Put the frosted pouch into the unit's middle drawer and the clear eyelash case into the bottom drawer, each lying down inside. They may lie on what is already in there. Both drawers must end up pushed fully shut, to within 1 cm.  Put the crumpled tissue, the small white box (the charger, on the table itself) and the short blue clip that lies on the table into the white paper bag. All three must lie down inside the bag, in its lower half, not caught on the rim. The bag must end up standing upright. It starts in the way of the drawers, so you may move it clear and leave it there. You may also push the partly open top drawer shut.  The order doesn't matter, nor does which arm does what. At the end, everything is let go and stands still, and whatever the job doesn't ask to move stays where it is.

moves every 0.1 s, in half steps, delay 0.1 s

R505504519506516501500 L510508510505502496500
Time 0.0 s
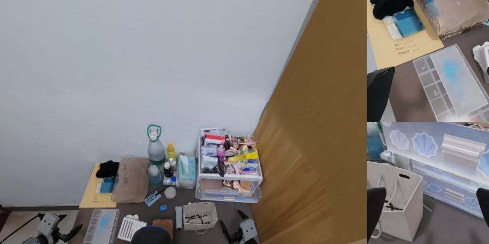C548 R549697305460527588591501541082e555715248 L397699301536560572591495459082e406691240

R512506540511532501500 L522516518506506492500
R513512560513540500500 L553536539514514483500
R516516570510542500500 L577552559518522478500
R514514577504530499500 L598562572521534478460e500550528
R501510577499510498500 L608566575516542482460e497540541
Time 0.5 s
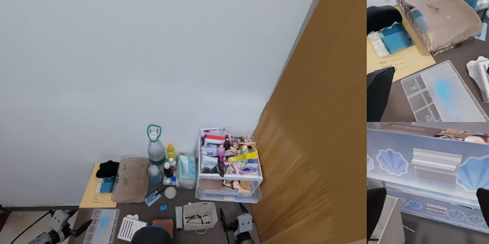C548 R552698317482516597598500519082e553721258 L405706309547548574587490451075e406698243

R499506578 L615562571512550493463
R502504578e511486530 L620558570508556501482
R504502564e511486517 L621560556498556517493
R499500550 L621560546494556528500
R496498527 L619558529487550541500
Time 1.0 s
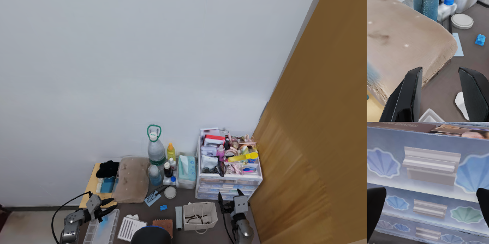C548 R553700332485518597599501516082e554720265 L430717325573542554562494422031e405704258

R497494513 L620556518484544547500
R498492504 L618560502478534555500
R498492501 L613562493474528557500
R515492490503500497460e513488469 L607564482471520563500
R533492481503500497460e518482449 L602566479470514564500
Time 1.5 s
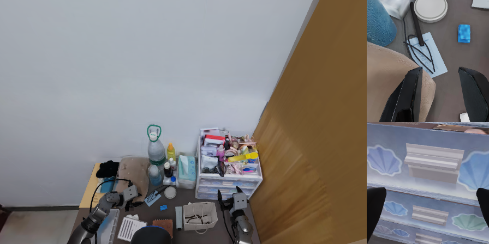C548 R553701334484519597599501516075e555719265 L459726330566571526535503406031e409700281

R559486465506500498470 L580560478473508561500
R574478455509500498490 L561550483479502556500
R568478460509500495500 L532532495489498540500
R554476471509502495500 L518516500494496528500
R528478487509500495500 L504504507501496514500
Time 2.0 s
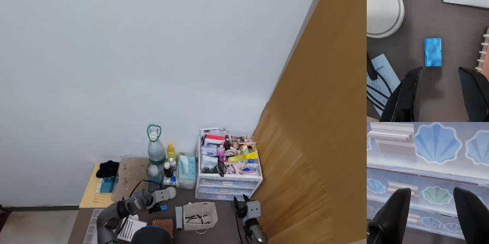C548 R565702326484520597599502516039e557715253 L477736325537592507527496404031e429700303

R513484494506502495500 L505496506502500506500
R504486499503502495500 L502492506
R503488497 L504490507
R502490499 L504488507
R500488500 L504486507506502501500
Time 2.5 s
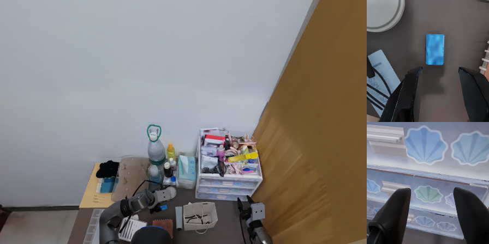C548 R568701325484518597599502516039e557714252 L477738325533594506529496404031e431700304

R500490500 L504486507506502501500
R499490498 L504488507506502501500
R500490500 L504488507506502501500
R500490500 L505488509506502498500
R502490499 L506488508506502498500
R500490500 L506488508506502498500
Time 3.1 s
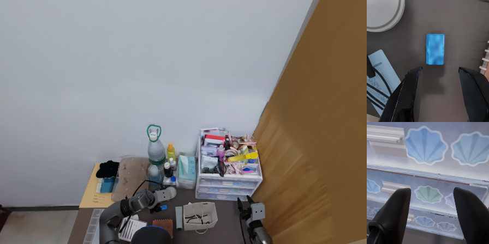C548 R567700325484518597599502516039e557714252 L476738325533594506529496404031e431700304

R502490499 L504488507
R502490499 L504486507
R500490500 L513506510507502499500
R502490499 L520526515507502499500
R502490499 L524540517507502499500
R500490500 L523538522508502501500
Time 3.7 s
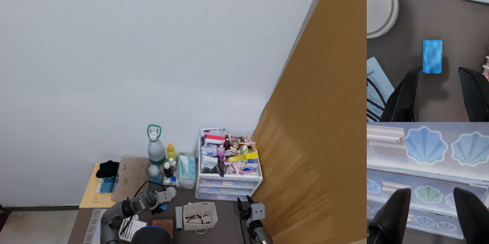C548 R567700325484518597599502516039e557714252 L478742324533594505528495404031e432702304

R502490499 L517520517508502501500
R502490499 L508502516508502501500
R500490500 L503496510508500501469
R502490499 L502496509507500502469
R502490499 L504494502503502500482
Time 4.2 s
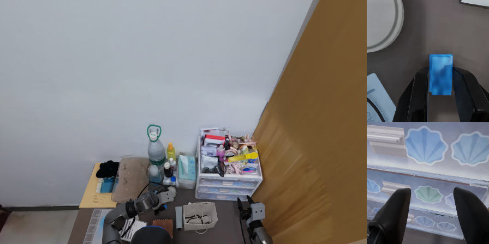C548 R567700325484518597599502516039e557714252 L480746327533594509529499404019e434705303

R500490500 L504494502503502500482
R502490499 L504494502503502500482
R502490499 L510478500
R500490500 L519462498
R502490499 L539422497502512496490
R502490499 L556388496502522493490
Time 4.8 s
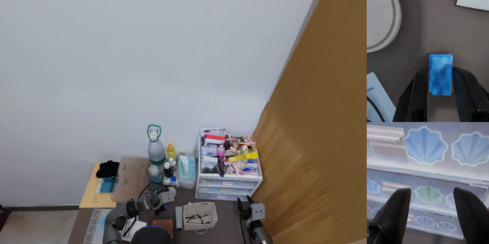C548 R567700325484518597599502516039e557714252 L482743326533594508528498404019e436702304

R500490500 L560366492501536492490
R502490499 L557364487496546493490
R500490500 L560370479496548498490e541362503
R500490500 L565378472495542504490e562372488
R500490500 L588418453498528510490
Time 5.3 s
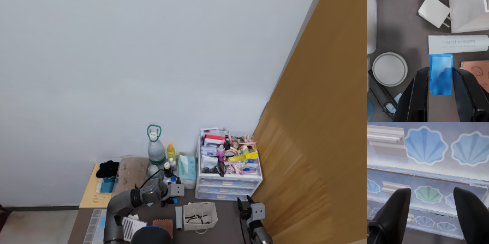C548 R567700325484518597599502516039e557714252 L495714324538593497499498400019e445680308

R502490499 L605454445501514514490
R502490499 L599486447506500513490
R500490500 L585498461509490511490
R502490499 L558502479509488505490
R502490499 L538496492510490502490
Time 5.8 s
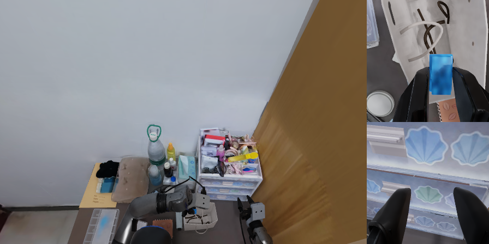C548 R567700325484518597599502516039e557714252 L516709310528596492488496401019e467670303

R500490500 L517492504507492499490
R502490499 L508490506507496499490
R502490499 L504488507507498499490
R500490500 L502490506507500499490
R502490499 L502490506507500499490
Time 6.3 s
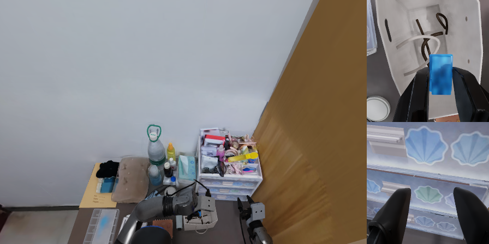C548 R567700325484518597599502516039e557714252 L519710309527596494491496400019e472671301

R502490499 L502490506507500499490
R500490500 L502490506507500499490
R502490499 L502490506507500499490
R502490499 L501490504507500499490
R500490500 L501490504507500499490
R502490499 L501490504507500499490
R502490499 L501490507506500501490
R500490500 L501490507
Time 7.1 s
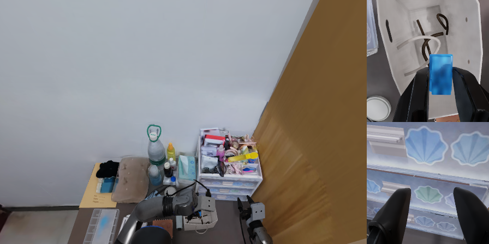C548 R567700325484518597599502516039e557714252 L520709309528596495491497400019e472670301

R502490499 L501492507507500499490
R502490499 L501492507507498499490
R500490500 L501490507507498499490
R502490499 L501490507506500501490
R502490499 L502490506507500499490
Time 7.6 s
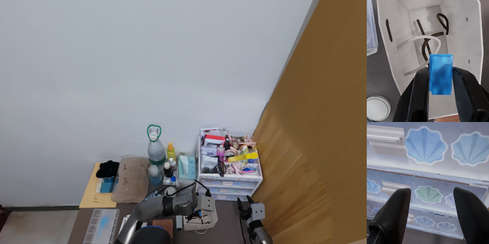C548 R567700325484518597599502516039e557714252 L520709309528596494492497400019e472671301

R500490500 L501506507508500504490
R502490499 L501522507509500508490
R502490499 L499542508509500514490
R500490500 L498554510510498518490
R502490499 L496560514510498518490
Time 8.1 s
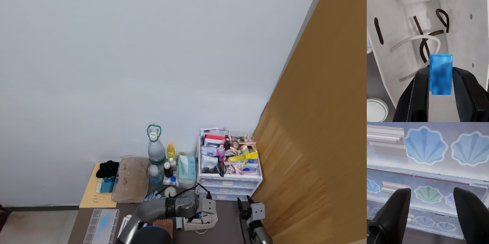C548 R567700325484518597599502516039e557714252 L520715309522597494491496400019e474673301

R502490499 L497560515511498517490
R500490500 L497546518511500514490
R502490499 L498534517510500512490
R502490499 L497514515509500508490
R500490500 L499502511508500504490
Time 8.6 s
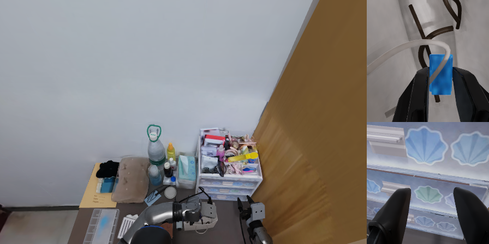C548 R567700325484518597599502516039e557714252 L519728309512599496491497400019e478679299

R502490499 L499494511508500501514
R502490499 L499494511508500501511
R500490500 L499494511507500502508
R502490499 L500492510506500501500
R502490499 L500492510507500499500
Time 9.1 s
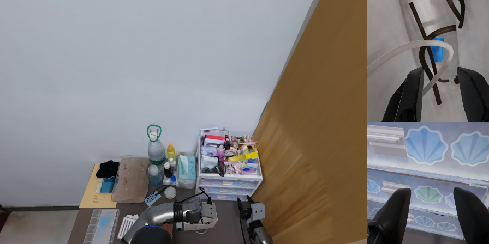C548 R567700325484518597599502516039e557714252 L519729310511599497492498400029e479680299

R500490500 L500492510508500501500
R502490499 L499492508508500501500
R502490499 L500492510506500501500
R500490500 L502492509506500501500
R502490499 L502490509507500499500
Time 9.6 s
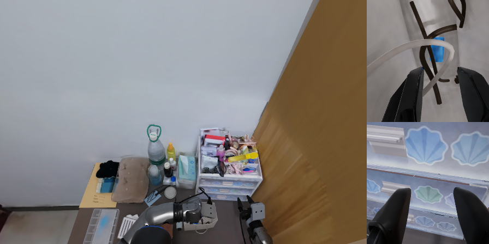C548 R567700325484518597599502516039e557714252 L519729310511599497492498400029e479680299

R500490500 L500492510508500501500
R500490500 L499490508508502501500
R500490500 L499492508506500501500
R500490500 L499492508506500501500
R502490499 L500492510506500501500
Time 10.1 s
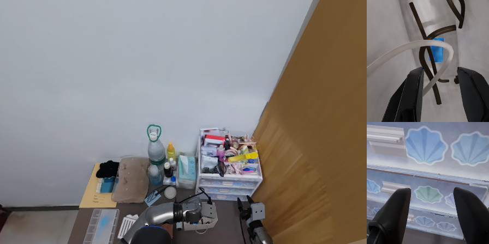C548 R567700325484518597599502516039e557714252 L519729310511599497492498400029e479680299

R502490499 L500492510507500502500
R500494500 L500492510508500501500
R500494500 L500492510508500501500
R500496500 L499490508507500499500
R500496500 L500490510506500501500
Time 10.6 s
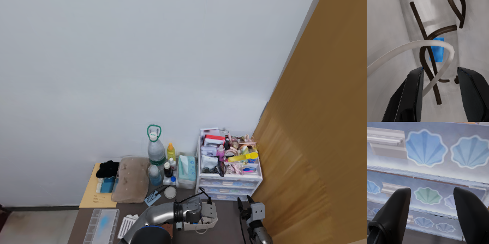C548 R567700325484518597599501516039e557714252 L519729310511599497492498400029e479680299

R500496500 L501492507506502501500
R500496500 L502492509506502501500
R500496500 L500492510508500501500
R500496500 L500492510508500501500
R500496500 L499492508508500501500
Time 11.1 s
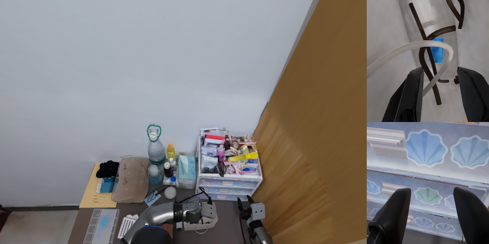C548 R567700325484518597599501516039e558714252 L519729310511599497492498400029e479680299

R500496500 L501492507506500501500
R502496499 L501492507
L501492507
L501492507506502501500
L502492509507502499500
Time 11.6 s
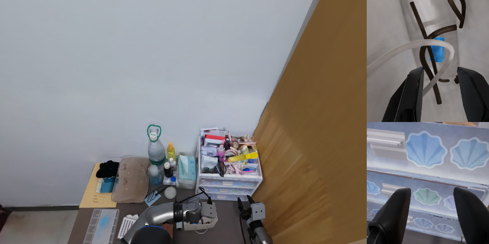C548 R568699325484518597599500516039e558714252 L519729310511599497492498400029e479680299

L500492510508502501500
L500492510507500502500
L500492510506500501500
L500476510507500499500
L499460508508500501500
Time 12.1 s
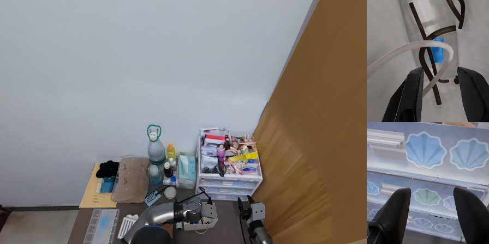C548 R568699325485518597599500516039e558714252 L519728310511599497492498400029e479679298

L499418508506500501500
L499388506
L504398492504498489500
L508424472501498476500
L513460453498498466500
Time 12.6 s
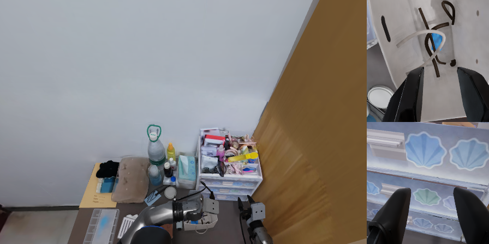C548 R568699325485518597599500516039e558714252 L520711309515599499491500400029e478669296

L518480444500500462500
L513488450499502470500
L510486456498504478500
L507488476501504489500
L503490487501502494500
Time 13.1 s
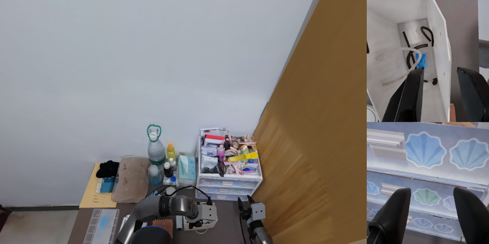C548 R568699325485518597599500516039e558714252 L522709301535593497493499400029e471671302

L502490499
L502492499
L501492502
L501492502
L501492502
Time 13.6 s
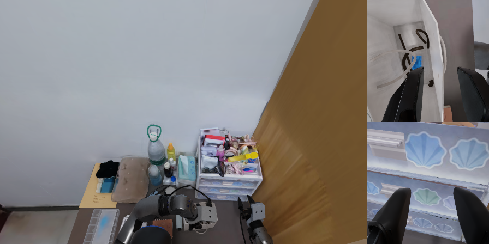C548 R568699325485518597599500516039e558714252 L522709300537593496493498400029e471671302

L501492502
L501492502
L501492502
L501492502
L501492502
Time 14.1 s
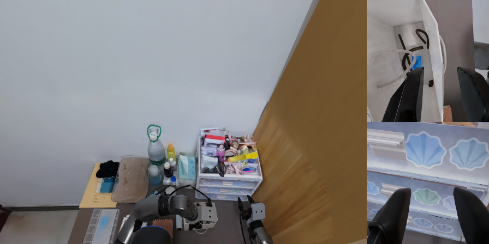C548 R568699325485518597599500516039e558714252 L522709300537593496493499400029e470671302

L501492502
L500492503
L501492502
L501506502
L501520502
L502534499
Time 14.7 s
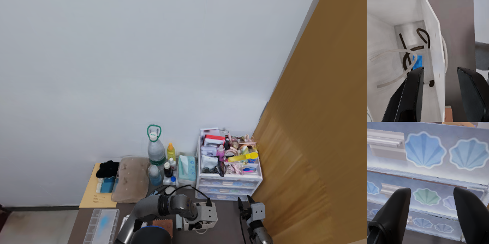C548 R568699325485518597599500516039e558714252 L522710300537593496494498400029e470672303

L504538499506504498500
L504534499507504499500e491502505
L504528499507504499500e491494502
L502514499
L502504499
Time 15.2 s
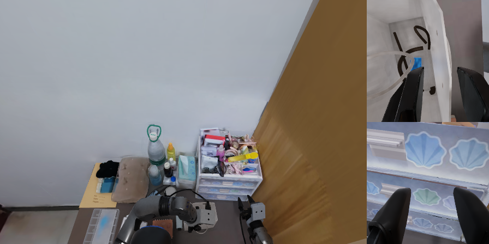C548 R568699325485518597599500516039e558714252 L522718300537593497492499400029e469677305

L501496502503500500471
L503494503503500500471
L503494503504500499485
L501494502
L501494502
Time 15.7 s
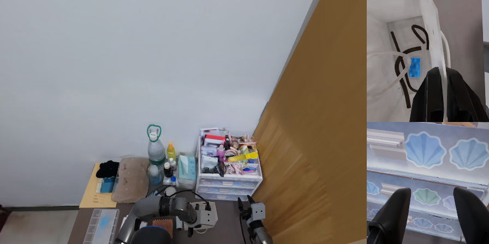C548 R568699325485518597599500516039e558714252 L522719300537593497492500400003e469677305

L501494502
L501494502
L501494502
L501494502
L501494502
L501494502
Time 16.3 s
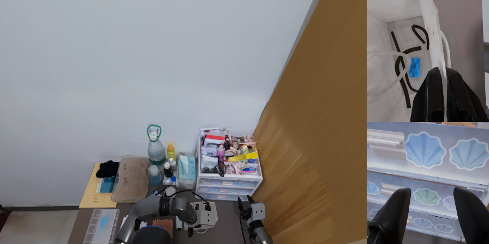C548 R568699325485518597599500516039e558714252 L522719300537593497492500400002e469677305

L501494502
L501494502
L501494502
L501496502
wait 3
L501480502
L501462502
L474446509
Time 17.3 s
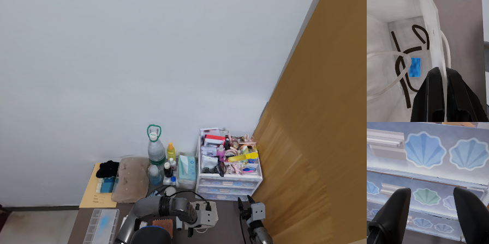C548 R568699325485518597599500516039e558714252 L522717300537593498491502400002e467675305

L446442519
L402462529e407472519
L378484528e382490520
R494504502502498493500 L362504530498506504498
R488508505501498486500 L362510530499508506498
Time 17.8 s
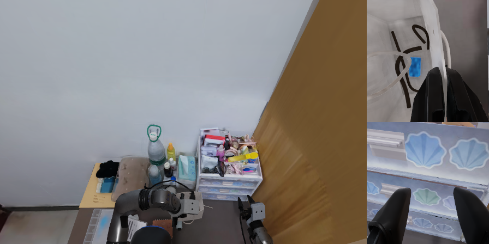C548 R568699325485518597599499516039e557714251 L504708307538592498494500400002e451669306

R474518509505496468500 L364502539504506502498
R462526510506496454500 L366500545506506501498
R458530511509494441485 L398526530504508502498
R457528514509492436485 L430550519503510503498
R463526512511490434492 L471558506500508503498
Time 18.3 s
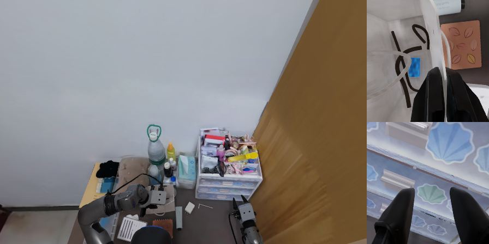C548 R562704326488519597594470518029e554717247 L475710315538592498494500400002e424670299

R466524509512488433500 L491552508
R469522507514486435500 L501530504
R471522506514484435500 L501512504
R477522503513484437500 L501504504503502500531
R481524502512482439500 L501502504502500499531
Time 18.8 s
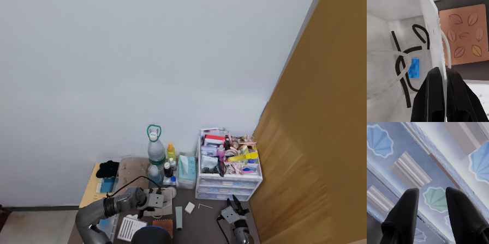C548 R557710328488516598566428520025e551718242 L472718315537593496491500400006e420675298

R484522500512480439500 L501502504502500499522
R487522500513480440500 L500502503500500500505
R489518499513478440500
R489518496514476442500 L498502504
R491516495512476451500 L500502503
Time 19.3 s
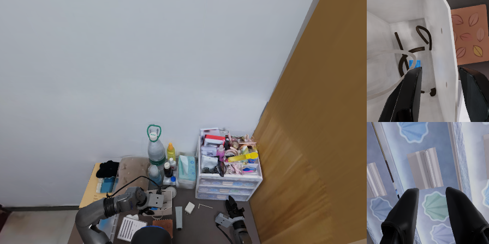C548 R555714328481514597523405519025e551717241 L472718315538593497491500400032e420675298

R493514495510478458500 L500502503
R496508495508484472500 L500502503
R499502496508490481500
R500498497506496492500
R500494500
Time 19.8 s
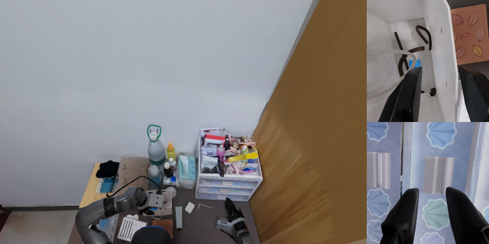C548 R554718327472516595496401515025e553715242 L472718315537593497491500400032e420675298

R501492502
R501492502
R501492502
R501494502
R501494502
R500494500
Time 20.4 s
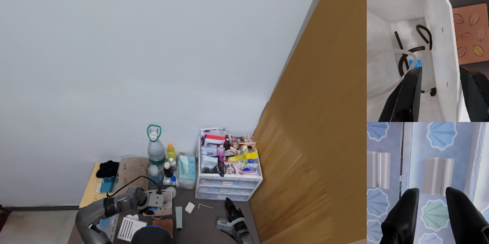C548 R554718327471515595495401514025e553715242 L472718316537593497491500400032e420675298

R502496499
R500496500
R500496500
R500496500
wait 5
L499478496
L500454490
L523432499505494493500
L543426509506488485500
L583452525511478475514
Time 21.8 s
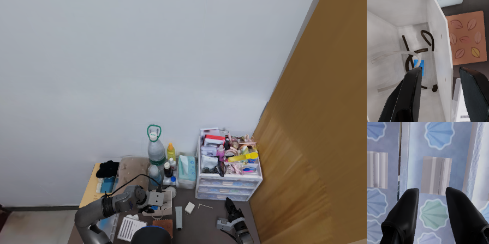C548 R554717327472514595495401513025e553715242 L475710316539592500492504400032e423672298

L609480535513470469514
L626504534511468470508
L624510535511464473500
L623520531511462475500
L619532529508458478500
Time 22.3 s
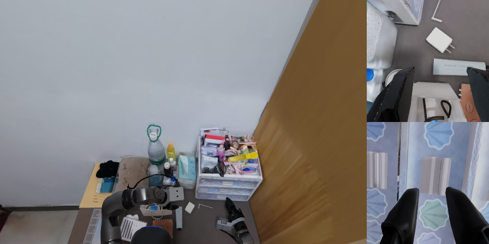C548 R554717327472514595495401513025e553715242 L501709322555582519514513402046e440680308

L607550523508452481500
L594568523507446484500
L550584513505440488500
L515586509507438489500
L477572501508446494500e503604466
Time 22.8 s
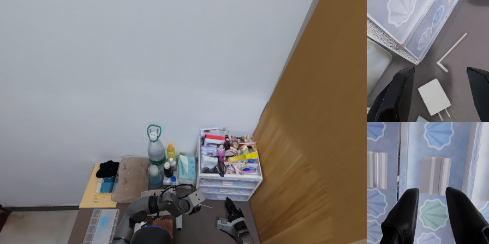C548 R554717327472514595495401513025e553715242 L521725327552574543552513416046e457696308

L462554492509458495500e491594461
L465526498510472497500
L476506499512482495500
L490498500507492496500
L499496496
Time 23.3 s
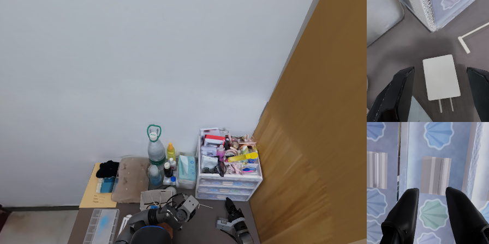C548 R554717327472514595495401513025e553715242 L514737327538572558574514434046e456712301

L503496495
L505496493
L505496493
L505496493
L505496493
L505496493
L505496493
L503496495
L502498496
hold
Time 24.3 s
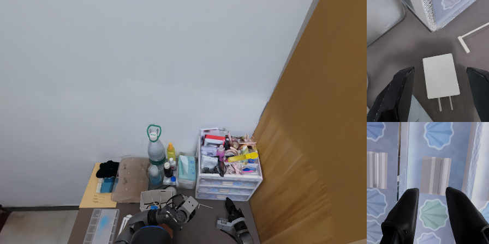C548 R554717327472514595495401513025e553715242 L514736326538571559574515435046e455713301

hold
hold
L500512500493492501500
L498526501484482500500
L497542505484484500500
L497546505492490499500
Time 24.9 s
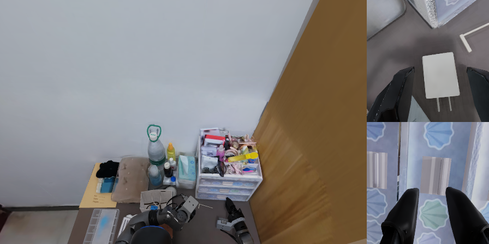C548 R554717327472514595495401513025e553715242 L514739326535573558578512438046e456714300

L499528506
L500514503
L500504500500500500460
L500504500500500500460
L500504500500500500467
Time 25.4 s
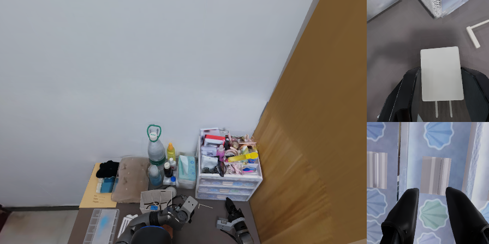C548 R554717327472514595495401513025e553715242 L514743327533574558580511440033e456715299

L499502498498500501467
L499502498498500501468
L503488497
L507470499
L520442502499514498490
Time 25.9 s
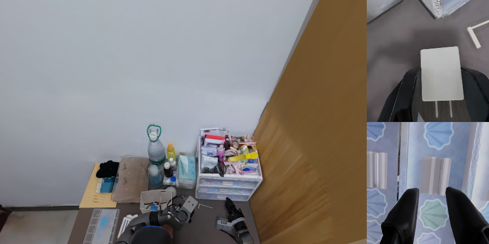C548 R554717327472514595495401513025e553715242 L514742327533574558580512440033e456714300

L528422503499530496490e521462519
L528416503501548494490e510454525
L525420502501558494490
L510418500503562495490
L496420495506562495490
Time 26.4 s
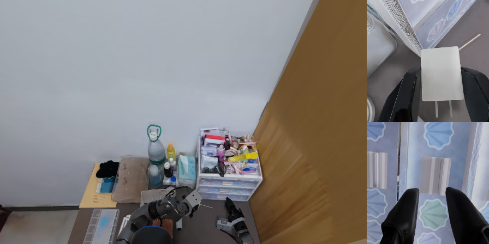C548 R554717327472514595495401513025e553715242 L520724328552571547558510419033e457704305

L467420485507564496490
L448418478510564497490
L413428473509556505490
L394438468509550514490e387420482
L378460474500538528490e397414466
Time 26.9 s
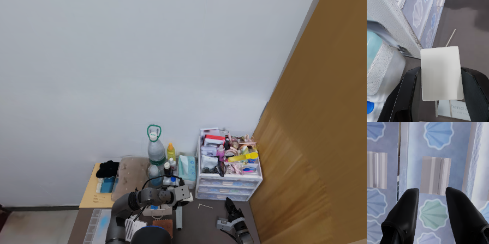C548 R554717327472514595495401513025e553715242 L507707325568569524518516403033e442688308

L374476479493530539490
L383494490482520548490
L392504504478514555490
L415510513477506550490
L430510522480500545490
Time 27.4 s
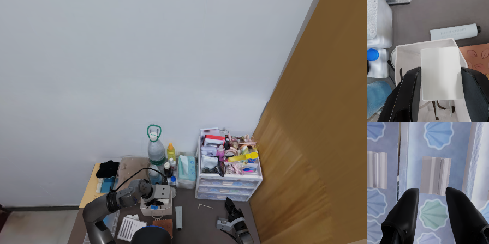C548 R554717327472514595495401513025e553715242 L482702322545589505492510401033e427670301

L453508518484498531490
L469504515491498520490
L483500511496496508490
L493496511
L499494508
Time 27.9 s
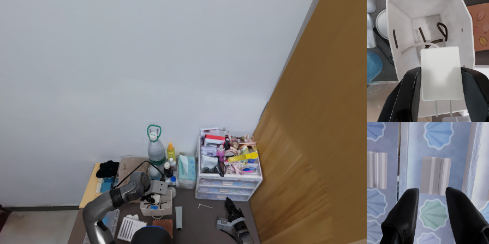C548 R554717327472514595495401513025e553715242 L473704324527596496490499401033e429666300

L501494507
L501494507
L501494507
L499494506
L499494506
L499494506
L499494506
L501494507
L501494507
L499494506
L501494504
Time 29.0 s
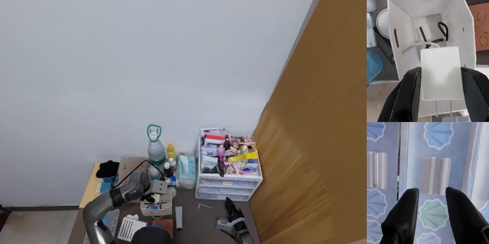C548 R554717327472514595495401513025e553715242 L473704324527596496490499400033e429666300

L501494504
L499516506501498502490
L499536506501498507490
L498560504502498512490
L497572505503496516490
L495578507503496516490
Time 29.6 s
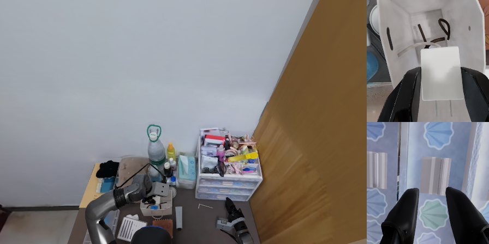C548 R554717327472514595495401513025e553715242 L473712324522597496491498400033e430669302

L495578507504496517490
L495564507504496515490
L495552507505498512490
L496526508504498505490
L498510507
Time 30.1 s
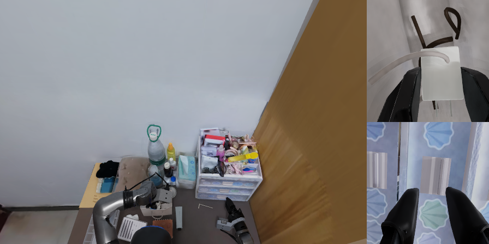C548 R554717327472514595495401513025e553715242 L472727324511599497491498400033e433675306

L499500506503498500514
L499500506501498502507
L498500504500498500505
L498498504
L499496506
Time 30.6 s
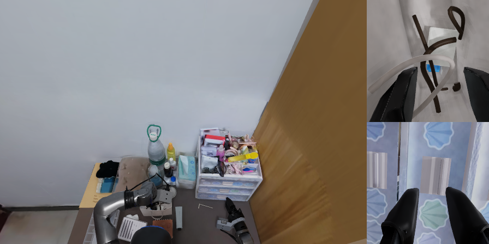C548 R554717327472514595495401513025e553715242 L472728324511599498491499400040e434676306

L499498506
L499498506
L499498506
L499498506
L499498506
L498498504
L499498506
L498498504
L498498504
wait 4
R496496514 L500480503
R492494528 L501464502
R489494537 L501422502
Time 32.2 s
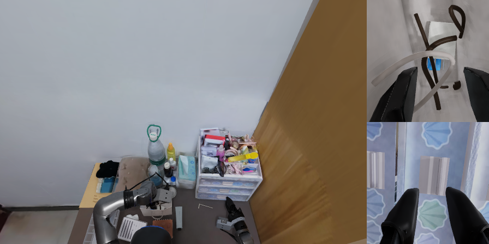C548 R554716329472513595495401512025e553716243 L472726325511599498492499400040e434675305

R489498537 L499392498
R494502531 L500400510501486492500
R499506524 L502426522500476482500
R501508514 L504460536502462467500
R501506507 L508474545505454459500
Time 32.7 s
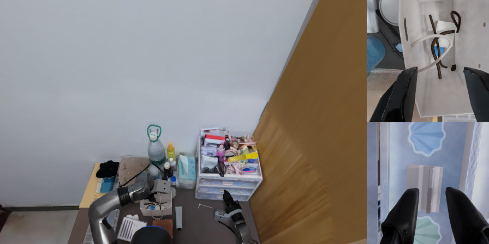C548 R553715336471513595496401512025e555717249 L473707328517598502501502400040e434666302

R501506504496500498475 L508486548506448457500
R501504504496500498475 L508486548507448455500
R501502504499500498489 L505482547509448454500
R500502503499500498495 L502480547512450454500
R500502487499500498495 L500478544512450454540
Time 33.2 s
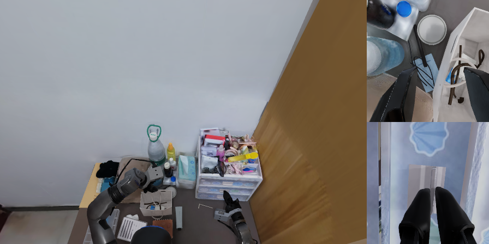C548 R553715336472514595496401513006e555716248 L473706339543588519540501408040e429674303

R499502470499500498495 L496478542513450453540
R496500439 L490478539514452455528e475560492
R495500416 L485478535516454453509e470558483
R493500403 L479478528520454452500
R494500401 L477480522522456451500
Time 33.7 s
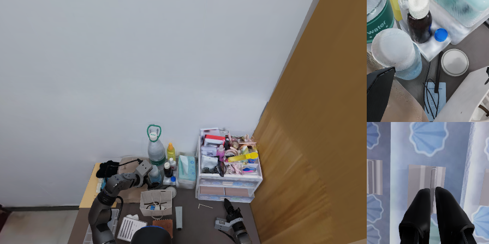C548 R552715325472513595496401512006e551715239 L469706349554570547572490431081e423689301

R494500401 L458478511526456453500
R494500401 L443480503530456455500
R494500404 L419492474531460462500
R495500409 L402494453533466468500
R495500431 L399498430529476482500
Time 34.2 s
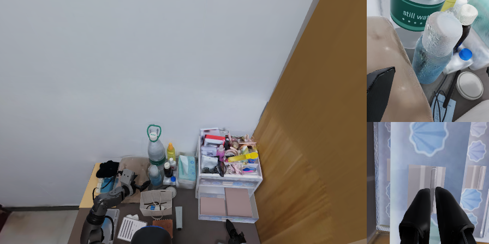C548 R551715303472513595496401513006e541709224 L454711348550546573587472459081e414706284

R496500451 L399496425526480494500
R500500474 L406500411515486506500
R500500484 L410508403506488513500
R499502493 L419518395494488521500
R501502494 L423528390486484527500
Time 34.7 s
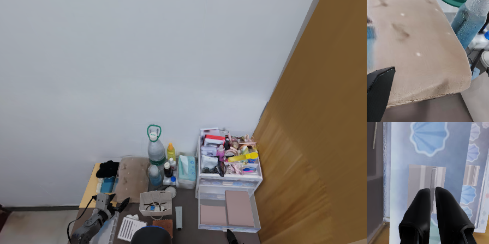C548 R550715296472513595495401513006e536707220 L431717329538541583592472472081e409711253

R501500494497500500517 L430534387477480532500
R501500494497500500517 L435538386470476535500
R502502496497500500513 L450532401468478534500
L462530412469480531500e526460437
L476522439478486523500e518466456
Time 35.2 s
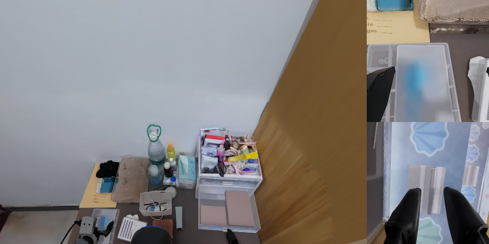C548 R550715295472514595494401513021e536707220 L416725306512562578599490492081e414707233

R502502496 L489516458484490516500
R502502496 L498508481492496506500
R502502496 L501508486494498502500
R502502496 L504508489494500499500
R502502496 L504508489
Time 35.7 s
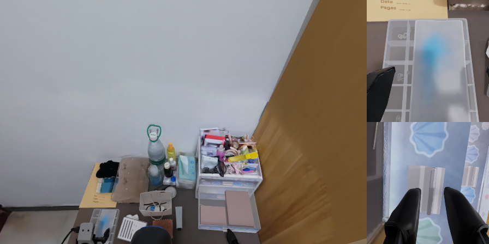C548 R550715295471514595494401513022e536707220 L413727300501567574600499499081e417704228

L502508490494500499500
L504508489494500499500
L504508489494500499500
L505508491494502499500
L504506492494502499500
L502506490494500499500
L502508490494500499500
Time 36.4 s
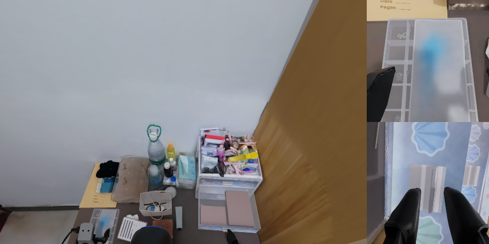C548 R550715295472515595495401514022e536706220 L413727300501567574600499499081e417704228

L502508490494500499500
L502508490494500499500
L505524496493500498500
L506540501493502498500
L505556506492500499500
L505564506490500498500
L505562506490502498500
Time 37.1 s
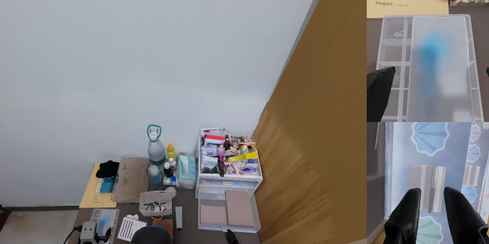C548 R550715295472515595495401514022e536706220 L414732302502568574600499499081e417706229

L505558503492502499500
L506538498493502498500
L506522492e499492496
L507510489494502499460
L508508491494502499460
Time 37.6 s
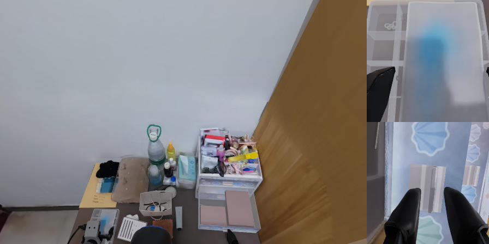C548 R550715295472515595495401514022e536706220 L413740304502569572600499499075e417709231

L508506491496502498460
L508506491496502498460
L508506491496502498460
L508506491496502498460
L508490491
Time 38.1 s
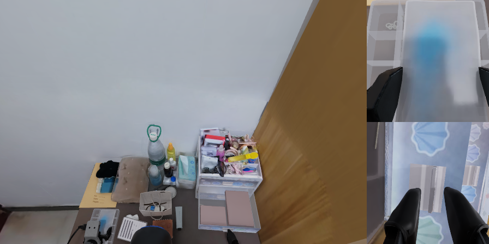C548 R550715295472515595495401514022e536706220 L413740304501569572600499499065e417708231

L508474491
L519442498498506491490
L528422506500510482490
L552418519505522465490
L567426531508528452490
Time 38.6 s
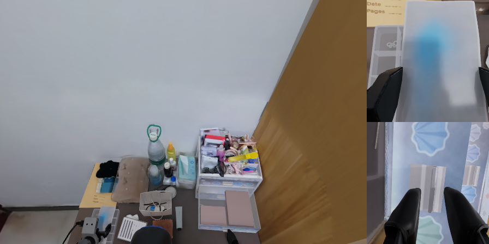C548 R550715295472515595495401514022e536706220 L416729306509567573600493495065e413706234

L579432536514534447490
L584434537517538448490
L592434533522542454490
L598436531523544458490e482490544
L608440528525548467490e485492548
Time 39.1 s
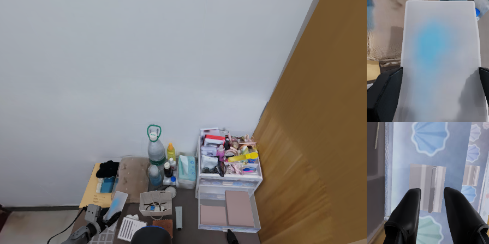C548 R550715295472515595495401514022e536706220 L432711316549546574587465465065e407703245

L614442525527550473490
L623448521529552482490
L628456514530552489490
L636470508528552500490
L639480505525548505490
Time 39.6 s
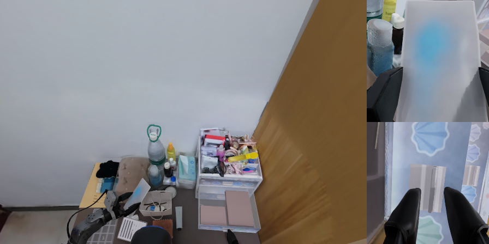C548 R550715295472515595495401514022e536706220 L458696322580518557560470426065e405702262

L641496498520544515490
L641508495515542521490
L640526491507538531490
L637540491503534539490
L633548492500528547490
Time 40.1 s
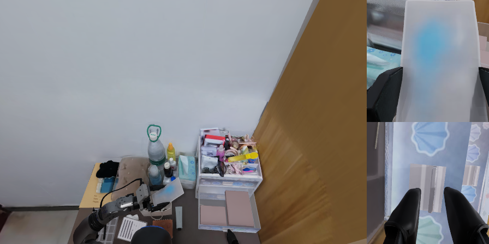C548 R550715295472515595495401514022e536706220 L491688321594517529530496405065e415697290

L630546494500524547490
L627548494497518549490
L626550495494514549490
L623548495491510549490
L620548498490506547490
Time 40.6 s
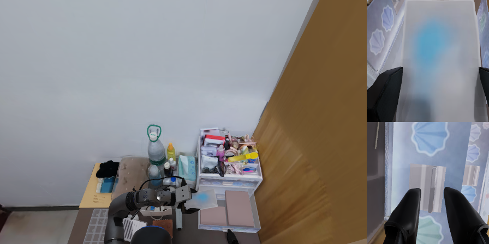C548 R550715295472515595495401514022e536706220 L523694317588547510509504400065e444686308

L602544502487502541490
L586540507487498534490
L554528512489496525490
L533518515494496515490
L511510517498494507490
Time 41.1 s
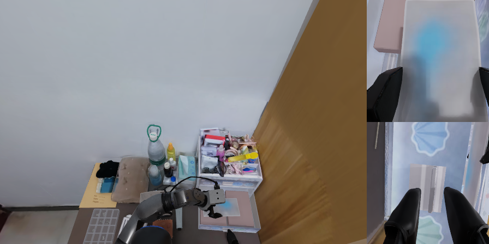C548 R550715295472515595495401514022e536706220 L544702314572569501503498400065e473674302

L502506509
L498502504
hold
hold
L498518501
L498534501
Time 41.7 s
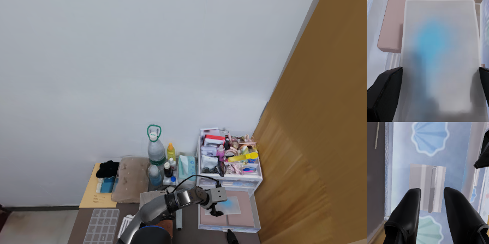C548 R550715295472515595495401514022e536706220 L545703315571571502506497400065e475674300

L498550501500502497490
L498554504
L500544503
L503530500
L502514499
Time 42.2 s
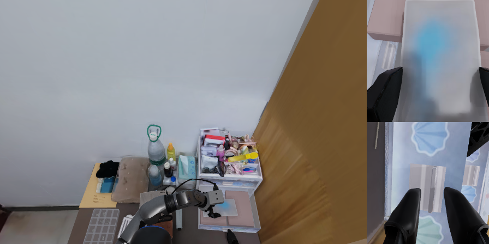C548 R550715295472515595495401514022e536706220 L544713316571570501506496400065e473681303

L502508496
L503502495500502500516
L502502496500500500516
L500502497500500500513
L502500496
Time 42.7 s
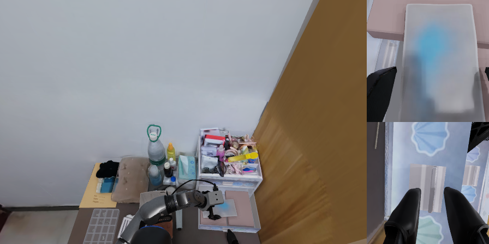C548 R550715295472515595495401514022e536706220 L544715317571570502506497400079e473682303

L501500494
L501500494
L501500494
L502500496
L502500496
L502500496
L501500494
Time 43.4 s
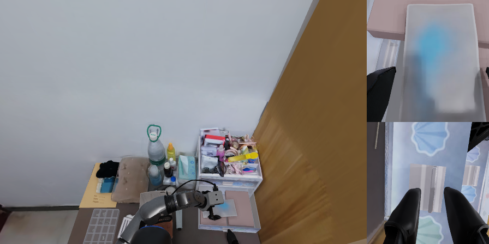C548 R550715295472515595495401514022e536706220 L544715317571570503506497400080e473682303

L502500493
L502500493
L501500494
L501500494
L501500494
L502500496
L502500496
hold
L502500496
L502500496
L502500496
L502480496
L502462496
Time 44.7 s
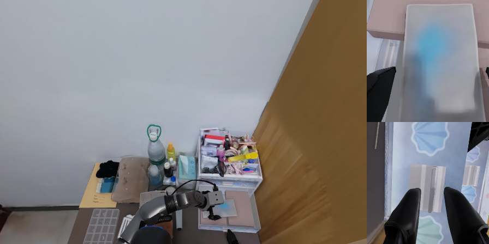C548 R550715295472515595495401514022e536706220 L544714317571570503506497400080e473682303

L479444499500500503500
L459438500497500505500
L416456502495500509500
L386476500493502511500
R501500517 L365494497495502512492
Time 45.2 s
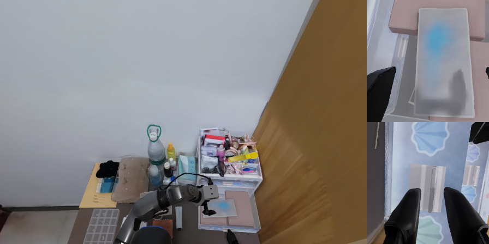C548 R550715295472515595495401514022e537707220 L534704319569572503508497400080e466676305

R502500534 L366498488497504513492
R501500561 L368500484498506510495
R503498576 L368500487499504508500
R504496593 L366504485499504506500
R504496603 L369504486501504504500
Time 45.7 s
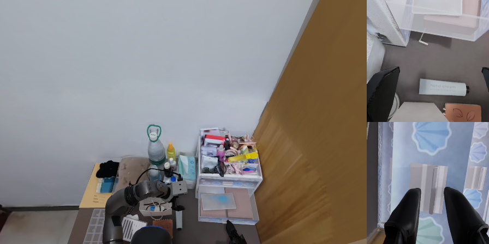C548 R551715305471515595494401514022e542709225 L502703321564577503512495401073e439678307

R506496609 L369506489504504502500
R506498609 L373506493506502501500e392496423
R509502593 L373508493504504502500
R509506580 L373512493503504503500
R509508558 L371514494503506503500
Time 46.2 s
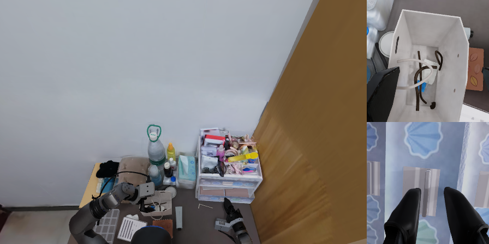C548 R552714328470513595495401513022e553714241 L470705320562578506515496401073e414678292

R507506543 L371512497504506505500
R504502533 L370510503504506505500
R503498532 L367510505504504505500
R502496522 L380508505502504506500
R500496513 L396506505502504506500
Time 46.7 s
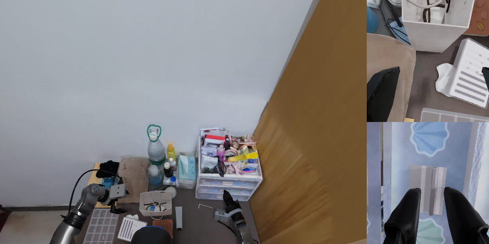C548 R553716336471515595497401514022e556715248 L441707320560580506514497401073e406677275

R501494507 L427504503
R501494507 L447504502
R501494507 L472504500
R501494507 L484504500
R501494507 L496504498
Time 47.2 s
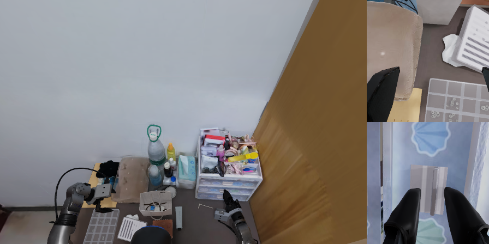C548 R553716336471515595497401514022e556715249 L429708321559581506512499401073e405677274

R501494507 L496502498
R501494507 L496502498
R501492507 L496502498
R501492507 L497502500
R501494507
R501494507
R501494507
R501492507
R501492507
R501492507
R501494507
R501494507
R498494488
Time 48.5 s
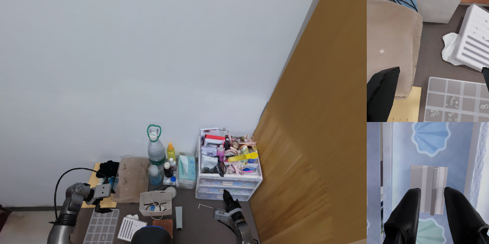C548 R553716336471515595497401514022e556715248 L428708321558581506512499401073e405677274

R499492470
R496506457499500496500
R494520455495498497500
R499548470486498493500
R504568483478496489500
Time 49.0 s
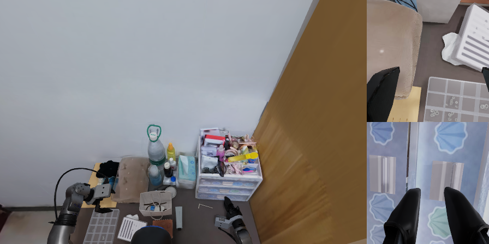C548 R553721329473521594495402521022e554714243 L428708321558581506512498401073e405677274

R504574502478498489500
R500570513480498491500
R493544532491498495500
R490526542
R493512539
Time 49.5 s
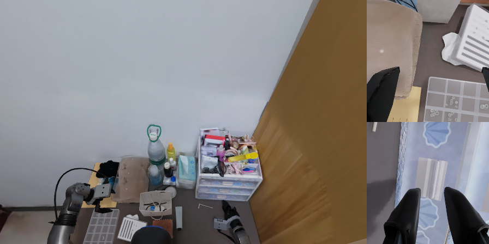C548 R553734331473534590491406533022e554715245 L428708321558581506512498401073e405677274

R497506531
R500500518
R498498510
R498494507502498499478
R498492507503498497478
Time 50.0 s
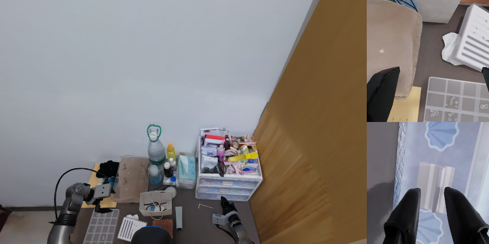C548 R553736335473535590491406533016e555717250 L428708321558581506512498401073e405677274

R499496506500498497491
R498498504497500497493
R498500488497500497493
R497498471499500498493
R495498440
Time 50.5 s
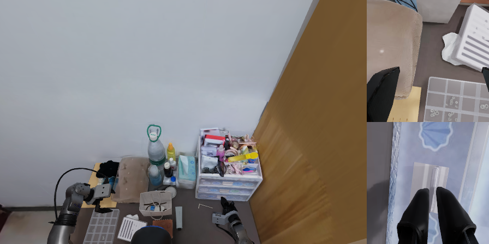C548 R553735334473534590491406533008e555716248 L428708321558581506512499401073e405677274

R494498417
R492496405
R492496405
R494498404501498494493
R492496405501496494493
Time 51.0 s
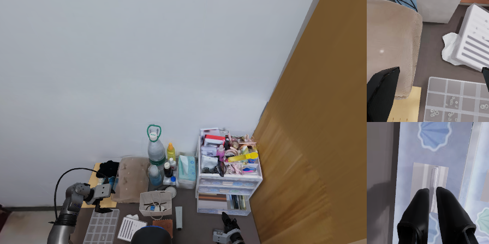C548 R552735315473533590493406532007e549711232 L428708321558581506512499401073e405677274

R494498407501496494493
R493498410498496494493
R495500434499498496493
R496500454e474492480
R498500478
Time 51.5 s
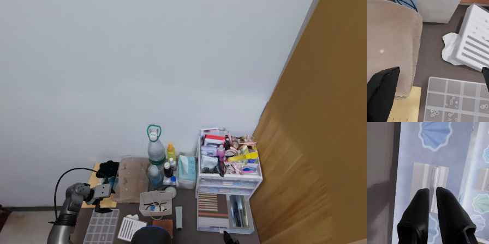C548 R550735297473534590491406532008e541704221 L428708321558581506512499401073e405677274

R500500487
R499500493
R501500494
R499500496497498497515
R499500496497498497515
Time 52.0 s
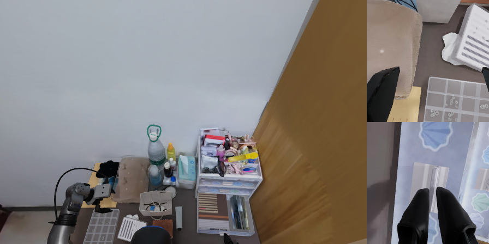C548 R550735295473534590490406532009e539705220 L428708321558581506512499401073e405677274

R499500496499500498512
hold
hold
hold
hold
hold
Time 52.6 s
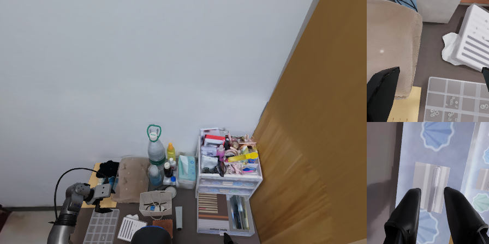C548 R550735295473534590490406533022e539704220 L428708321558581506512499401073e405677274

hold
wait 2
R497492484
R493484469500498500500
R447464476502480506500
R404448493505462512500
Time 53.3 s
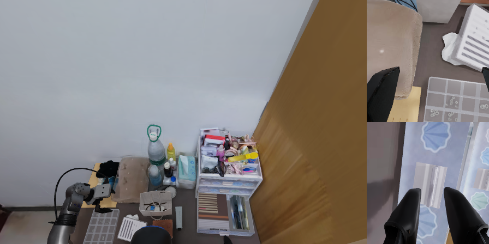C548 R549733291472535589489406534022e538702219 L428708321558581506512499401073e405677274

R381440510507446515524
R381442515507438512524
R392452519506434511513
R402458519506436508500
R414466521507436505500
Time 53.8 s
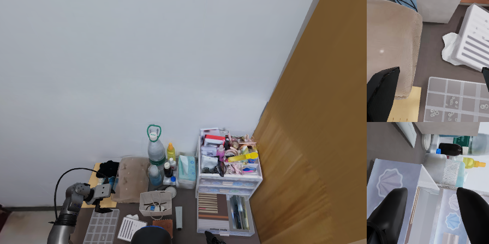C548 R526722293435530570481405524045e546697223 L428708321558581506512499401073e405677274

R423472522506438501500
R422482525506440498500
R423492527506442495500
R409508528507446489500
R398522527506450485500
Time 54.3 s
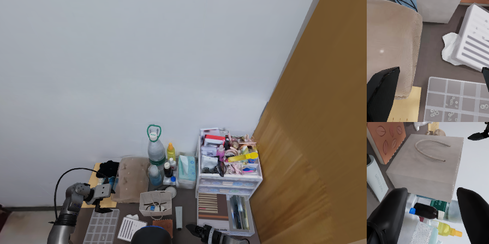C548 R507717298410530530469405503045e562697245 L428708321558581506512499401073e405677274

R383542521506466482500
R379560514505482481500e477574617
R375576502499500480500
R374584492500508474500
R394574491505516475500
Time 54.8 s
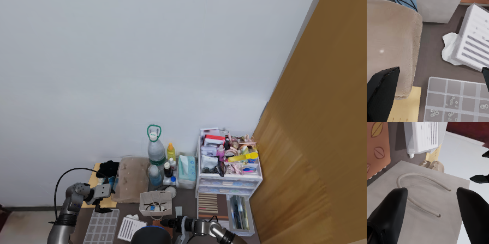C548 R479725303409538515460409488045e560708272 L428708321558581506512499401073e405677274

R411562496509520477500
R443544500510516481500
R461528503511510485500
R485518504510504490500
R491504502506500495500
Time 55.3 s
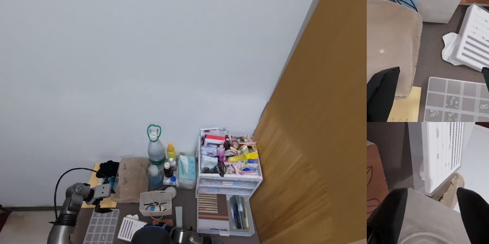C548 R463735302416548525449415491045e544726276 L428708321558581506512499401073e405677274

hold
R496496501e494504502
R496496501e494504499
R497496503
R497496503
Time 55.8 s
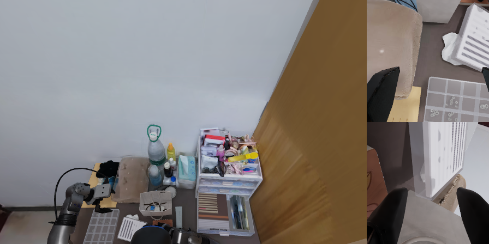C548 R463736302417549526447415491045e542727275 L428708321558581506512499401073e405677274

R498496501
R498496501
R496496501
R496494501
R496494501
R497496500
R483502504
R468506505506498498500
R461514509506498498500
R462518510506498498500
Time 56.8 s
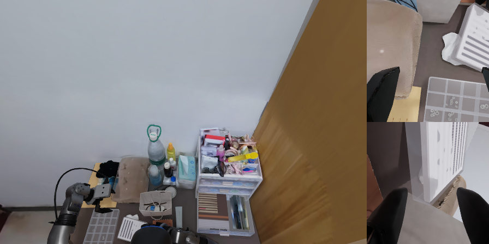C548 R460737303417549526447415490045e540728276 L428708321558581506512499401073e405677274

R465518511506498498500
R466514509506498498500
R478508505506498498500
R487500503504496499500
R496488501506496501460
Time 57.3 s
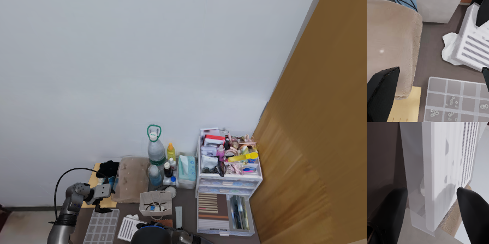C548 R455741305418550527446416491045e534730277 L428708321558581506512499401073e405677274

R499480498506496501460
R505472496507498505467
R507462496509498511469
R506446498511498520470
R503434497512498524472
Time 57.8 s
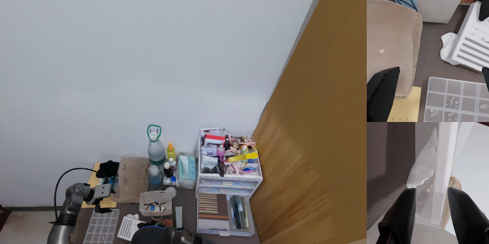C548 R455736305414544528452413488027e535730277 L428708321558581506512499401073e405677274

R502432496512498524476
R502436496511498522480
R497452497508498516480
R497472497506498511480
R496486498504498505490
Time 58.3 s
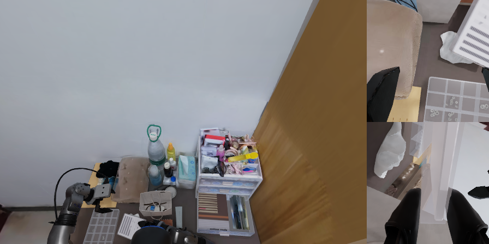C548 R456726305410531530464408484021e538729276 L428708321558581506512499401073e405677274

R496488498504496502490
R496488498
R495488497
R495490497
R495488497504498502490
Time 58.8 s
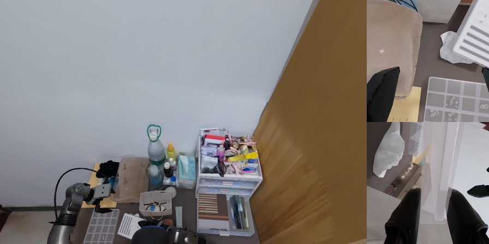C548 R456726305410530530464408484021e538729276 L428708321558581506512499401073e405677274

R495488497505496503490
R495488497505496503490
R495488497505496503490
R496492498
R496492498
R496494498
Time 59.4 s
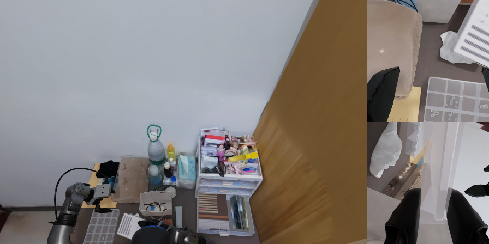C548 R456725305409529530465408483021e538729276 L428708321558581506512499401073e405677274

R496494498
R497494497
R497494497
R496494498
R496494498
R496494498
R497494497
R497494497
R496494498
R505480496498494501490
R515468496495492504490
R537432495488482510490
R556406496481476515490
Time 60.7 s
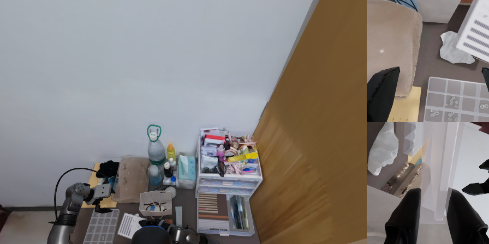C548 R458722305408529527467407485021e541726277 L428708321558581506512499401073e405677274

R577388496476474517490
R589386494471476518490
R604396500472484513490 L508520494500496500500
R613404508474492509490e561422460 L516538484500490500500
R624426515477508503490e549436437 L531566472499484498500
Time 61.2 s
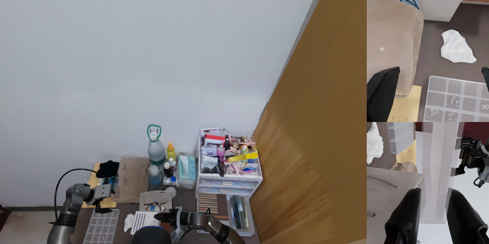C548 R478704305404527509473404500021e557710278 L428710320557582507515499401073e405677272

R633442520483518498490 L543582467499480498500
R638468524490534490490 L549590462499476498500
R639478528497542487490 L549590462500476497500
R634494527500552482490 L537570470500480497500
R628502527502556480490 L528550477499486496500
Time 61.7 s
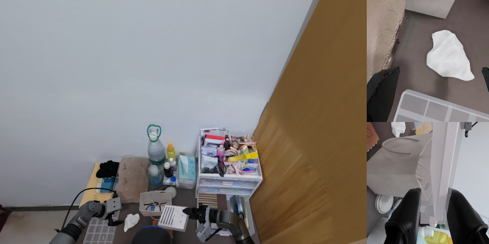C548 R507700308410537524469408524021e564701260 L436728313555582516530499405073e405674266

R617512523501560479490 L512524490499492498500
R610518521499562477490 L505512493
R604524516498562476490 L502504496
R597526511498562476490 L501504494
R590524506497562477490 L501504494
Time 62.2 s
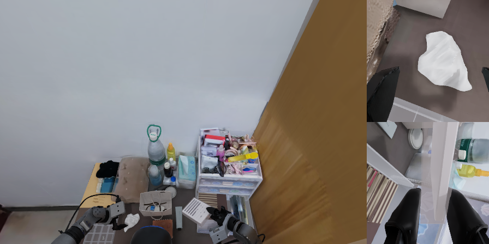C548 R531706311436550558469414541021e561704246 L438733312554582519534499406073e405674266

R585524503497562477490 L500502497
R572516500498554481490 L500502497
R561512499497548484490 L502502496
R543506499497534490490 L502502496
R531504500498524494490 L502502496
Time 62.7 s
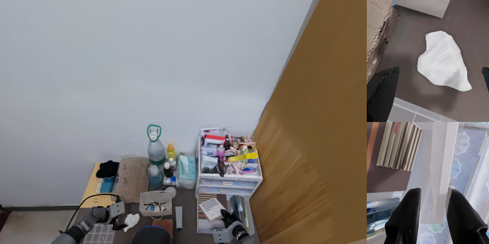C548 R546711311470559575478419554021e556707238 L438733312554582519535499406073e405674266

R518502500500514497490
R513500500500508497490 L500502497
R508500501 L500502497
R508498501 L500502497
R507500502 L502502496
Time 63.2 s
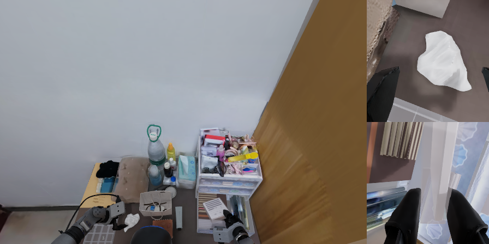C548 R549711311477560577480420556021e555708237 L439733312555582519535499406073e405675266

R507500502 L502502496
R506500501 L502502496
R506500501 L502502496
R506498501 L502502496
R506498501
R506500501
R504500502
R504500502
R504500502
R505518509 L503516500
R507534515 L510532502
R508552522498502501490 L517546504500498500500
R508562525 L518552506
R506558523 L512548505
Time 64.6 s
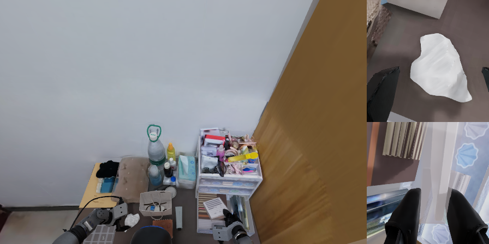C548 R549717313477559577481420556021e554710238 L442739312556581518535497407073e404677268

R505550519 L509544505504498502500
R503538513 L504526505
R502530512 L503510503
R501518507 L500502503501500502460
R501508504 L501500502500502500460
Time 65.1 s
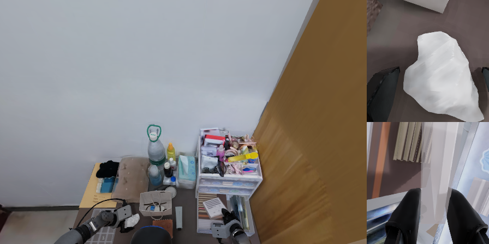C548 R550726316478560577481420557021e552714240 L443745312555581520537498407065e404681271

L500500503500502500460
L500500503501502502460
L501500502501502502460
L501500502501502502460
R498510504485500497528
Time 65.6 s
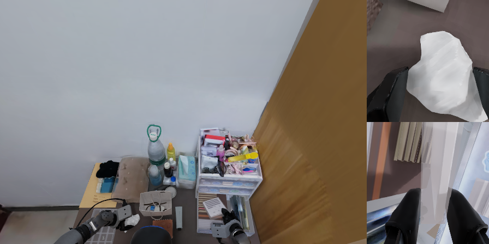C548 R550726317478560577481420557021e553714240 L443745312555581520537497407057e404681272

R496518508471500493528
R496524511461500490522
R493524511460500492500
R495528507458502490500 L502484506
R498534504460504492500 L502470509
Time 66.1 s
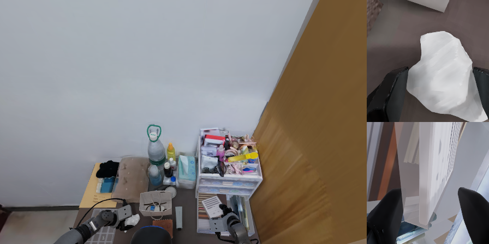C548 R550730319482577561475437573047e559710247 L443745312554581520537498407057e404681271

R498538501462504492500 L497430515504508502490
R500538500464502494500e525448539 L490402519507514505490
R503508495476502496500e521446522 L480382519515530511490
R504478492489504499500 L475380513520544515490
R503448482513506510500 L486382511525552518490
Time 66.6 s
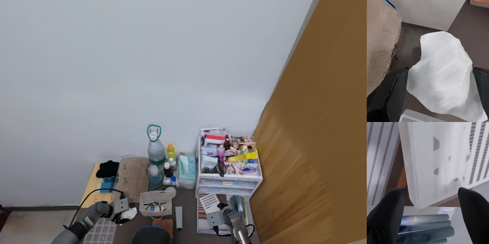C548 R550735318488591539472459587047e563701254 L441727316553583518524505403057e405676269

R508430475530504511500 L505384512528554518490
R513420466548506515500e470522410 L542398510528554518490
R516412463560506516500e458524405 L564412509528554518490
R511424470553504514500 L593438512525554521490
R508436481542502510500 L608458515523552522490e540526618
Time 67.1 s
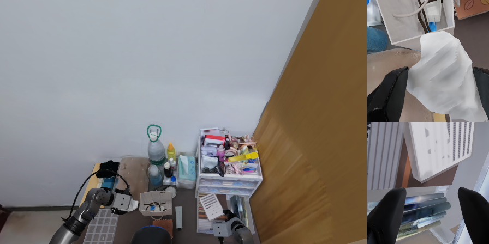C548 R552724310481577561485436576047e559705241 L449705318549586512479525405057e407675275

R501464492523498502500 L616484521519550523490e563520627
R501484494508498501500 L611496531518546522490
R499492498 L590504534512540521490
R500496500 L572518534507534521490
L544514528504522515490
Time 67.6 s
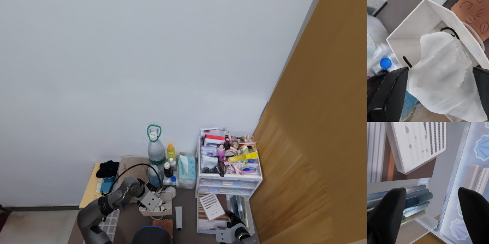C548 R552718309479567571486426566047e555707236 L474703322539592503439528426056e421678299

Re502488493 L528508521503514510490e534476516
Re502488493 L511500514504506505490e513476503
L505498503
hold
L503494500
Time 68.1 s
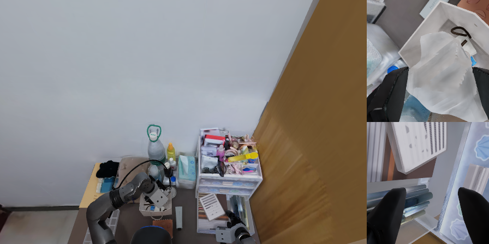C548 R552718309479567571486426566047e555706235 L479706325533594502431525432056e427676303

L503494500
L503494500
L503494500
L503494500
L503494500
L503494500
L503494500
L503494500
L503494500
R506504485508500501468 L501512494501508502490
R513506469514500501468 L498530488504516505490
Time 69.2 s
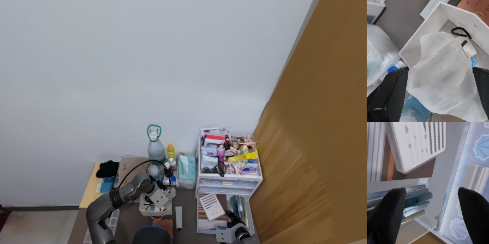C548 R553718309479567571486426566041e554707235 L479706325533594501431525432056e427677303

R523514437527496501481 L497554490504516507490
R531518415536494499500 L497566497505512506490
R533526405540492501500 L498574501505508506490e497514500
R528528407540488498500 L500574500505510506490e498512501
R516554440527490498500 L499564498502508506490
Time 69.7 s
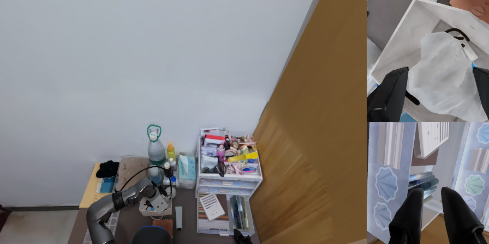C548 R560722294477549584489413548017e543714228 L479718324530595500425524439056e426681303

R504580471514494499500 L500552500501506504490
R497580503 L502530499
R497568515 L500512500
R497540528 L500504500503502500514
R499522537 L500502500501502502507
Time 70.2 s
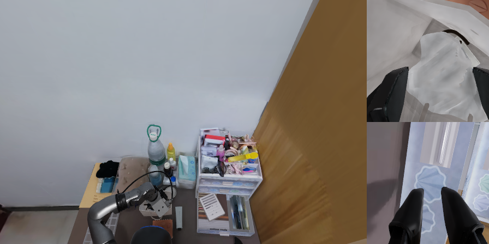C548 R561735291475540588488408538017e540722235 L479726324528596500423523441057e426683303

R499508558
R501504577
R499504594e519516554
R500504601e520512562
R499506607 Le502488499
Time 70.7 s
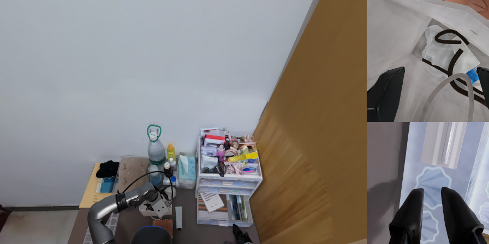C548 R563736306475540588488408538016e542727246 L478726324528596500422522441063e426682303

R499506609 Le502486499
R500506604
R499508599
R497508572
R495508551e510490528
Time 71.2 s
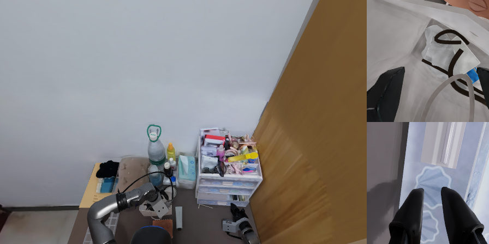C548 R564736329475540588489408538016e545728263 L479726324527596500421522442063e427681303

R494506536e510490512
R491500536
R490500526
R488496517
R489496512
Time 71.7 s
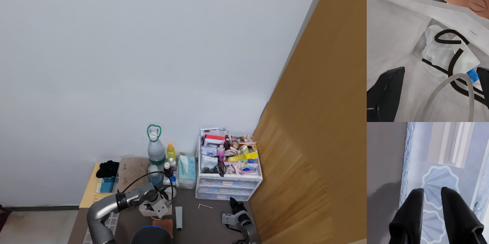C548 R565738334475542587489409541016e547726267 L479726324527596500422522442063e427681303

R488492510503494497500
R488492510503494497500
R488492510503496497500
R488492510503496497500
R488492510503496497500
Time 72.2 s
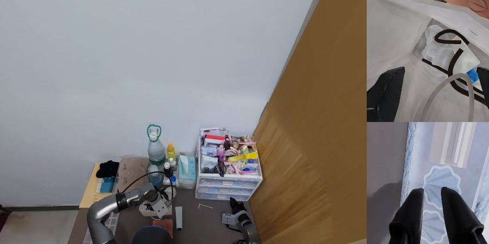C548 R565738334475542587489409541016e547726267 L479726324527596500422522442063e427681303

R488492510503494497500
R488492510503494497500
R488492510503494497500
R488492510503496497500
R488492510503496497500
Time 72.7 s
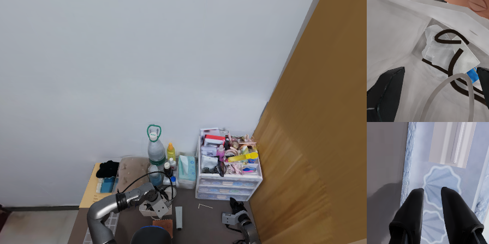C548 R565738334475542587489409540016e547726267 L479726324527596500422522442063e427681303

R489492509
R489492509
R489492509
R488488495 L500484500502500499487
R488484479 L500466500502500499487
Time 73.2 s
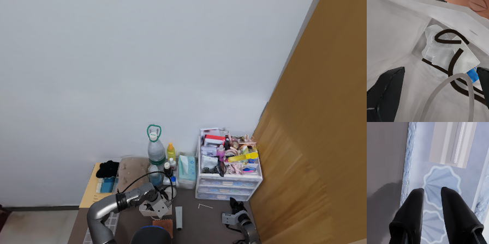C548 R565738334475542587489409541016e547726266 L478726324527596501422523442061e427680303

R484468461507496499540 L502442499500500500492
R480452454511498501540 L503428497
R478438454517502502540 L495424497497494500531
R476432455519502505532 L488428495496488498531
R481442467518502503520 L474432490497474497519
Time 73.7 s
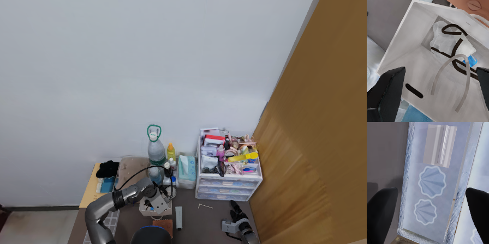C548 R563732325476538589490408537068e545728258 L478712324527596502422523441070e426674302

R484454477514500501507 L464436488499464498500e476456465
R488474489508498501500 L466454487497466500500e481460467
R492488496 L474474488494474502500
R494496499 L485496491493486501500
R496498501 L493500495496494501500
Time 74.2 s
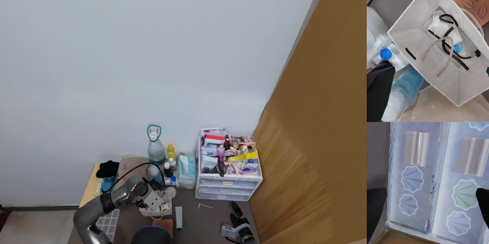C548 R561725321477531592491405530081e543728253 L472700323527596508437524426081e423666296

R494498499 L499504498
R494498499 L499504498
R496498501 L500504500
R496498501
R496498501 L500504500
R496498501
R496498501
R496498501
R496498501
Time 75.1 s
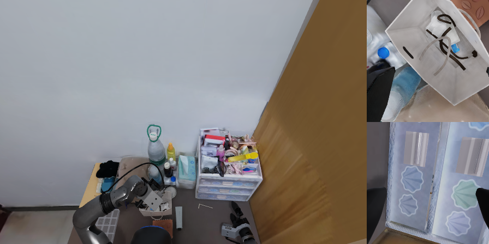C548 R561725321476531592491405530081e543728253 L472700322527596508438524425081e423666296

R496498501
hold
hold
hold
hold
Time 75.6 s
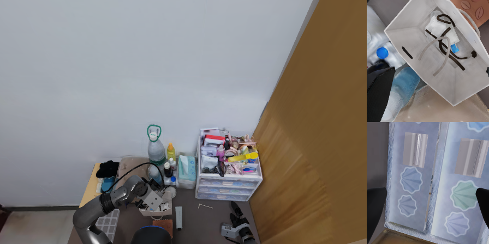C548 R560725321476531592491405530081e543728253 L471700322527596507438523425081e423666296

hold
hold
hold
hold
hold
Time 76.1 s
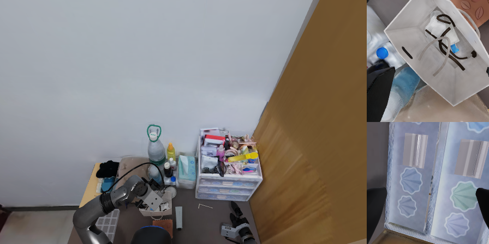C548 R560725321476531592491405530081e543728253 L471700322527596507438523425081e423666296

hold
hold
hold
hold
hold
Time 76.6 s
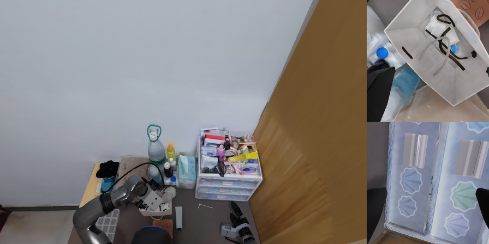C548 R560725321476531592491405530081e543728253 L471700322527596507438523425081e423666296

done
